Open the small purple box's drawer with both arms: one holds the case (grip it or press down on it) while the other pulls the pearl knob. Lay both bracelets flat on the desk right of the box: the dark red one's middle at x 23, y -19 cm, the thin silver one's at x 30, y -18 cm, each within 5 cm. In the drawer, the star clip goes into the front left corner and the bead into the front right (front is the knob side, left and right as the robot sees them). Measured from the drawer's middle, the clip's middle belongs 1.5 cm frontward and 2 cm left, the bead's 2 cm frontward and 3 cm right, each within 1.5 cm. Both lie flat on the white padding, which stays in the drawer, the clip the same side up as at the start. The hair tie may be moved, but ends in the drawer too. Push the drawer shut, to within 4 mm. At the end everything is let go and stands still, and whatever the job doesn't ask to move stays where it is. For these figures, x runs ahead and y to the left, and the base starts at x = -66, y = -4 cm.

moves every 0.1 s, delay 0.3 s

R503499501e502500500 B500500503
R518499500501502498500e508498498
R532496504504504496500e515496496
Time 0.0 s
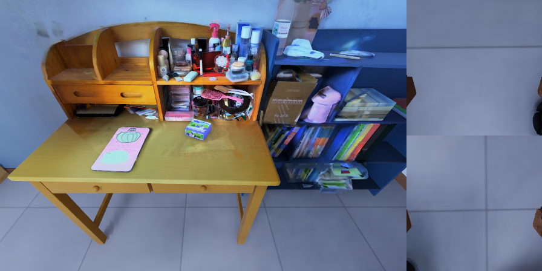C540 R607732280500594533600500500072e616638183 L401737254501595530600499501072e394632163 E500540

R546493507506504494500e523494495
R558489508507505493500e530492494
R567482511508506493500e536489494
R573475514510506492500e541485494
R578467517512505492500e546481493
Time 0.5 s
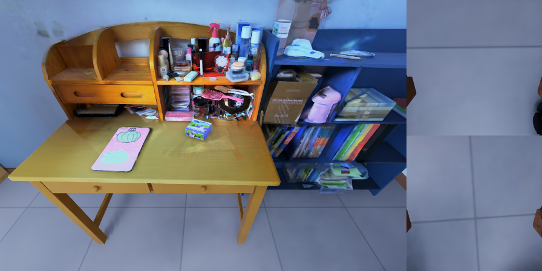C540 R619729284506592540600496494072e622637182 L401737254501595530600499501072e394632163 E500540

R579460518513503492500e549476493
R578451520515502493500e552471494
R573444522515500494500e553465495
R567437523514497495500e554460498
R557432524513494496500e553454500
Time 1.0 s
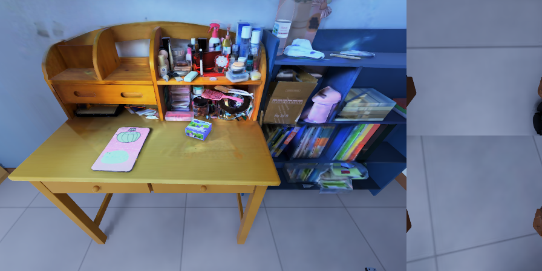C540 R652715293519580556598489483072e642629180 L401737254501595530600499501072e394632163 E500540

R546429523511492497500e551448502
R535429522509490498500e548443505
R523430520507488500500e544439508
R512434517503486501500e539435511
R503440513499485501500e534432515
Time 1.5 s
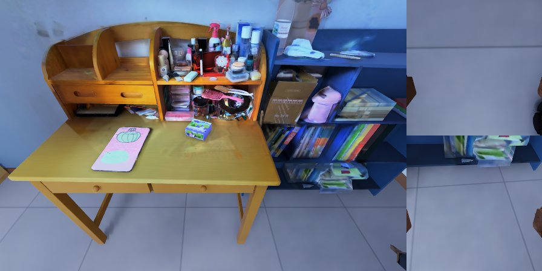C540 R682678308516560578599490488072e671604180 L401737254501595530600499501072e394632163 E500540

R495446508495485501500e528430518
R490452503492486500500e522429521
R486459498489487500500e515430522
R484466493486488500500e509432525
R486472488484489498500e504434527
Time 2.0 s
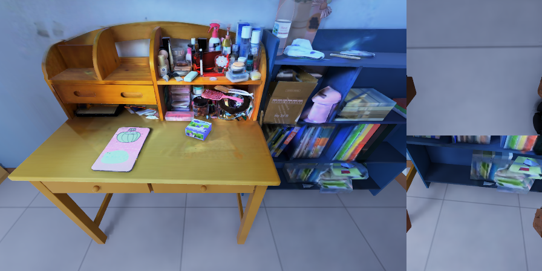C540 R682647315492560579599497513072e689571187 L401737254501595530600499501072e394632163 E500540

R487477485482491497500e498437527
R489480482481494496500e494442528
R492483480481495494500e490449526
R497482481483497493500e487452525
R498485481484498493500e485456525
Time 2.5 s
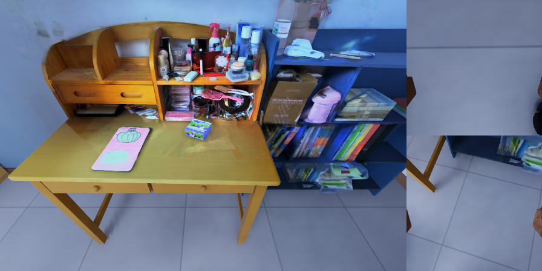C540 R673632308478580556595505531072e692537200 L401737254501595530600499501072e394632163 E500540

R501486482485499492500e484462523
R503487484487500492500e485468520
R503488488489500492500e486474517
R503490491492500493500e488479514
R502492494495500495500e490485510
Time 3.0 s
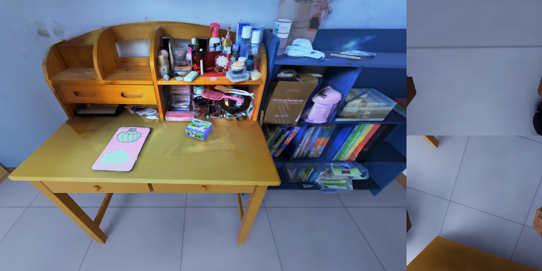C540 R671625297486595527595505532072e685515212 L401737254501595530600499501072e394632163 E500540

R502494497497500497500e494491506
R501496501e497496503
R501498502
R501499502
R501499502
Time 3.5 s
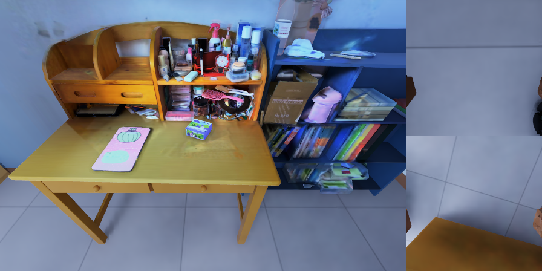C540 R671622292494599516595501530072e680507217 L401737254501595530600499501072e394632163 E500540

R501498501
R501498502
R501499502
R501499502
R501498502
R501498502
R501498502
R501498502
R501498502
R501498502
R501499502
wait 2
R495499502500500500460 L501493503500500499460
R490499503500501500460 L502486505501500499460
R481499504501502500462 L503474510502500498460
R475499505502502500473 L504466512502500497460
R466499506502503499485 L505454518503500497460
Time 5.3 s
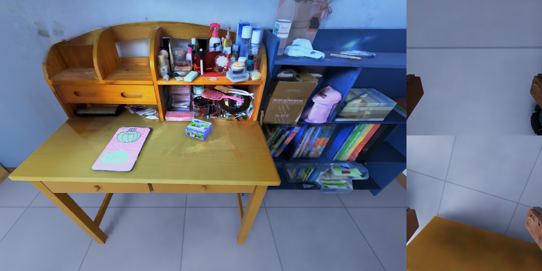C540 R670622292495599515595501530057e679505219 L401735255502595531600498501057e394632163 E500540

R460499508502504499500 L506445521503499496472
R453499508501504500500 L507437525504499495483
R448499509502504500500 L507433526504500494494
R446499509502504499500 L508431527504500494500
R446500509502504499500 L508431527505500495500
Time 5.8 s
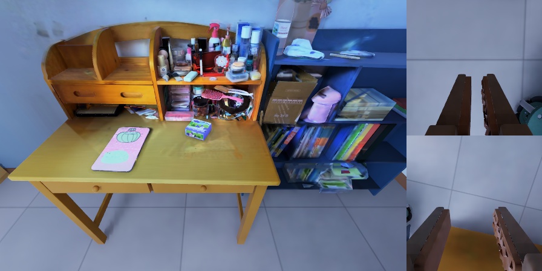C540 R653621296496598519597499523024e671497228 L404711263507594534600492502003e390631163 E500540

R446500509502504499500 L508431528505499495500
R446500509502505500500 L508431528504499494500
R446499509502505500500 L509430530505500494500
R446499509502504499500 L508429530506500495500
R446500510502504499500 L514431531506500494500
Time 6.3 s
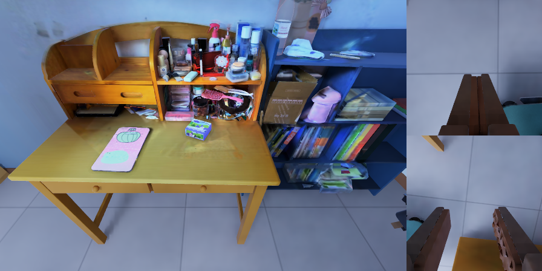C540 R625621302498597525599499512024e646485248 L408676276516590540598481502000e387636176 E500540

R446500510502504499500 L520433533506500493500
R446499509503504499500 L529438535505500493500
R446499509503504499500 L537442536505500493500
R446500510502504499500 L545452535500502490500
R445500511502504499500 L550461533495504486500e545479571
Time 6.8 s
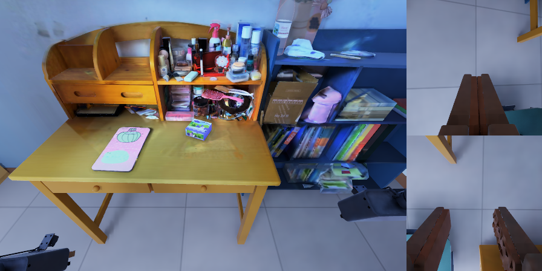C540 R596620307501596529600498501024e613480260 L415641291525585546596471502000e389642212 E500540

R445500510503505500500 L553470533493503486500e548479552
R445499510503505500500 L557477531493503486500
R445499510503504499500 L560485528493504487500
R444499510503504499500 L561490527493504488500
R445500510503504500500 L562492525494504489500
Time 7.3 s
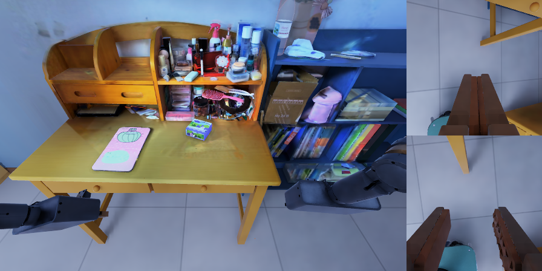C540 R568619312505594533600498490024e582481259 L441621308545580539587451500000e408634247 E500540

R445500511503504500500 L561492525494503489500
R445500510503505500500 L561492525493503488500
R444500510503505500500 L561492525493504488500
R449500509503504499500 L559492524493504489500
R454500508502503499500 L556492523493503490500
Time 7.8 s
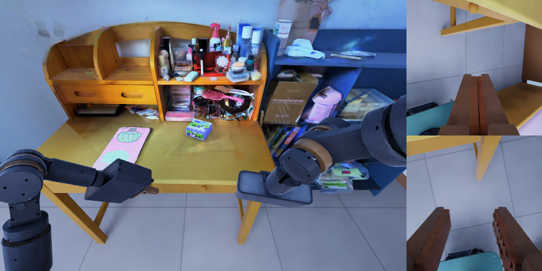C540 R540619318509592537598499480024e557489252 L473617322564572526574433502000e426626257 E500540

R462500506502502500500 L547493519495503491500
R481500503e491509499 L523496509498502495500e511490505
R495501500e501501504 L504499502e504497501
R487500502500502500500 L515498507498501497500
R487500501e496506503 L516498506498501497500e506493504
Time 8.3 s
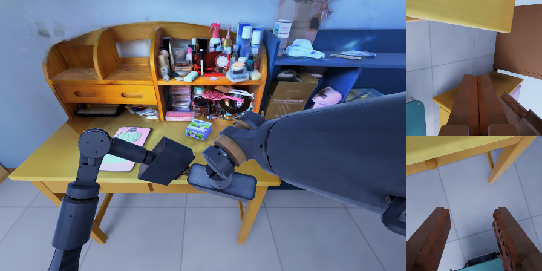C540 R517618322512591540596500473024e542499247 L499614333577562515561421507000e437618262 E500540

R489501501 L512497504499501498500
R494500500e500502503 L507499503e502497502
R497500500e503500504 L502499501e501498501
R493500501501500500500 L506498503499500499500
R494500501 L507498503
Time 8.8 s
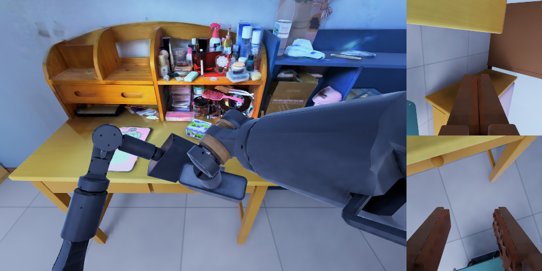C540 R513618322513591540595500470024e541501249 L506613336580559512558419508000e440615264 E500540

R497500500 L502499501
R499500499
hold
B504502499
B508505498
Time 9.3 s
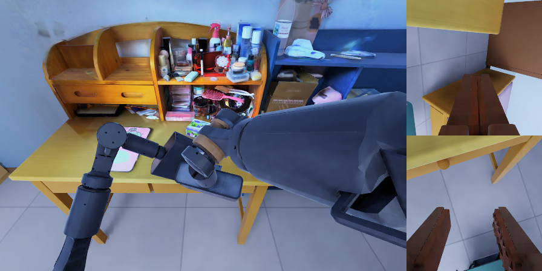C540 R511618323512590541596500471024e541502250 L508613337581558511557418508000e440614265 E500540

B513507497
B516509497
B517510497
B518510497
B517510497
B517510497
B517509496
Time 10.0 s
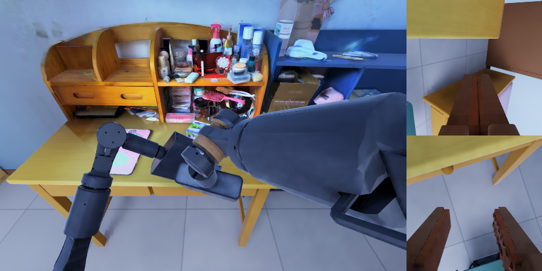C540 R507613322513590541595500469024e536497248 L505608336581558510557418508000e436608265 E500540

B517509496
B518509496
B518510496
B518510497
B518510497
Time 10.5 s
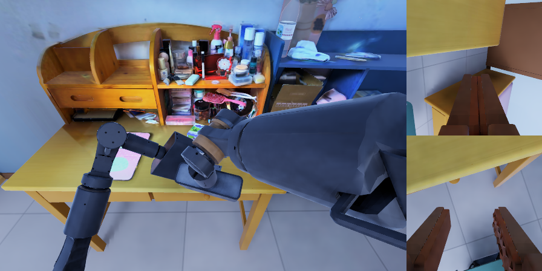C541 R506615321513590541595500470024e536499247 L504610335581558510557418508000e436610263 E500540

B517510497
B517510496
B517510496
B517510496
B517510497
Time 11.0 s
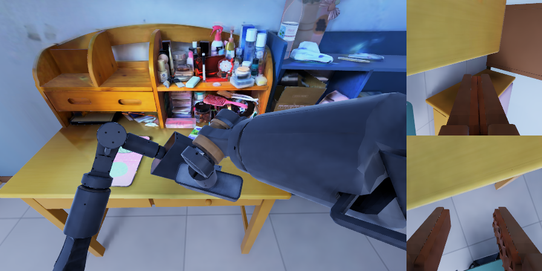C541 R507614323513590541595500469024e536498249 L504609337581558510557418508000e436609266 E500540

B518510497
B518510497
B518509496
B517509496
B517509496
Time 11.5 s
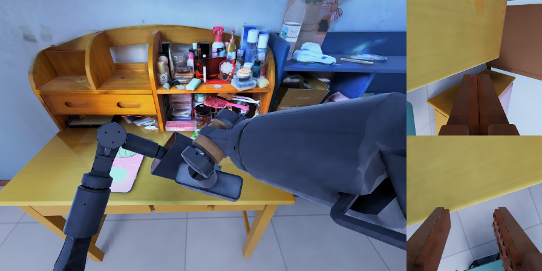C541 R506616321513590541595500469024e535500247 L503611335581558510557418508000e435611263 E500540

B517510496
B517510497
B517510497
B518510497
B518510496
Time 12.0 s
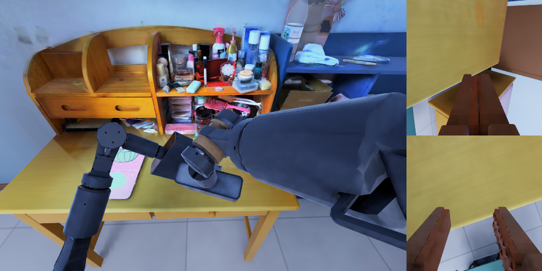C540 R507612324513590541595500468024e536496249 L505607338581558509557418507000e436607267 E500540

B518510496
B517510496
B517510496
B517510497
B517510497
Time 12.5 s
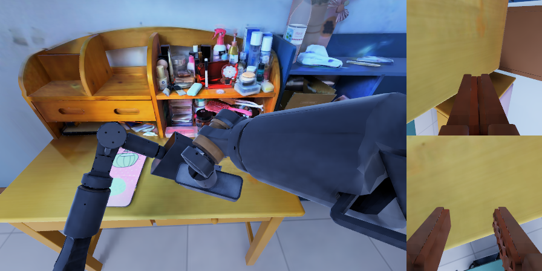C541 R510614323513590541595500470024e540497249 L507608337581558511557418508000e440609265 E500540

B517510497
B518509496
B518509496
B518509496
B517510496
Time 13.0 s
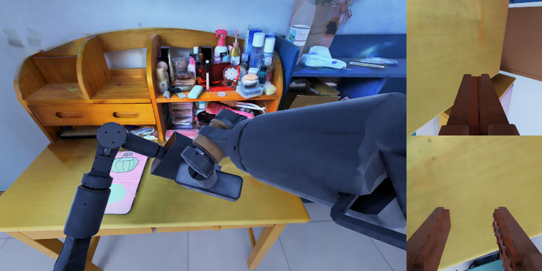C541 R508612325513590541595500469024e537496251 L505607339581558510557418508000e437607268 E500540

B517510497
B517510497
B517510497
B517510496
B517510496
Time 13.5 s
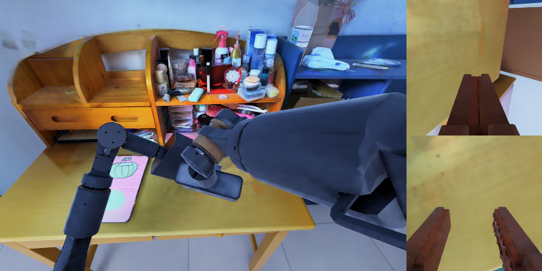C541 R510616322513590541595500469024e539500248 L507611336581558510557418508000e439612264 E500540

B517510496
B518510496
B518510497
B518510497
B517510497
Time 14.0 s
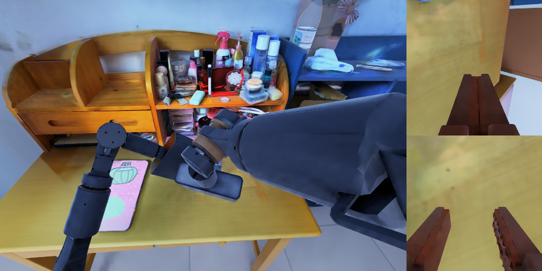C540 R509609320513590541595500470024e539493246 L507604334581558510557418508000e439605263 E500540

B517509497
B517509496
B517509496
B517510496
B517510496
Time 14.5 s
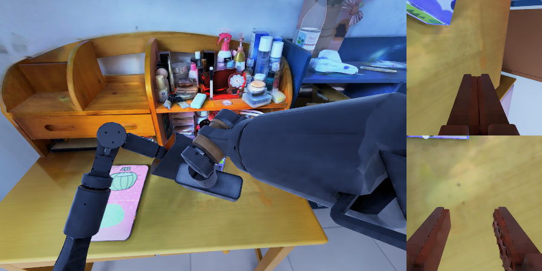C541 R509613325513590541595500469024e538497250 L506608339581558510557418507000e438608267 E500540

B517510497
B518510497
B518510497
B518510496
B517510496
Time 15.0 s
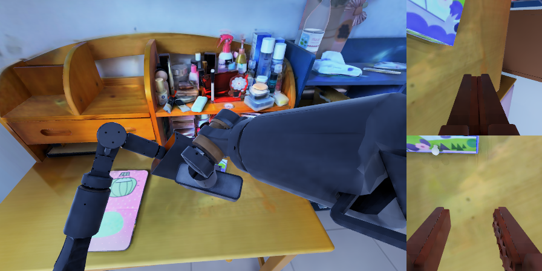C540 R506613322513590541595500469024e535497248 L504608336581558510557418507000e435608265 E500540

B517510496
B517510496
B517510496
B517510497
B517510497
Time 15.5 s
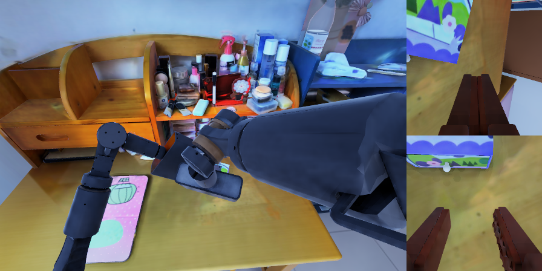C541 R509612326513590541595500469024e538496252 L506606341581558510557418508000e438607269 E500540

B517510497
B517509496
B518509496
B518509496
B518510496
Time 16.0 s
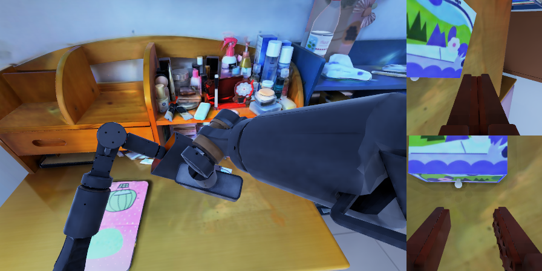C541 R509615322513590541595500469024e538498248 L507609336581558510557418508000e439610265 E500540

B517510497
B513508498
B508505499
B504503499
hold
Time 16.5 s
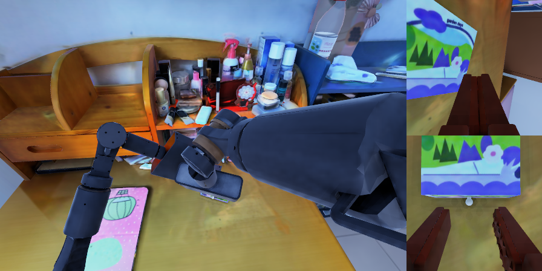C541 R508616328513590541595500469024e537500254 L505611342581558510557418507000e437611271 E500540

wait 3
Re502500503 Le500500499
R500506499 L501504504
R499506499e501502505 L501504504e499500501
R499507498 L501506505
R499505498e501502504 L501504504e499500501
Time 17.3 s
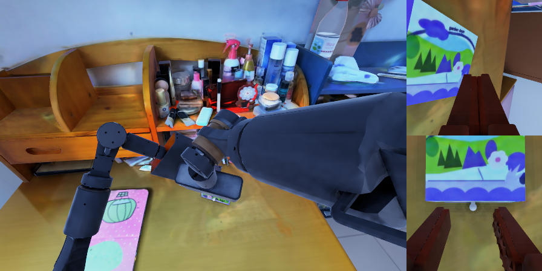C541 R507616319514590541595500468024e536500245 L505611333581558509557418507000e436611262 E500540

R500514497 L501510510
R500512498e500506506 L501509509e497499503
R499517496 L501513512
R499521498493501503500 L503516515
R500522499486500504500 L501517513
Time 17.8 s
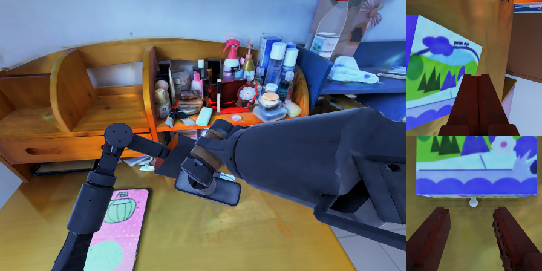C541 R507621318514590541595500468024e536502249 L506614337581557509557418507000e435610264 E500540

R501516503488501504500 L501514507
R501512502492501503500 L500512503
R501506501496500502500 L500509501
L500506500
L500505500
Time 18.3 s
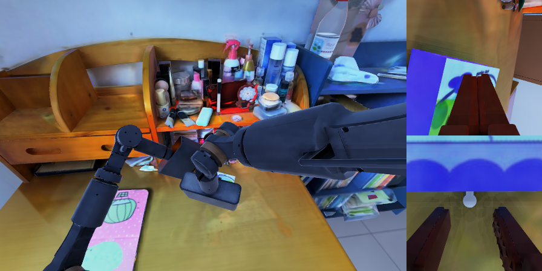C541 R507630318510595528595500468024e542508260 L507621342581557509557418507000e433610265 E500540

L500506500
L499504500
L499502500
hold
hold
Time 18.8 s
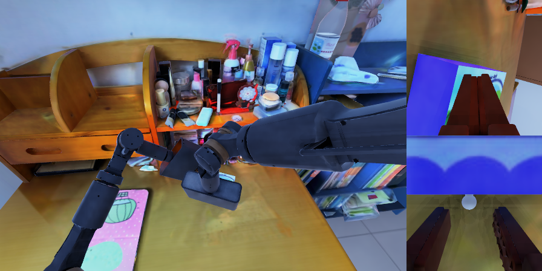C541 R508632318508596525595500468024e544509262 L507624343582557510556418507000e433610265 E500540

R500500503
R500501507501499499500
R500502506
R500502503
hold
hold
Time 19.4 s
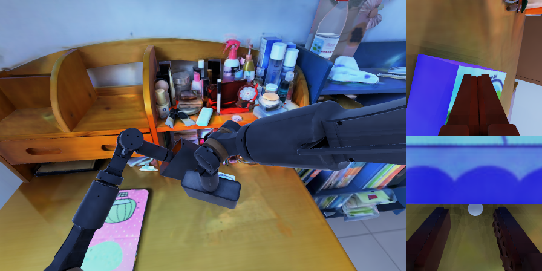C541 R507632319508596525595500469024e544510263 L507624343582557510556418507000e433610265 E500540

R500499500500500500495
R500499500500500500495
R500500500500500500495
R500500500500500500495
R500500500500500500495
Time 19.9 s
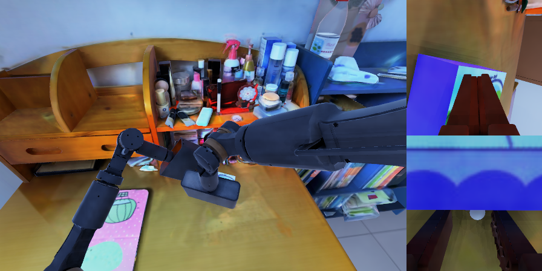C541 R507632320508596525595500469021e544510263 L507624343582557510556418507000e433610265 E500540

R500500500500500500495
R500500500500500500495
R500500500500500500495
R500500500500500500495
R500499500500500500495
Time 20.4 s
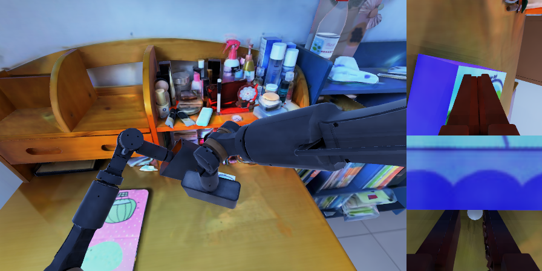C541 R507632320509596525595499469011e544510263 L507624343582557510556418507000e433610265 E500540

R500499500500500500495
R500500500501500500495
R500500500501500500495
R500500500500500500508
hold
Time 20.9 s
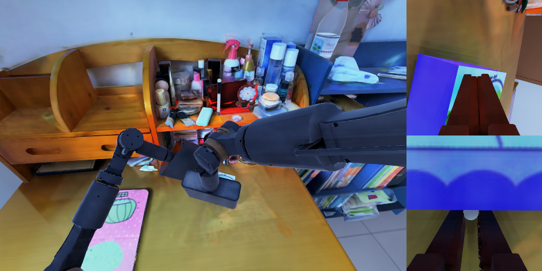C541 R508632319509596525595499469007e544510263 L507624343582557510556418507000e433610265 E500540

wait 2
R499500498
R498500495
R497500490
R496500486
R495499484
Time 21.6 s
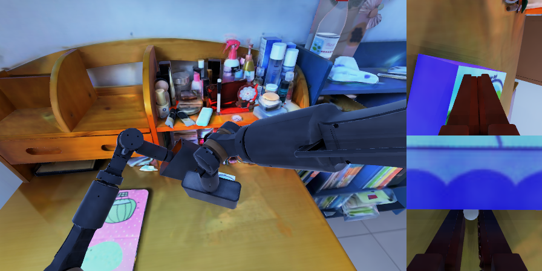C541 R508632319509596526595499469007e543510263 L507624343582557510556418507000e433610265 E500540

R495499483
R495500483
R495501484
R495501484
R495501484
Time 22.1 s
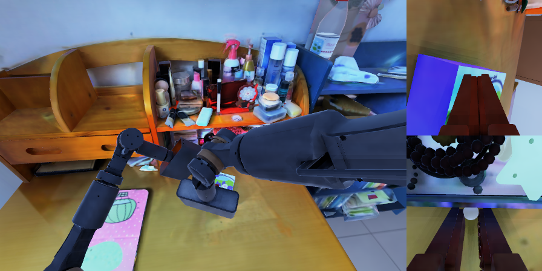C541 R505632312509596526595500469007e541507258 L507624343582557510556418507000e433610265 E500540

R496501486
R497501489
R497500491
R498500492
R499500495
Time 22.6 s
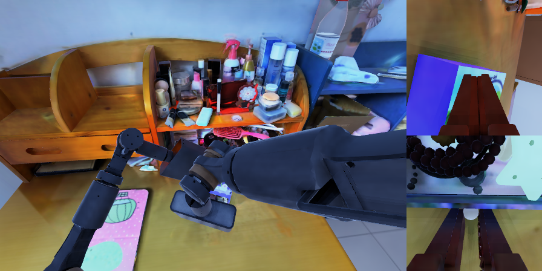C541 R502633305509596526595500469007e538506254 L507624343582557510556418507000e433610265 E500540

hold
R500500500500500500519
R500500500500500500519
R500500500500500500511
hold
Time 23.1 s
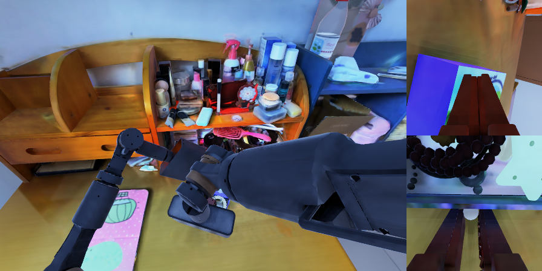C541 R502633302509596526595500469010e536505252 L507624343582557510556418507000e433610265 E500540

hold
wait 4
R500497499
R500494499
R500484499
R499475499
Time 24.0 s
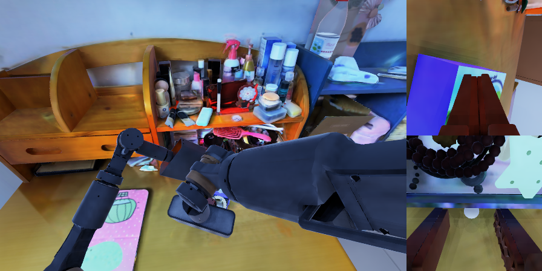C541 R501632302509596526595500469025e537505252 L507624343582557510556418507000e433610265 E500540

R501477504498495501500
R503482509495490501500
R506488517491483500500
R507494523488476501500
R508496525488476502500
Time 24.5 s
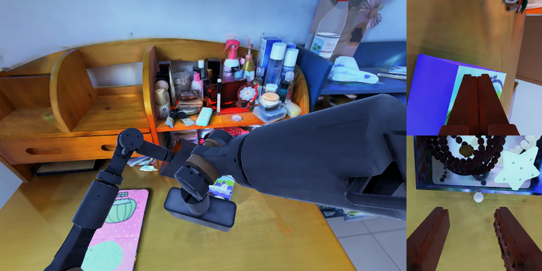C541 R501624302507597524597500474025e542500253 L507624343582557510556418507000e433610265 E500540

R509497524488477501500
R505500517491482501500
R503503511494488501500
R502508506496494500500
R501512504
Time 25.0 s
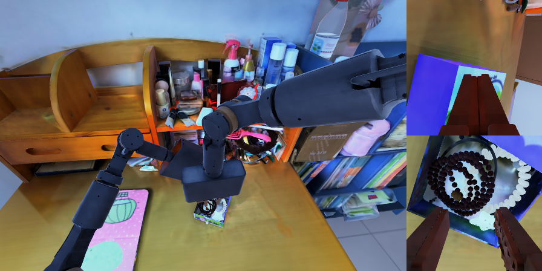C541 R507620316500600505598499518025e560505274 L508624346582557511556418507000e435610267 E500540

R501508501
R501502500
hold
hold
R500503503501497500500
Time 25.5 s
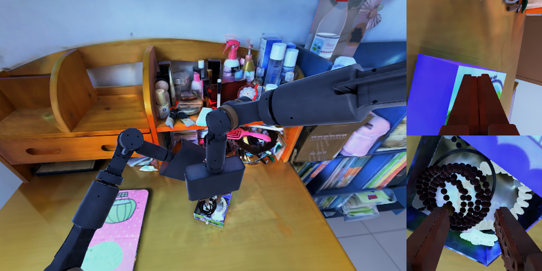C541 R508623317500600499597501526025e562511279 L508624346582557511556418507000e435610267 E500540

R500506507501494500500
R501508505500497500500
R500509502
R500509500
R500509500
R503505499
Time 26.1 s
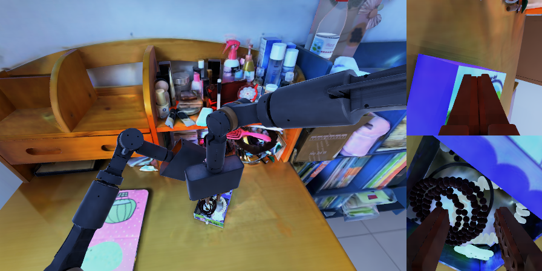C541 R508625319499600500595500531025e562513280 L508624346582557511556418507000e435610267 E500540

R506502498
R507500498
R506500498
R506500498
R507500498
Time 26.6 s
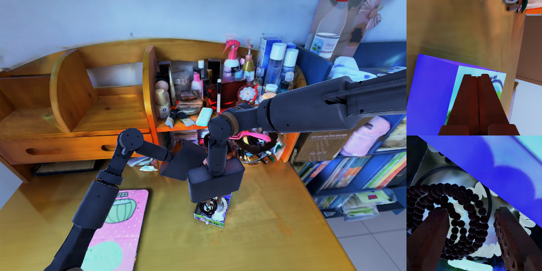C541 R509628319499600501595501531025e563514281 L508624346582557511556418507000e435610267 E500540

R504493499
R500486500
R496486500500498499500
R494489500501497499500
R492494499502494498532
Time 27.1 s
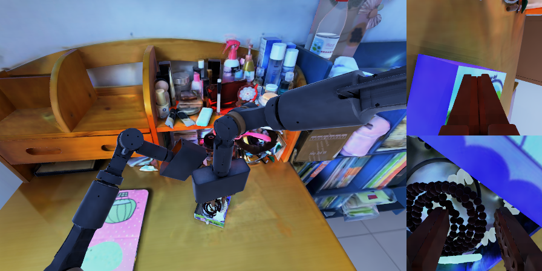C541 R512627319500600501595500530025e564511280 L508624346582557511556418507000e435610267 E500540

R491497498502492496532
R490499498501491496523
R491500498502491496512
R493504499502494497500
R494507498500496498500
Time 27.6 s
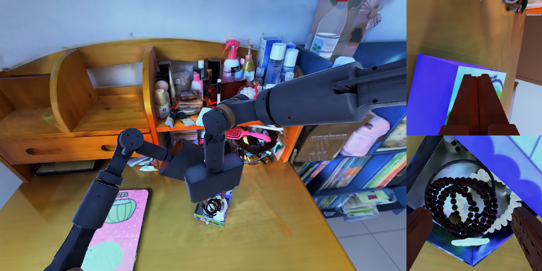C541 R508623318504600503592495540051e560510278 L508624346582557511556418507000e435610267 E500540

R497505499
R499502500
hold
hold
hold
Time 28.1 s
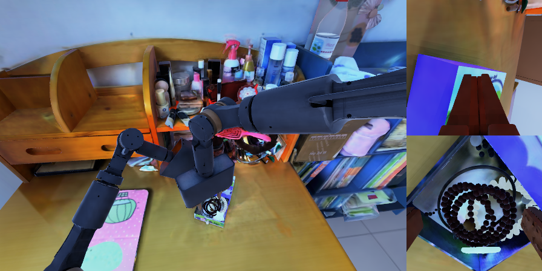C541 R505624318507600505588491547057e556513277 L508624346582557511556418507000e435610267 E500540

hold
R501501499500503500500
R501501499500506500500
R502501500500507500500
R502502499500507500500
R502502499500506500500
R502501499500506500500
R502501500500506500500
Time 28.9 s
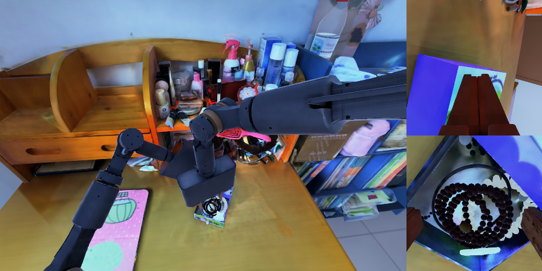C541 R506625318508600504591491540057e556513277 L508624346582557511556418507000e435610267 E500540

R501502500
R500502500
R500502500
R500503500
R500503500
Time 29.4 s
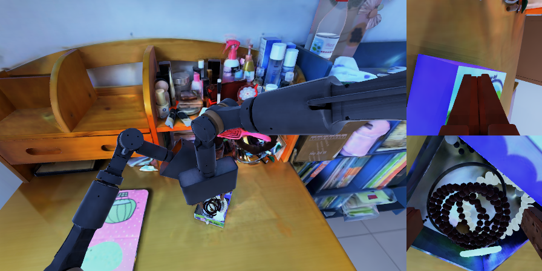C541 R507625318508600504594491532057e556513277 L508624346582557511556418507000e435610267 E500540

R500502500
R500502500
R500503500
R500502499
R500502499
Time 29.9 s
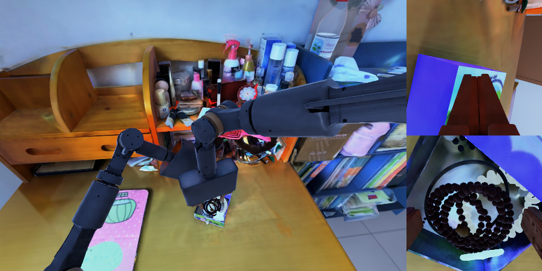C541 R507627318509600503594491532057e555514277 L508624346582557511556418507000e435610267 E500540

R500502500
R500502500
R501503500
R500503500
R500502500
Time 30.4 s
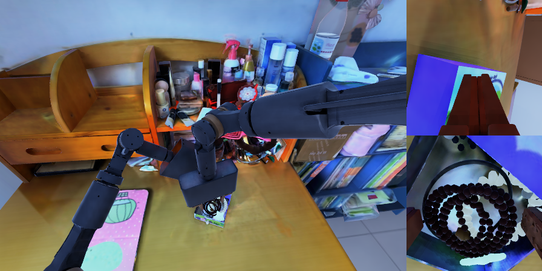C541 R507628318508600503594491532057e555515277 L508624346582557511556418507000e435610267 E500540

R500502500
R500503500
R500502500
hold
hold
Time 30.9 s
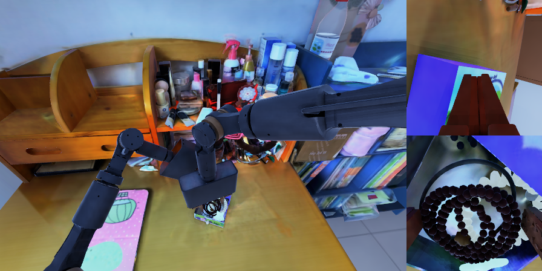C541 R507629317508600503594491532057e555515277 L508624346582557511556418507000e435610267 E500540

R500500500500500500495
R500500500500500500495
R500500500500500500495
R500500500500500500495
R500500500500500500495
R500500500500500500495
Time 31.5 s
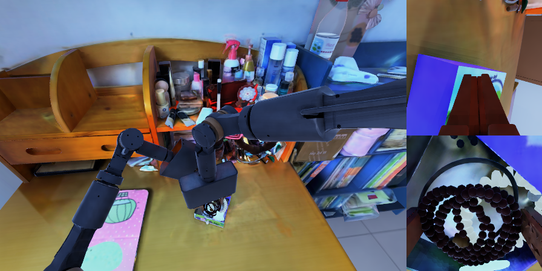C541 R507629317508600503594491532053e555516278 L508624346582557511556418507000e435610267 E500540

R500499500500500500508
R500498499
R500498499
R500498500
R500498500
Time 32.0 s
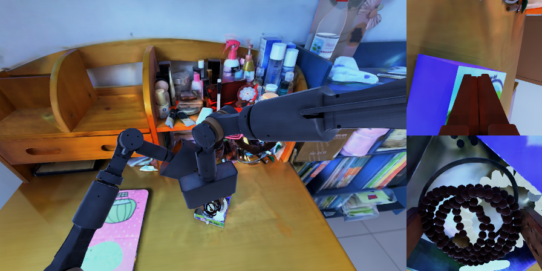C541 R507629317508600503594491532052e555516278 L508624346582557511556418507000e435610267 E500540

R500498500
R500498500
R500498500
R500498500
R500497499
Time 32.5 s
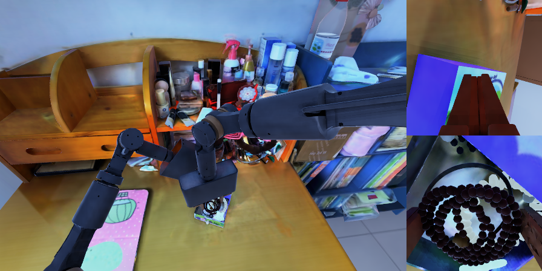C541 R507628318508600504594491532052e555515277 L508624346582557511556418507000e435610267 E500540

R500497499
R500498500
R500498500
R500498500
R501498500
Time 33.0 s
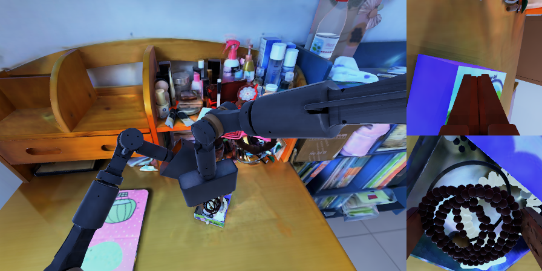C541 R507627318508600504594491532052e555514277 L508624346582557511556418507000e435610267 E500540

R501498500
R500497500
R500497500
R501498500
R501498500
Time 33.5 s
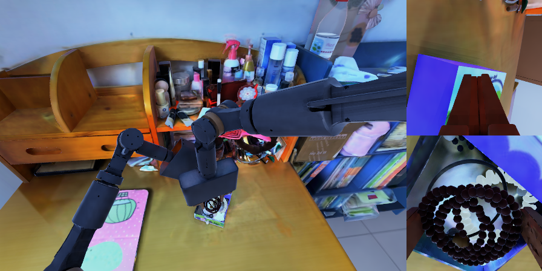C541 R507626318509600504594491532052e555513276 L508624346582557511556418507000e435610267 E500540

R500498500
R500498500
R500498500
R500497500
R500497499
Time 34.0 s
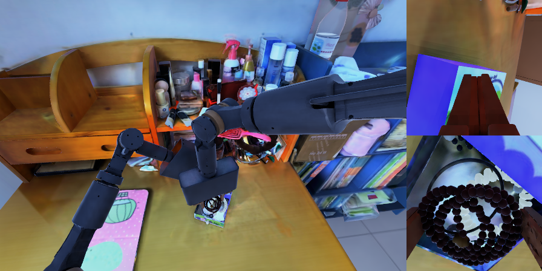C541 R508625318509600504594491532052e556512276 L508624346582557511556418507000e435610267 E500540

R501498500
R501498500
R500498500
hold
hold
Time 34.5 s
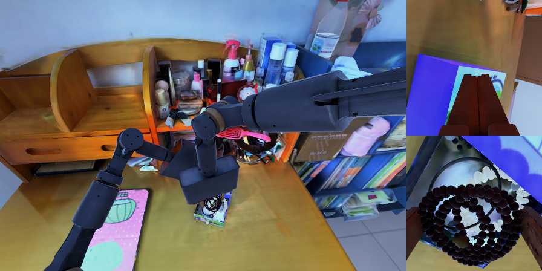C541 R508623317509600504594491532052e556511276 L508624346582557511556418507000e435610267 E500540

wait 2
R501493500
R502487500
R510488502500502501500
R518492502500503502500
R531497504500505503500
R540500505500506503500
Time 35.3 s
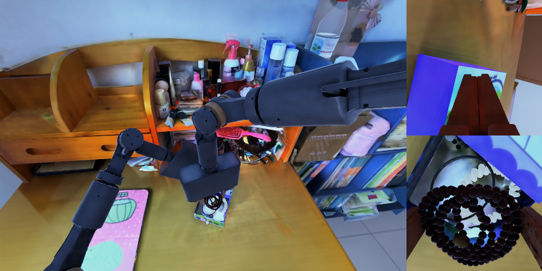C541 R509620317508600504594491532052e558509275 L508624346582557511556418507000e435610267 E500540

R547501506499508503500
R549502507499508503500
R550502507499508504500
R550502506499508504500
R549502506499508503500
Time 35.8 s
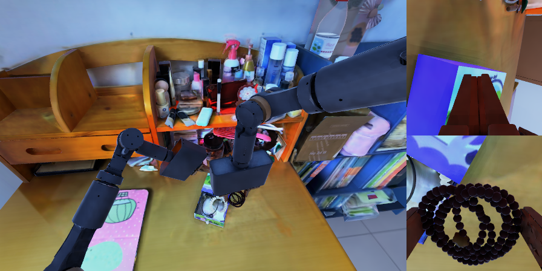C541 R527619319503600502598497521052e573501278 L508624346582557511556418507000e435610267 E500540

R547503506499508503500
R538508505499507504500
R529513503499506503500
R519520501499504501500
R513525501
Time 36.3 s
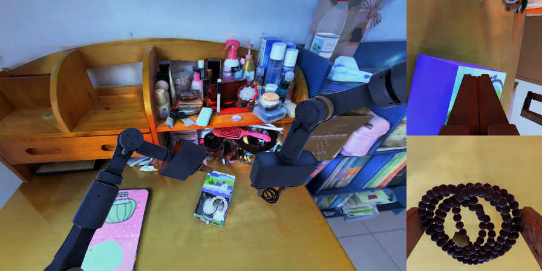C541 R552620322496600501600504507052e594497280 L508624346582557511556418507000e435610267 E500540

R506522500
R502517499
R501512500
R501510500
R500505499
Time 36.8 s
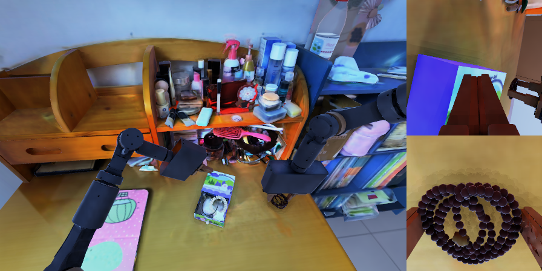C541 R559631323495600500600505503052e601502284 L508624346582557511556418507000e435610267 E500540

hold
R500501500500500500514
R500501500500500500510
hold
hold
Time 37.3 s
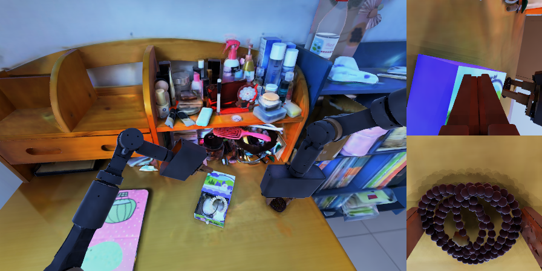C541 R559634322494600500600506503055e601504285 L508624346582557511556418507000e435610267 E500540

hold
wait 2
R500493501
R500486500
R500475500
R499467500
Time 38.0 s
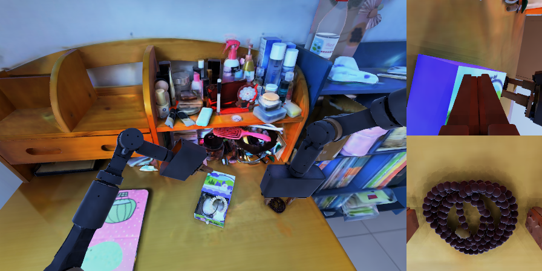C541 R559633322494600500600506503063e601504284 L508624346582557511556418507000e435610267 E500540

R489471500501502500495
R481478499501504500495
R468489496500506499495
R457497494500508499495
R447501492500509498495
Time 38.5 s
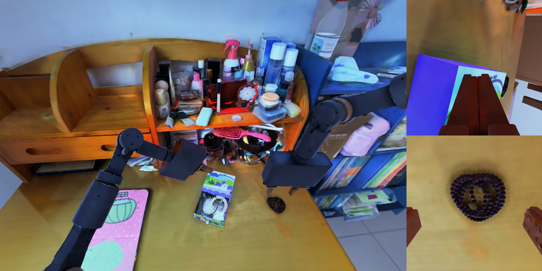C541 R557621323495600501600505501059e599497280 L508624346582557511556418507000e435610267 E500540

R442502492500510498495
R442503492500510498495
R444502492500510498495
R454502493500508499495
R463502495500506499495
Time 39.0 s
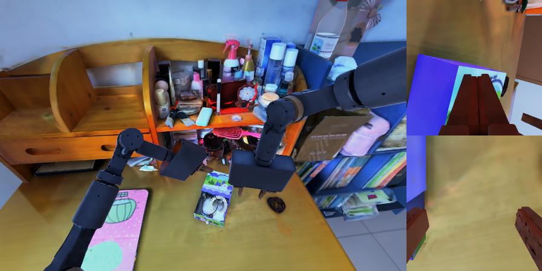C541 R532619319498600501599502483049e578498277 L508624346582557511556418507000e435610267 E500540

R476503497500505499495
R485506497500503499495
R493509498499501500495
R496512499500500500495
R499508500500500500495
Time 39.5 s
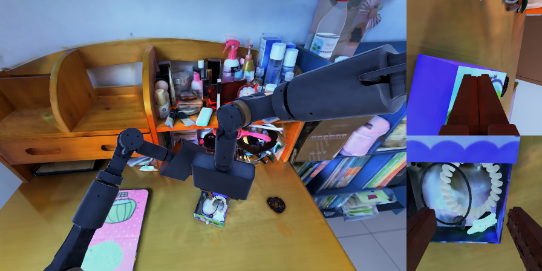C541 R512620317500600501595501470040e561504274 L508624346582557511556418507000e435610267 E500540

R499502499500500500495
R500500500500500500495
R500500500500500500495
R500500500500500500495
R500500500500500500495
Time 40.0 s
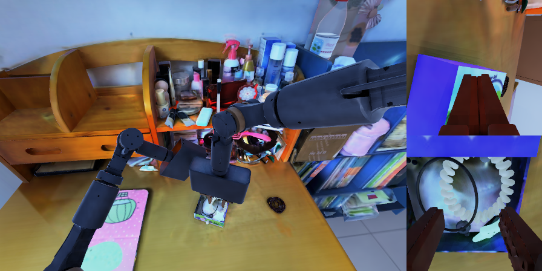C541 R511623316500600501595500469030e559506275 L508624346582557511556418507000e435610267 E500540

R500500500500500500495
R500500500500500500495
R500500500500500500495
R500500500500500500495
R500500500500500500495
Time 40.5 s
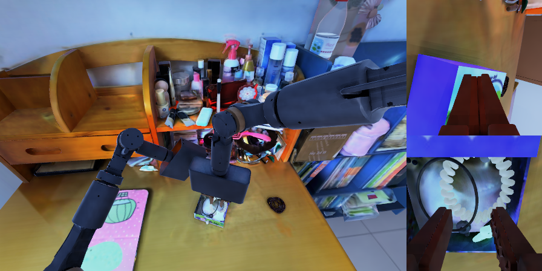C541 R511623316500600501595500469021e559506275 L508624346582557511556418507000e435610267 E500540

hold
hold
hold
hold
R501503502499496500500
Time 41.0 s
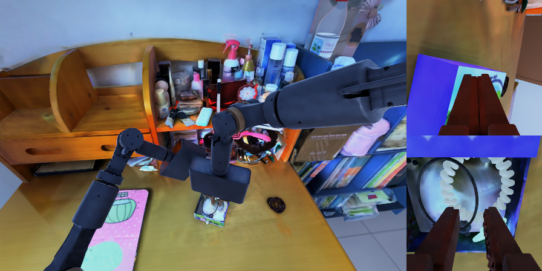C541 R511623316500600501595500469013e560507275 L508624346582557511556418507000e435610267 E500540

R503506504499491500500
R503508503500493500500
R502509502
R501510501
R501511500
R501506500
hold
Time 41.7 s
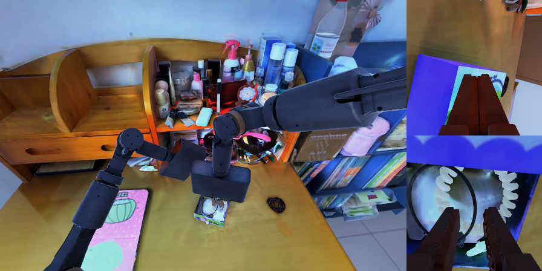C541 R511627317500600500597500477013e560509277 L508624346582557511556418507000e435610267 E500540

R500500500500499500495
R500500500499499500495
R500500500500500500495
R500501500500500500495
hold
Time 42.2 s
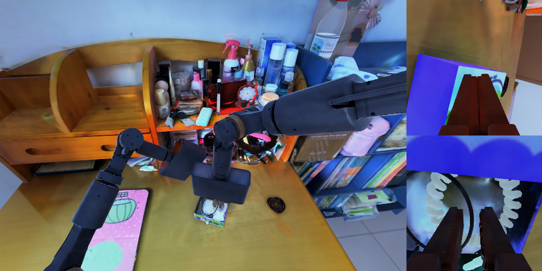C541 R512629317500600500598500478007e560510278 L508624346582557511556418507000e435610267 E500540

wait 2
R500500500500500500509
R500497499
R499495497
R500492498
R500489499
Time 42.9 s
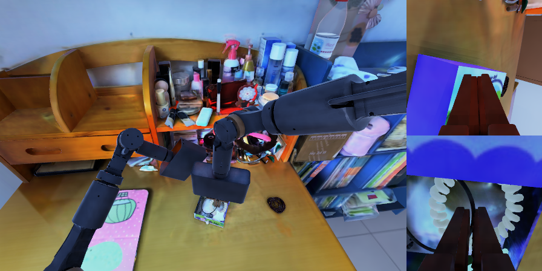C541 R512629318500600500598500478001e560510278 L508624346582557511556418507000e435610267 E500540

R501486500
R502484500
R502484500
R503485499
R502491500
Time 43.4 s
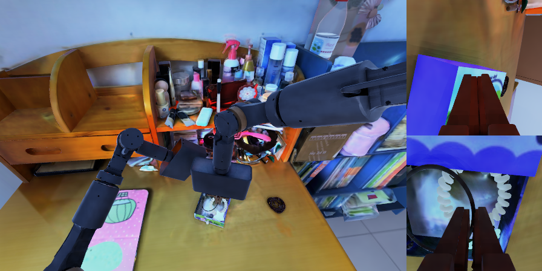C541 R512623318500600501598500478002e561507276 L508623346582557511556418507000e435610267 E500540

R500498501
hold
hold
hold
hold
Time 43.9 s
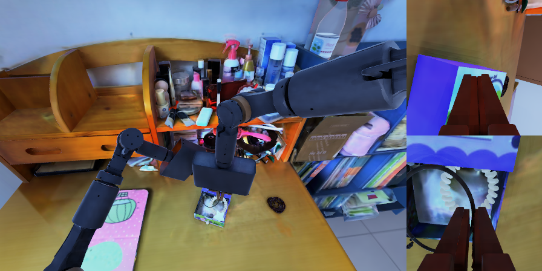C541 R513618317500600501598500478002e563503275 L508624346582557511556418507000e435610267 E500540

R507500503
R513500506500501500500
R524501511500502501500
R532502516
R542502521500503501500
R548502523501504502500
R552502524501503502500
R552502525500503501500
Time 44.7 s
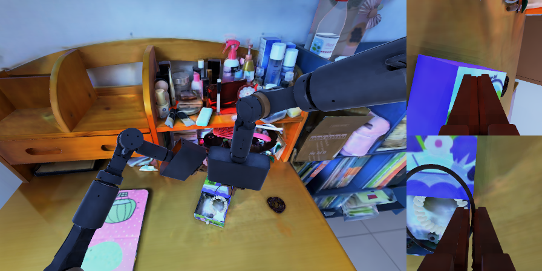C541 R524619322499600500597502476002e571502278 L508624346582557511556418507000e435610267 E500540

R549503524500504501500
R547503522500503502500
R536508517500503501500
R527513513501503501500
R517520508
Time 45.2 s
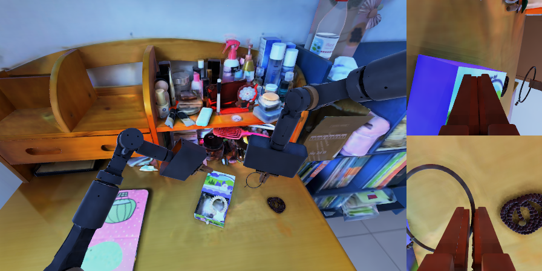C541 R550620334496600501596504472002e589502283 L508624346582557511556418507000e435610267 E500540

R512525505
R506522502
R502516500
R500512500
R499510499
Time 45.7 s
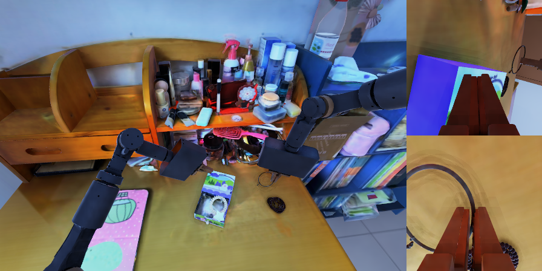C541 R560628339494600502595506469002e597507286 L508624346582557511556418507000e435610267 E500540

R500505500
hold
R500501500500500500514
R500501499500500500511
R500500500499500500505
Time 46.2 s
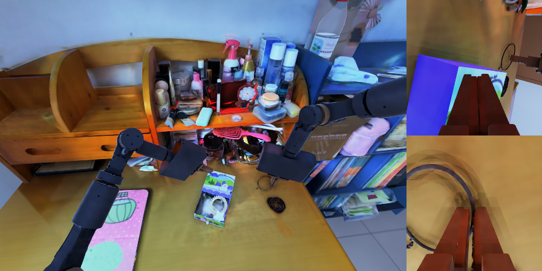C541 R561633340494600502595506469002e597511288 L508624346582557511556418507000e435610267 E500540

hold
hold
hold
hold
R500492500
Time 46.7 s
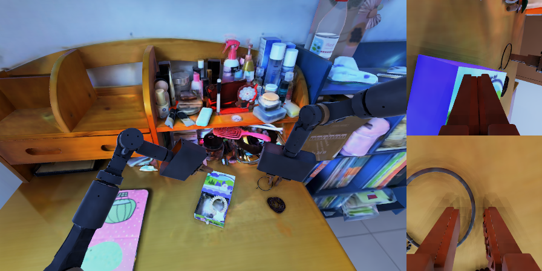C541 R561634340495600502595506469013e597511288 L508624346582557511556418507000e435610267 E500540

R500485500
R498474499
R496466498
R487474492502497499514
R478484486504495499514
R465494476504493498507
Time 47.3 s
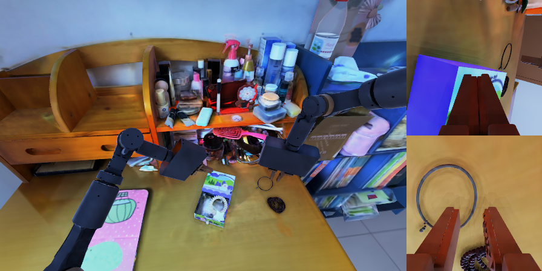C541 R561626340495600502595505469013e596507286 L508624346582557511556418507000e435610267 E500540

R456500470505491498500
R449503465506489498500
R447502464506489497500
R447502463506489497500
R448502464506490498500
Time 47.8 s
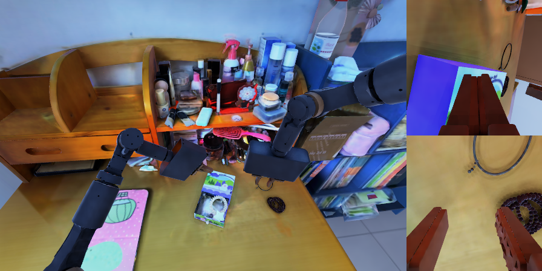C541 R544620329497600509598505481027e585497278 L508624346582557511556418507000e435610267 E500540

R456502469505491498500
R462502474504492498500
R474502482503495498500
R482502488502496499500
R491501494
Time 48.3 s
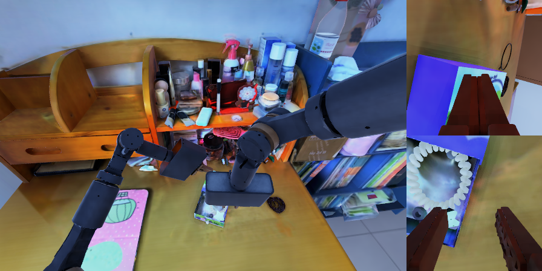C541 R520621313498598518600502497027e564493267 L508624346582557511556418507000e435610267 E500540

R498500498
hold
hold
hold
hold
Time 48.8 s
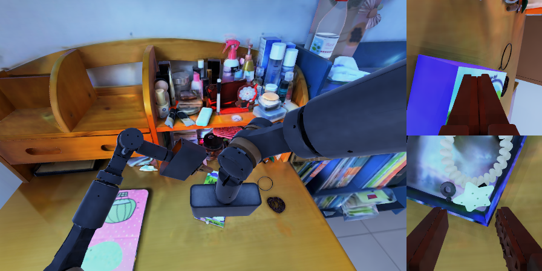C541 R512622307499598521600500503027e557494263 L508624346582557511556418507000e435610267 E500540

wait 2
R500501501499494499500
R500502502498488498500
R500503504495479498500
R500504505494471497500
R500504507493466496500
R499505507492462496500
R499505507492467497500
R500505505493471497500
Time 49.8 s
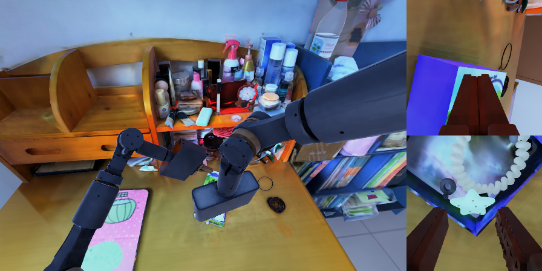C541 R512623309498599513591497542027e563498271 L508624346582557511556418507000e435610267 E500540

R499504503496480498500
R499504502497490499500
R500507501498495500500
R500509501
R501507502
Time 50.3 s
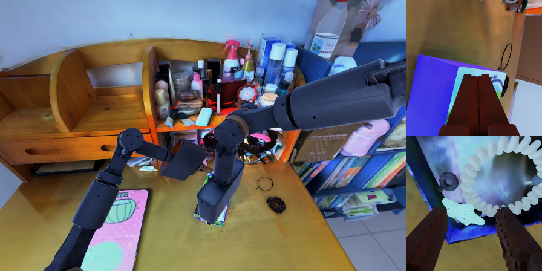C541 R512625311500600501557499582027e569508281 L508624346582557511556418507000e435610267 E500540

R501505503
R501503505
R502502507
R502499506 L500502499
R502496505 L500502499
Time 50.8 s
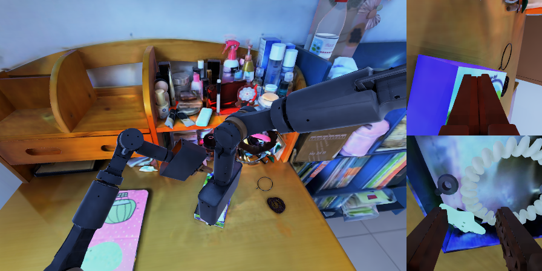C541 R512627312500600499554501584027e569511283 L508624346582557511557418507000e435610267 E500540

R500494501500505500500 L500502500
R498493499500509500500 L500502500
R496494497500519499500 L499502500
R494496496500528499500
R494498497500527500500 L500502499
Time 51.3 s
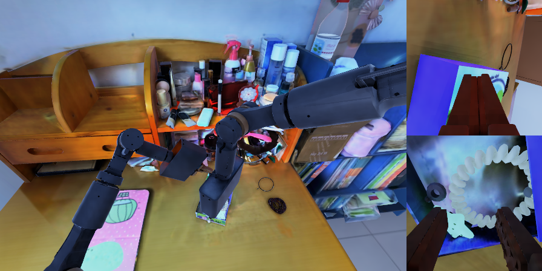C541 R513625315500600501559500581027e569511283 L508624346582557511556418507000e435610267 E500540

R496499498500524500500
R498503498500514500500
R498507498500505500500
R499505499 L500502500
R499502499 L500502500
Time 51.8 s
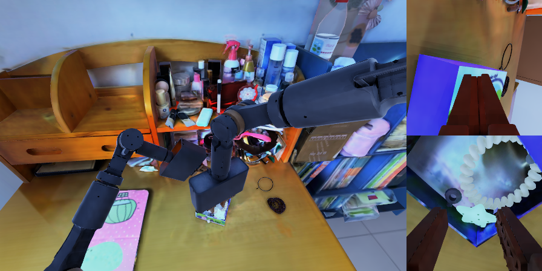C541 R511624313500600500588500548027e566508279 L508624346581557511557418507000e435610267 E500540

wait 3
L500502500
hold
L500502499
R500502500500494500500
R500502501499488501500
R500502502497482502500
R500502502497477502500
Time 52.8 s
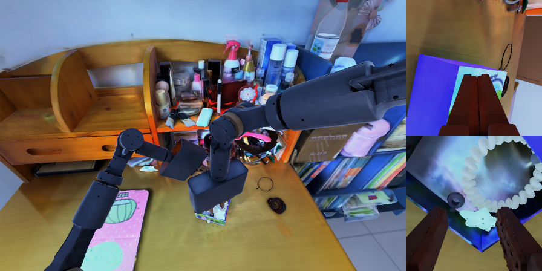C541 R510624313500600500589499545027e565508279 L508624346582557511556418507000e435610267 E500540

R499503502497476503500
R499503502497477503500 L500502500
R500502502497477502500
R499502502497477502500
R499503502498481502500
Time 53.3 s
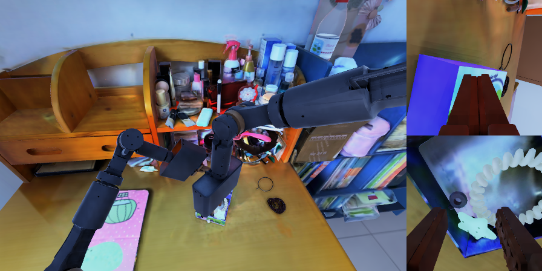C541 R510625314497600496564505577027e569513283 L508624346582557511556418507000e435610267 E500540

R499502501498486502500
R500505500499493501500
R500510500
R500507499
R500504497
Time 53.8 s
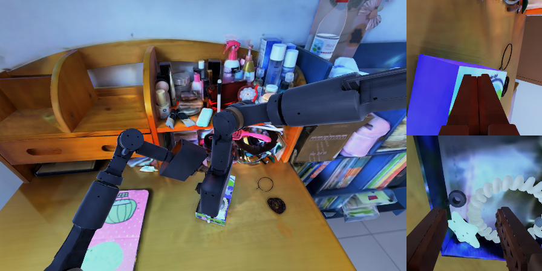C541 R509626314496600491534510593027e571517287 L508624346582557511556418507000e435610267 E500540

R499503496
R499505497
R500507499
R501505502
R502503505
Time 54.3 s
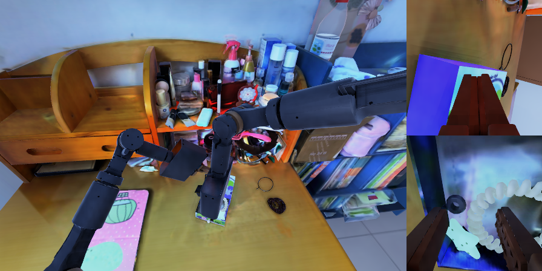C541 R509628314496600491534510594027e571519287 L508624346582557511556418507000e435610267 E500540

R503502505
R503501506
R501497503
R499494500
R499492500
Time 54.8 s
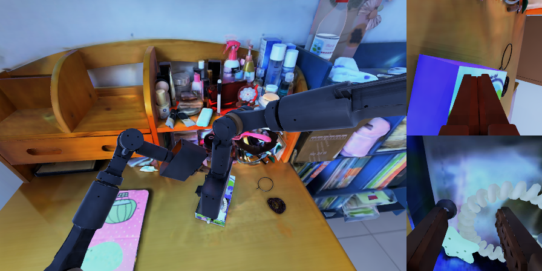C541 R509630315496600491533510594027e571520288 L508624346582557511556418507000e435610267 E500540

R500492500
R500495499500505499500
R501499499501511499500
R501499498502518499500
R502498498503523498500
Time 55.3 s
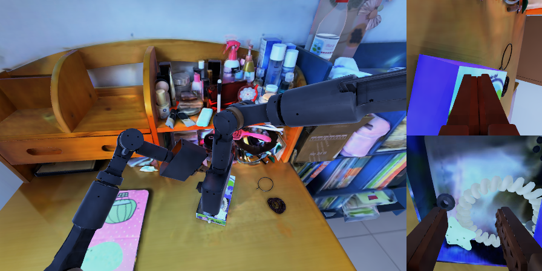C541 R510626316497600492535509593027e571518287 L508624346582557511556418507000e435610267 E500540

R502498498503525497500 L500502499
R502498497503526497500
R502499498503522497500
R502500499503519498500
R501502499502512499500
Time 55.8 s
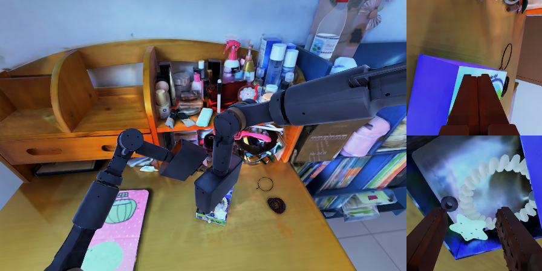C541 R510625315498600497569504572027e569512284 L508624346582557511556418507000e435610267 E500540

R501505499500504499500
R500504499
R500502499
hold
hold
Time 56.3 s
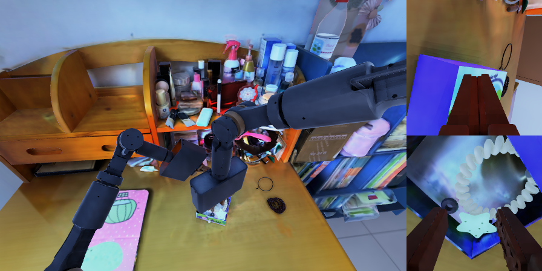C541 R511625315500600501584499554027e566509280 L508624346582557511556418507000e435610267 E500540

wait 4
R502502500501504498500
R503504499502507497500
R503506498501504498500
R502506499500502499500
R501507500
R500508499
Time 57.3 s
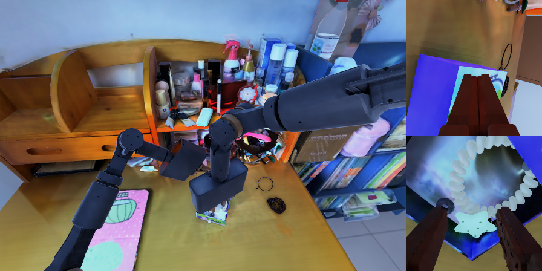C541 R512626314503600502587496549027e564509279 L508624346582557511556418507000e435610267 E500540

R500509499
R500508499
R500505500
R500503500
hold
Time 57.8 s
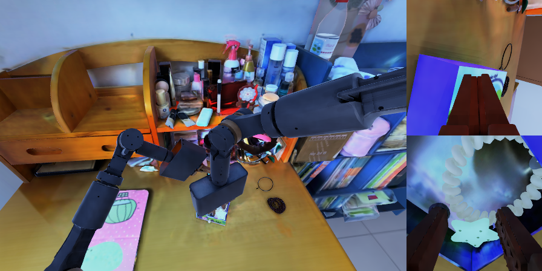C541 R512629314503600502588496548027e563511280 L508624346582557511556418507000e435610267 E500540

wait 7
R500501499500500500495
R500501499500500500495
R500501500500500500495
R500501500500500500495
R500501500499500500495
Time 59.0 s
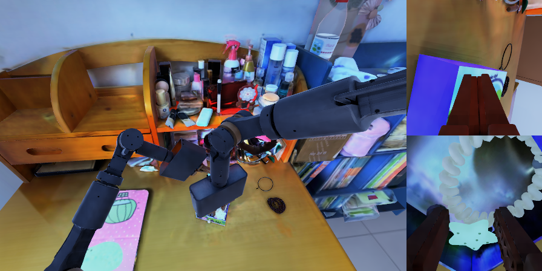C541 R512630314503600502588496548025e563511280 L508624346582557511556418507000e435610267 E500540

R500497500499500500508
R500494501
R499493501
R499492501
R498492502
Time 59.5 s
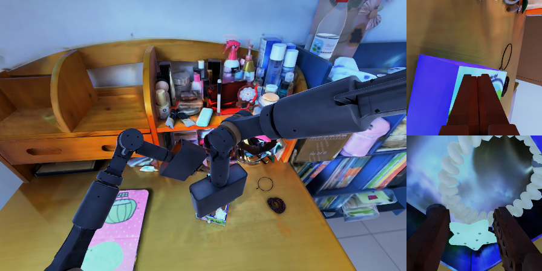C541 R512629314504600502588496548024e563511280 L508624346582557511556418507000e435610267 E500540

R498492503
R499496502
hold
hold
hold
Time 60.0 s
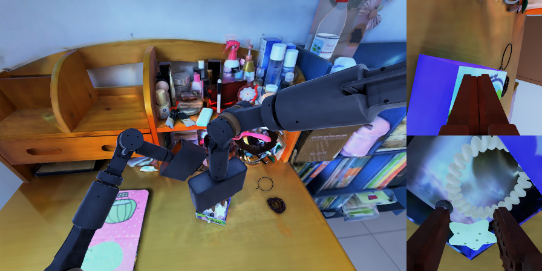C541 R511625315504600502588496548024e563509279 L508624346582557511556418507000e435610267 E500540

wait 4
R499501500499506500500
R499501500498512501500
R498500501497522502500
R497500501496530502500
R497500503495535503500
R496500503495538503500
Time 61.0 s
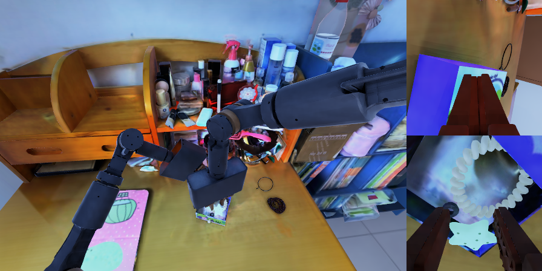C541 R510624315502600500594498535024e563509279 L508624346582557511556418507000e435610267 E500540

R497500503495539503500
R497501502495539503500
R497502502494539503500
R497502501494539503500
R497502501495539503500
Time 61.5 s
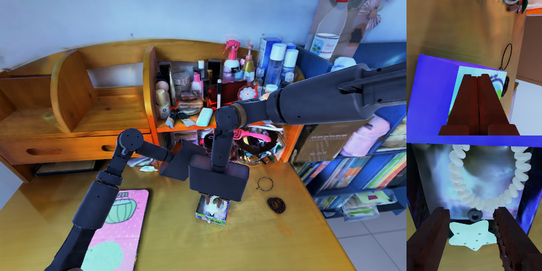C541 R508623316493599492594504466024e564510280 L508624346582557511556418507000e435610267 E500540

R497502501495539503500
R498503501495536503500
R498503500495532503500
R498502499496524502500
R499502500498516501500
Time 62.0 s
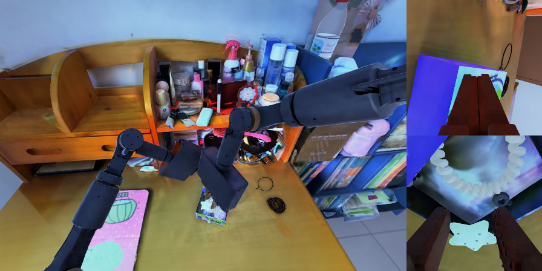C541 R506624317480598493545503411024e567508279 L508624346582557511556418507000e435610267 E500540

R500507500499507500500
R501512499
R498512500
R496510500
R497508500
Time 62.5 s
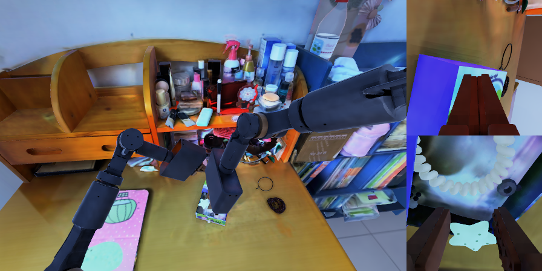C541 R505625317476597496514499401024e567506279 L508624346582557511556418507000e435610267 E500540

R499507500
R500504500
R500502499 L500502500
R500502499500500500514
R500501500500500500506
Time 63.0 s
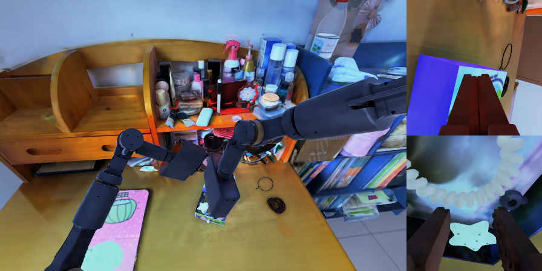C541 R504629317476597495514499401024e566509280 L508624346582557511556418507000e435610267 E500540

hold
hold
hold
hold
hold
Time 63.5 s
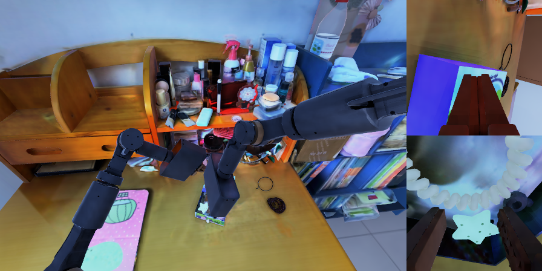C541 R504629317476597496514499401029e566509280 L508624346582557511556418507000e435610267 E500540

R501497499
R501493499
R501488500
R500484501
R500490499501494499495
R501498498502488498495
R502501496503478496495
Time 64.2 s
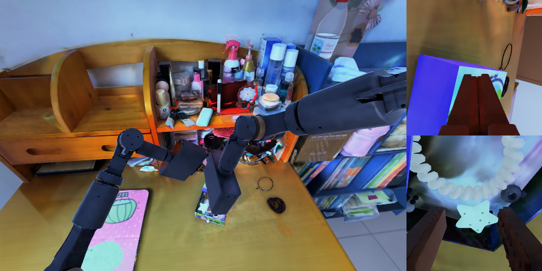C541 R505625318476597496514500401029e566507279 L508624346582557511556418507000e435610267 E500540

R502501494505469495500
R501500493506463494500
R502500493506460493500
R501501494506461493500
R501502494506462493500
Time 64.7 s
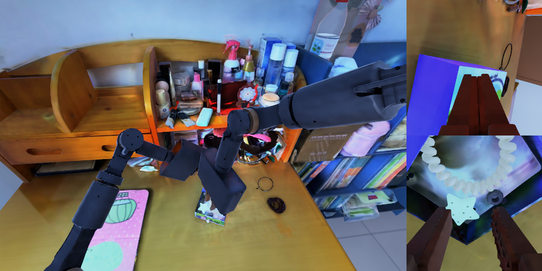C541 R506623315485599494552503414022e564506277 L508624346582557511556418507000e435610267 E500540

R501503495505470495500
R500503496504477496500
R501507497502488498500
R500512496
R500509497
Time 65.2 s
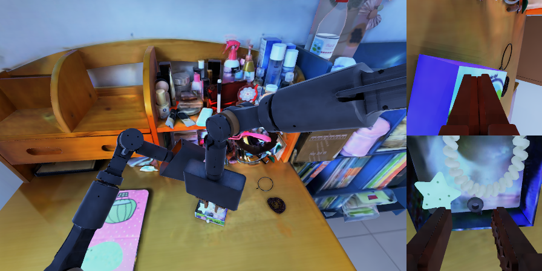C541 R507624313499600500594501465022e558507275 L508624346582557511556418507000e435610267 E500540

R501504499
hold
hold
hold
hold
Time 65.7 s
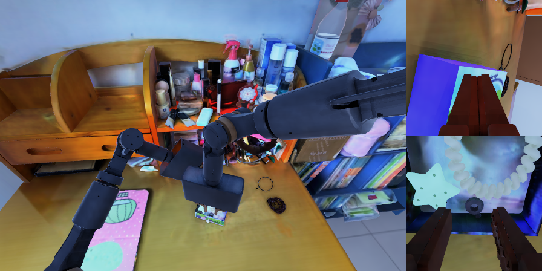C541 R507626312500600501596500471022e557508274 L508624346582557511556418507000e435610267 E500540

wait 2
R501503500
R502504499499501500500 L500502500
R502505498499502500500
R502505499 L500502499
R501507499 L500502499
R500509500
R500509499
R500509499
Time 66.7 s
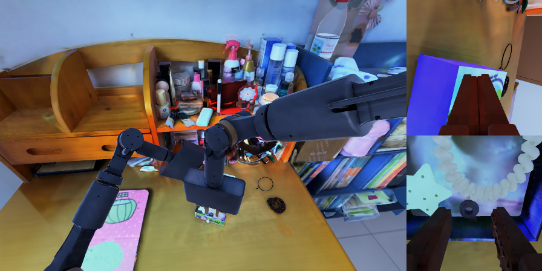C541 R507628311500600501595500470022e557508275 L508624346582557511556418507000e435610267 E500540

R500506500
R500502500
hold
hold
hold
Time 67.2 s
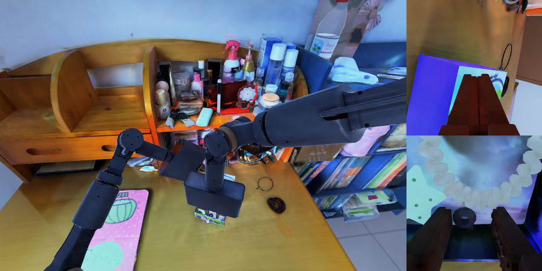C541 R508631311500600500595500470022e557510276 L508624346582557511556418507000e435610267 E500540

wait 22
R500502499499501500495
R500501499499501500495
R500501500500500500495
R500501500500500500495
R501502499500500500495
R501502500500500500495
R500501500500500500495
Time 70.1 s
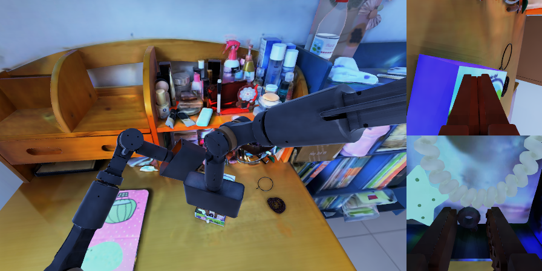C541 R507631311500600500595500469015e557511276 L508624346582557511556418507000e435610267 E500540

R500501500499500500495
R500501500499500500495
R500501500500500500509
R501498500
R501494500
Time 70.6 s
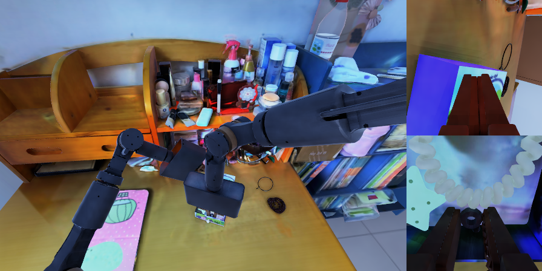C541 R507631311500600500595500469012e557510276 L508624346582557511556418507000e435610267 E500540

R502487501
R503481501
R502488501
R500497501 L500502500
L500502500
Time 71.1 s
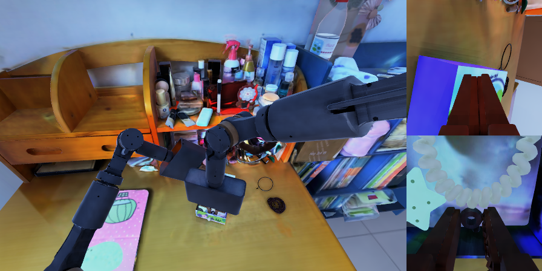C541 R508627312500600501595500469012e558508275 L508623346582557511556418507000e435610267 E500540

L500502499
L500503499
L500503500
L500502500
L500502499
L500502500
R500504500 L500502500
R499507500 L500502499
R499508499 L500502499
R499508499 L500503500
R499509499 L500502500
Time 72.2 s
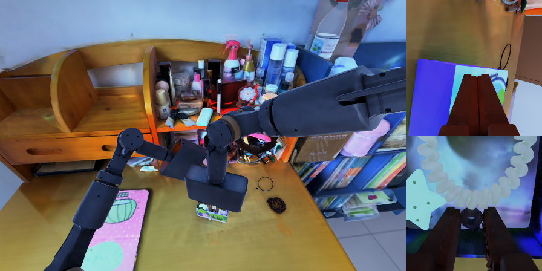C541 R509626312500600500595500469012e558507274 L508623346582557511556418507000e435610267 E500540

R499509499
R500507499 L499502500
R500506500
R500506499
R500506499
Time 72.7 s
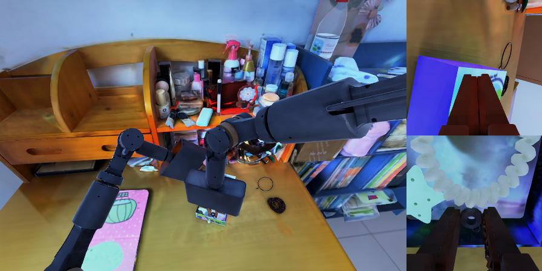C541 R508629311500600500595500469012e557509275 L509624346582557510556418507000e435610267 E500540

R499504500496500501500
R499502500492500503500
R499502501491500503500
R500502500492500503500
R499499500495500502500
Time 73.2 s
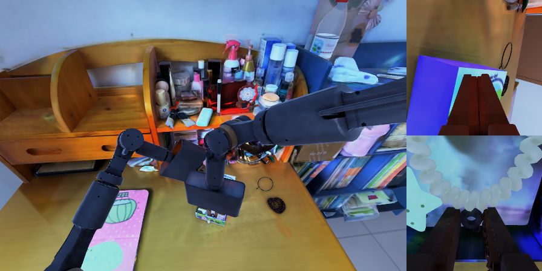C541 R508631311500600497595499470012e558512277 L508624346582557510556418507000e435610267 E500540

R500496500
R499495500
R499495500
R500497501
hold
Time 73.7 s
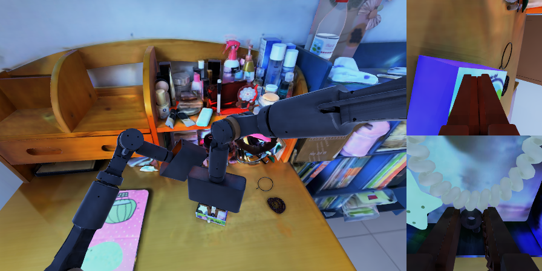C541 R508631311497599487595499470012e562516281 L508624346582557510556418507000e435610267 E500540

hold
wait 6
R501496500503501499500
R501491500505501499500
R502492499504507498500
R503496500502513498500
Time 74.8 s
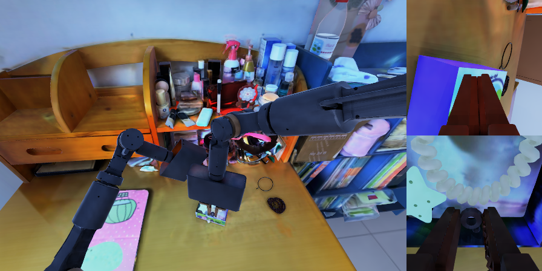C541 R508629312497599488595500469012e562514281 L508624346582557510556418507000e435610267 E500540

R504499500501522498500
R505500500501531498500
R506500500501535498500
R506501500501537498500
R507501500501537498500
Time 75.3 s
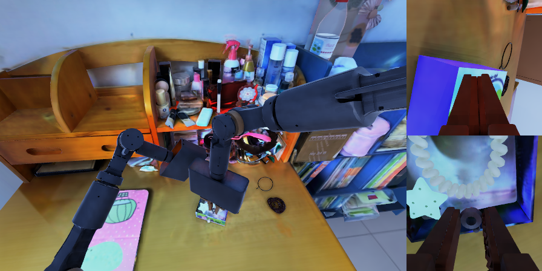C541 R509625312497600494583499444012e560508276 L508624346582557510556418507000e435610267 E500540

R507501500501537498500
R507501500501537498500
R507501500501537497500
R506501500501533497500
R505501500501529498500
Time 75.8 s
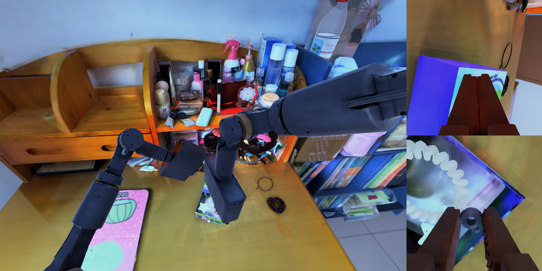C541 R512625312497600498526499403012e556503270 L508624346582557510556418507000e435610267 E500540

R504501499501522499500
R503501499500514499500
R502506499500507499500
R501510500
R501510498
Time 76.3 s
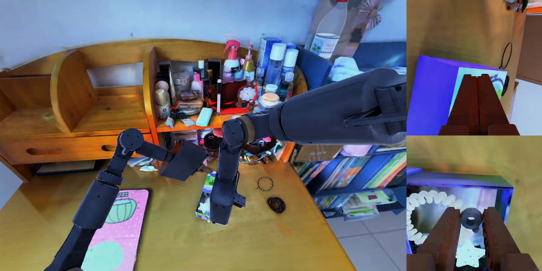C541 R514625312500600501473501404012e551502265 L508624346582557510556418507000e435610267 E500540

R501509497
R500507497
R500505498
R500503500499500500514
R500502501
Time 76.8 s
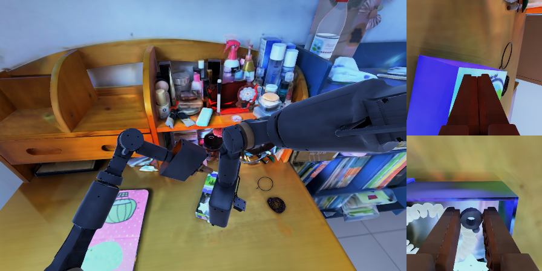C541 R515628312501600502469502405012e550503265 L508624346582557510556418507000e435610267 E500540

R501501501500500500496
R501501500500500500495
R500502499500500500496
hold
R499497500
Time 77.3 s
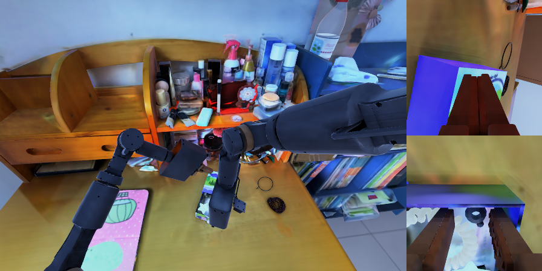C541 R515629311501600501469501405019e550504265 L508624346582557510556418507000e435610267 E500540

R499493501
R499489501
R499487501
R499492501500494499509
R498498500500488499509
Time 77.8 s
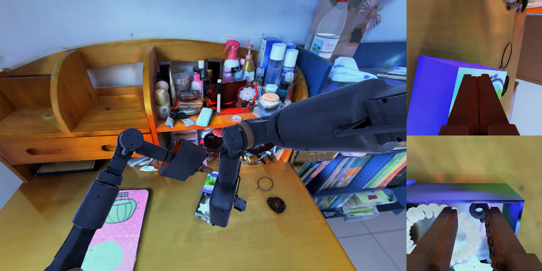C541 R515627312501600501469502405016e550503265 L508624346582557510556418507000e435610267 E500540

R496501499501479498500
R495501498502472496500
R493500498502467495500
R492500498502463495500
R492500498502462495500
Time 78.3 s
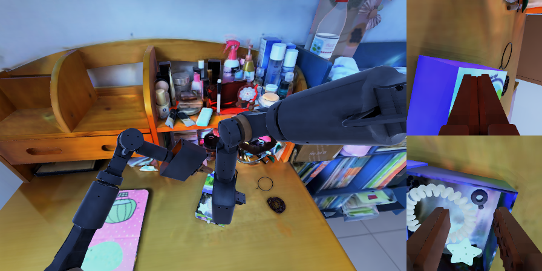C541 R514623312503600503493503400025e550501264 L508624346582557510556418507000e435610267 E500540

R493500497502462495500
R492500497503462495500
R492500497503462495500
R493500498502465495500
R494500498501469496500
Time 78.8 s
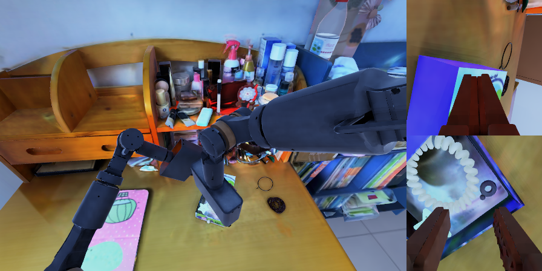C541 R510623311508599512560505420025e548501262 L508624346582557510556418507000e435610267 E500540

R496500498501478497500
R497500498501485498500
R498501499500493499500
hold
hold
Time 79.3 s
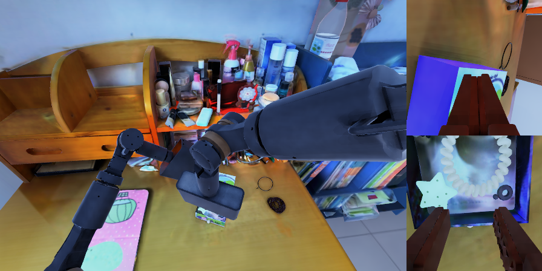C541 R507622311507598521594501465025e548500261 L508624346582557510556418507000e435610267 E500540

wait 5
R498503495501499500500
R497505491
R495508485502499499500
R493510482504499499500
R495515488
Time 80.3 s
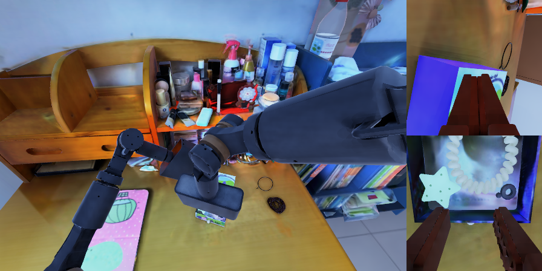C541 R506622310506597522595501469025e547500260 L508624346582557510556418507000e435610267 E500540

R498520494
R500519498
R500515500
R500508501
R500503500
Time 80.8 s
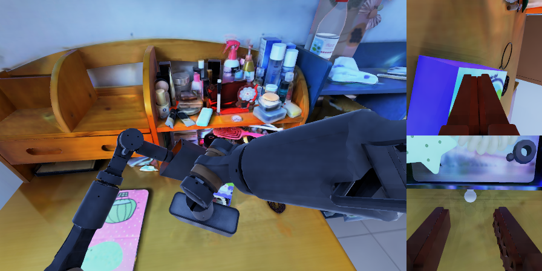C541 R504629304507597525595501470025e542501256 L508624346582557510556418507000e435610267 E500540

hold
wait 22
R500503502
R500503504499501499500
R501503505
R500503506
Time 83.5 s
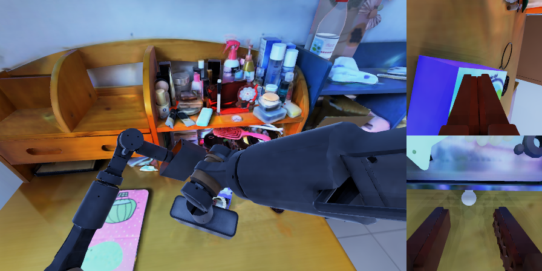C541 R504632304507597525595501470025e541504257 L508624346582557510556418507000e435610267 E500540

R500503503
R500502500
R500501500500500500495
R500501500500500500495
R500501500500500500495
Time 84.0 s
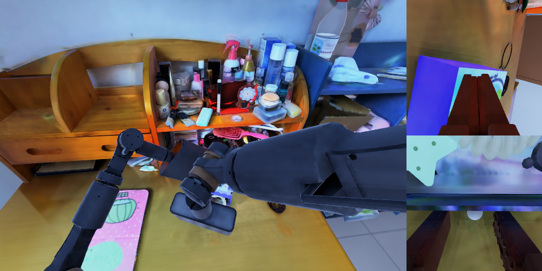C541 R504633306508597525595500469025e541505259 L508624346582557510556418507000e435610267 E500540

R500501499500500500495
R500501499499500500495
R500501500499500500495
R500501500500500500495
R500502500500500500495
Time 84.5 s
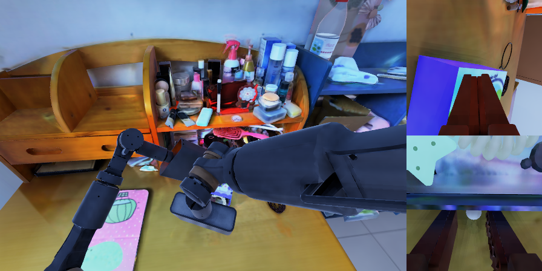C541 R504633307508596525595500469015e541505259 L508624346582557510556418507000e435610267 E500540

R500501500500500500495
R500501499500500500495
R500501499500500500495
R500502500499500500495
R500501500499500500495
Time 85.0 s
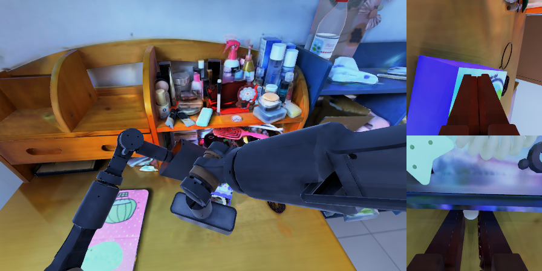C541 R504633307508597525595500469007e541506259 L508624346582557510556418507000e435610267 E500540

R500501500500500500509
hold
hold
hold
hold
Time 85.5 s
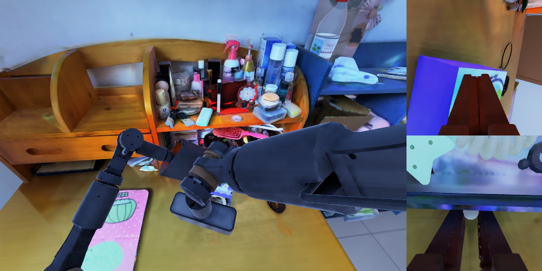C541 R504633307508597525595500469007e541506259 L508624346582557510556418507000e435610267 E500540

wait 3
R500501500
R500501502
R500501502
R500500502
R500501502
R500501502
R500501502
R500501502
R500501502
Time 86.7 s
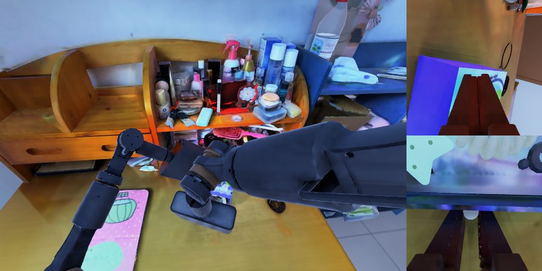C541 R504633307508597525595500469007e541506259 L508624346582557510556418507000e435610267 E500540

R501501502
R501501502
R501501502
R501501502
R500501502
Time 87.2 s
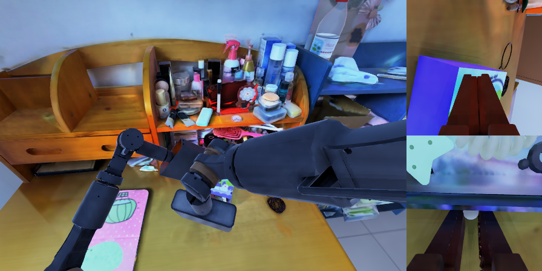C541 R505633308509597524595499469007e542506260 L508624346582557511556418507000e435610267 E500540

R500501503
R501501502
R501501502
R501500503
R501500503
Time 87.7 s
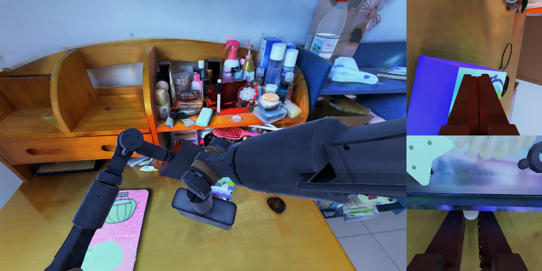C541 R505633309509597524595499469007e542506260 L508624346582557511556418507000e435610267 E500540

R501501503
R500501502
R500501502
R501501502
R501501502
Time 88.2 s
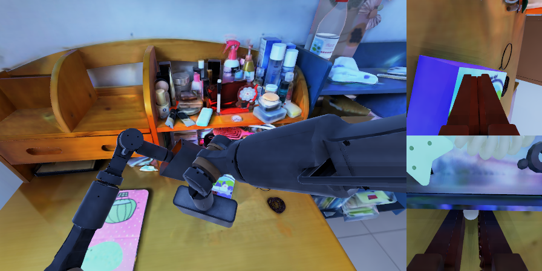C541 R505632311509597524595499469007e543507261 L508624346582557511556418507000e435610267 E500540

R500501502
R500501502
R501501502
R501501502
R501501502
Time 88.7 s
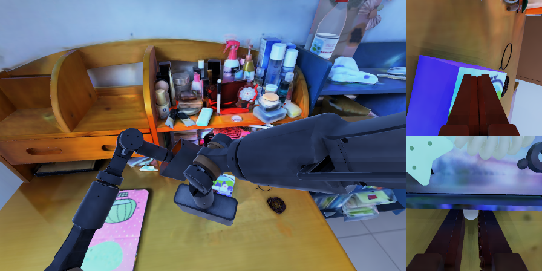C541 R506632312509597524595499469007e543507262 L508624346582557511556418507000e435610267 E500540

R501501502
R501501502
R500501502
R500501502
R501501502
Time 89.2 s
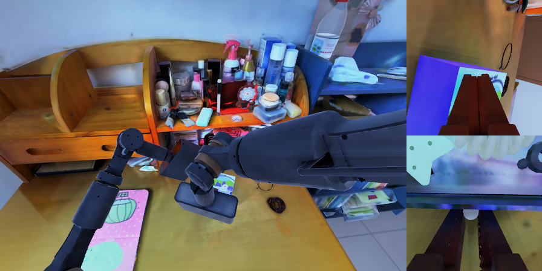C541 R506632313508597525595500469007e543507263 L508624346582557511556418507000e435610267 E500540

R501501502
R501501503
R500501503
R500501502
R501501502
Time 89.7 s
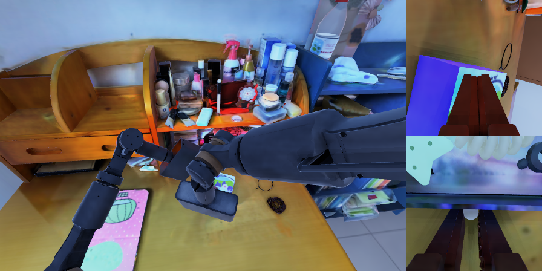C541 R506632314509597524595500469007e544507263 L508624346582557511556418507000e435610267 E500540

R501501502
R501502502
R501502502
R501501502
R501501502
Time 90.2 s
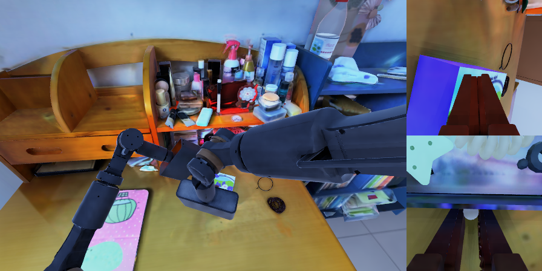C541 R507632315509597524595499469007e544508264 L508624346582557511557418507000e435610267 E500540

R500501502
R500501502
R501501502
R501501502
R501501502
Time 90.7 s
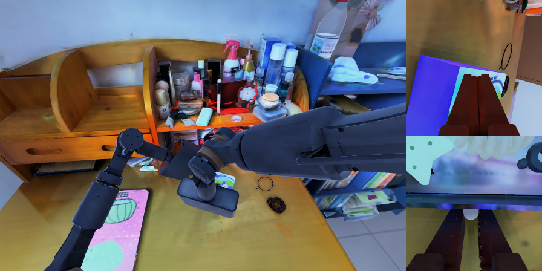C541 R507632317509597524595499469007e545508265 L508624346582557511557418507000e435610267 E500540

R501502502
R500502502
R500501502
R501501502
R501501503
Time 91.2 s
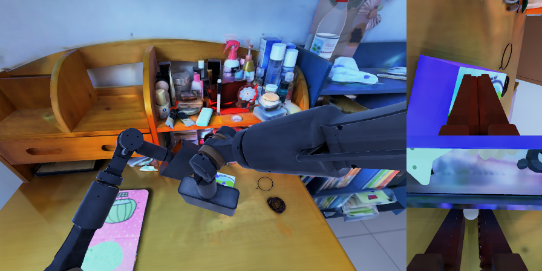C541 R507632318509597524595499469007e545509265 L508624346582557511557418507000e435610267 E500540

R501501502
R501501502
R500501502
R500502502
R501502502
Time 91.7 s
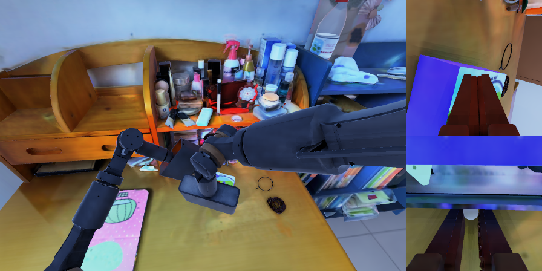C541 R508632319509597524595500469007e546509266 L508624346582557511557418507000e435610267 E500540

R501501502
R501501502
R501501502
R501501502
R500501502
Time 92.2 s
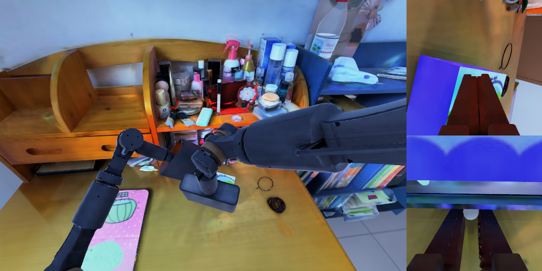C541 R508632320509597524595500469007e546509267 L508624346582557511557418507000e435610267 E500540

R500501502
R501501502
R501502502
R501501503
R501501502
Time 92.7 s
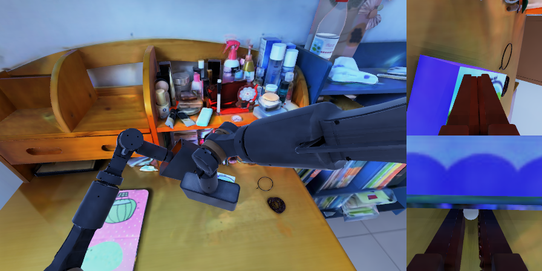C541 R508632321509597524595499469007e547510267 L508624346582557511557418507000e435610267 E500540

hold
hold
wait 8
R500501500500500500517
R500501500500500500517
R500502500500500500510
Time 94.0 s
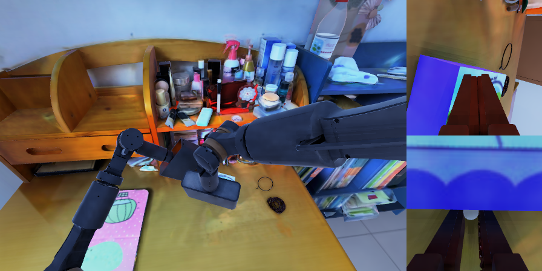C541 R509632322509597524595499469007e547510268 L508624346582557511556418507000e435610267 E500540

hold
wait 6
R499501495 L500497500
R498501492 L500493500
R495497485 L500486496
R493493479 L500480492
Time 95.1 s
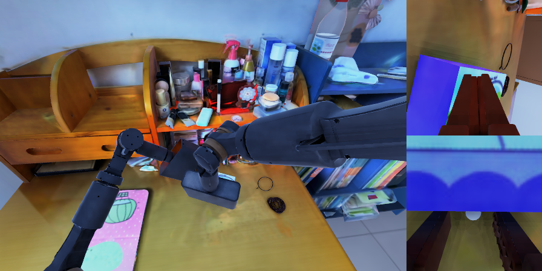C541 R509632322508596525595500469024e547510267 L508624346581557511557418507000e435610267 E500540

R493482478 L500478482
R493474479 L498478474
R494478484 L499485477
R496484489 L500489484
R499492494 L500495492
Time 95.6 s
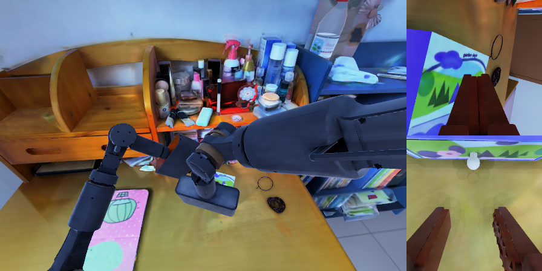C541 R506626315508596526595500470024e545504262 L507615340581558510557418507000e437610266 E500540

R499499498 L501499498
hold
hold
hold
hold
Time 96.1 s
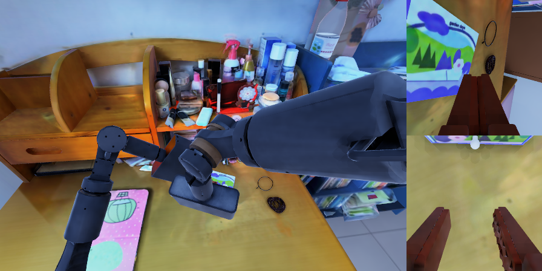C541 R505620310508596526595500470024e545499257 L507611335581558511557418507000e439612263 E500540

hold
hold
hold
hold
hold
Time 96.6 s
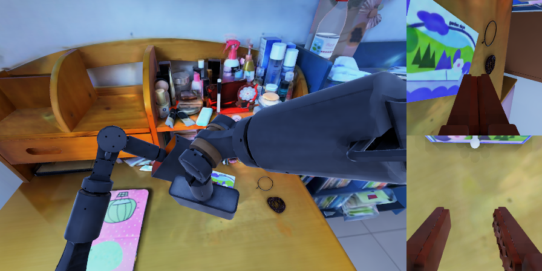C541 R504621310508596526595500470024e545499257 L507611335581558511557418507000e439612263 E500540

hold
hold
hold
hold
hold
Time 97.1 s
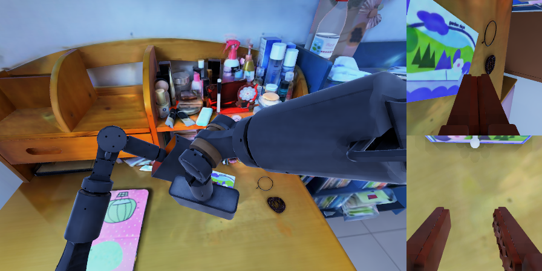C541 R504621310508596526595500470024e545499257 L507611335581558511557418507000e439612263 E500540

done
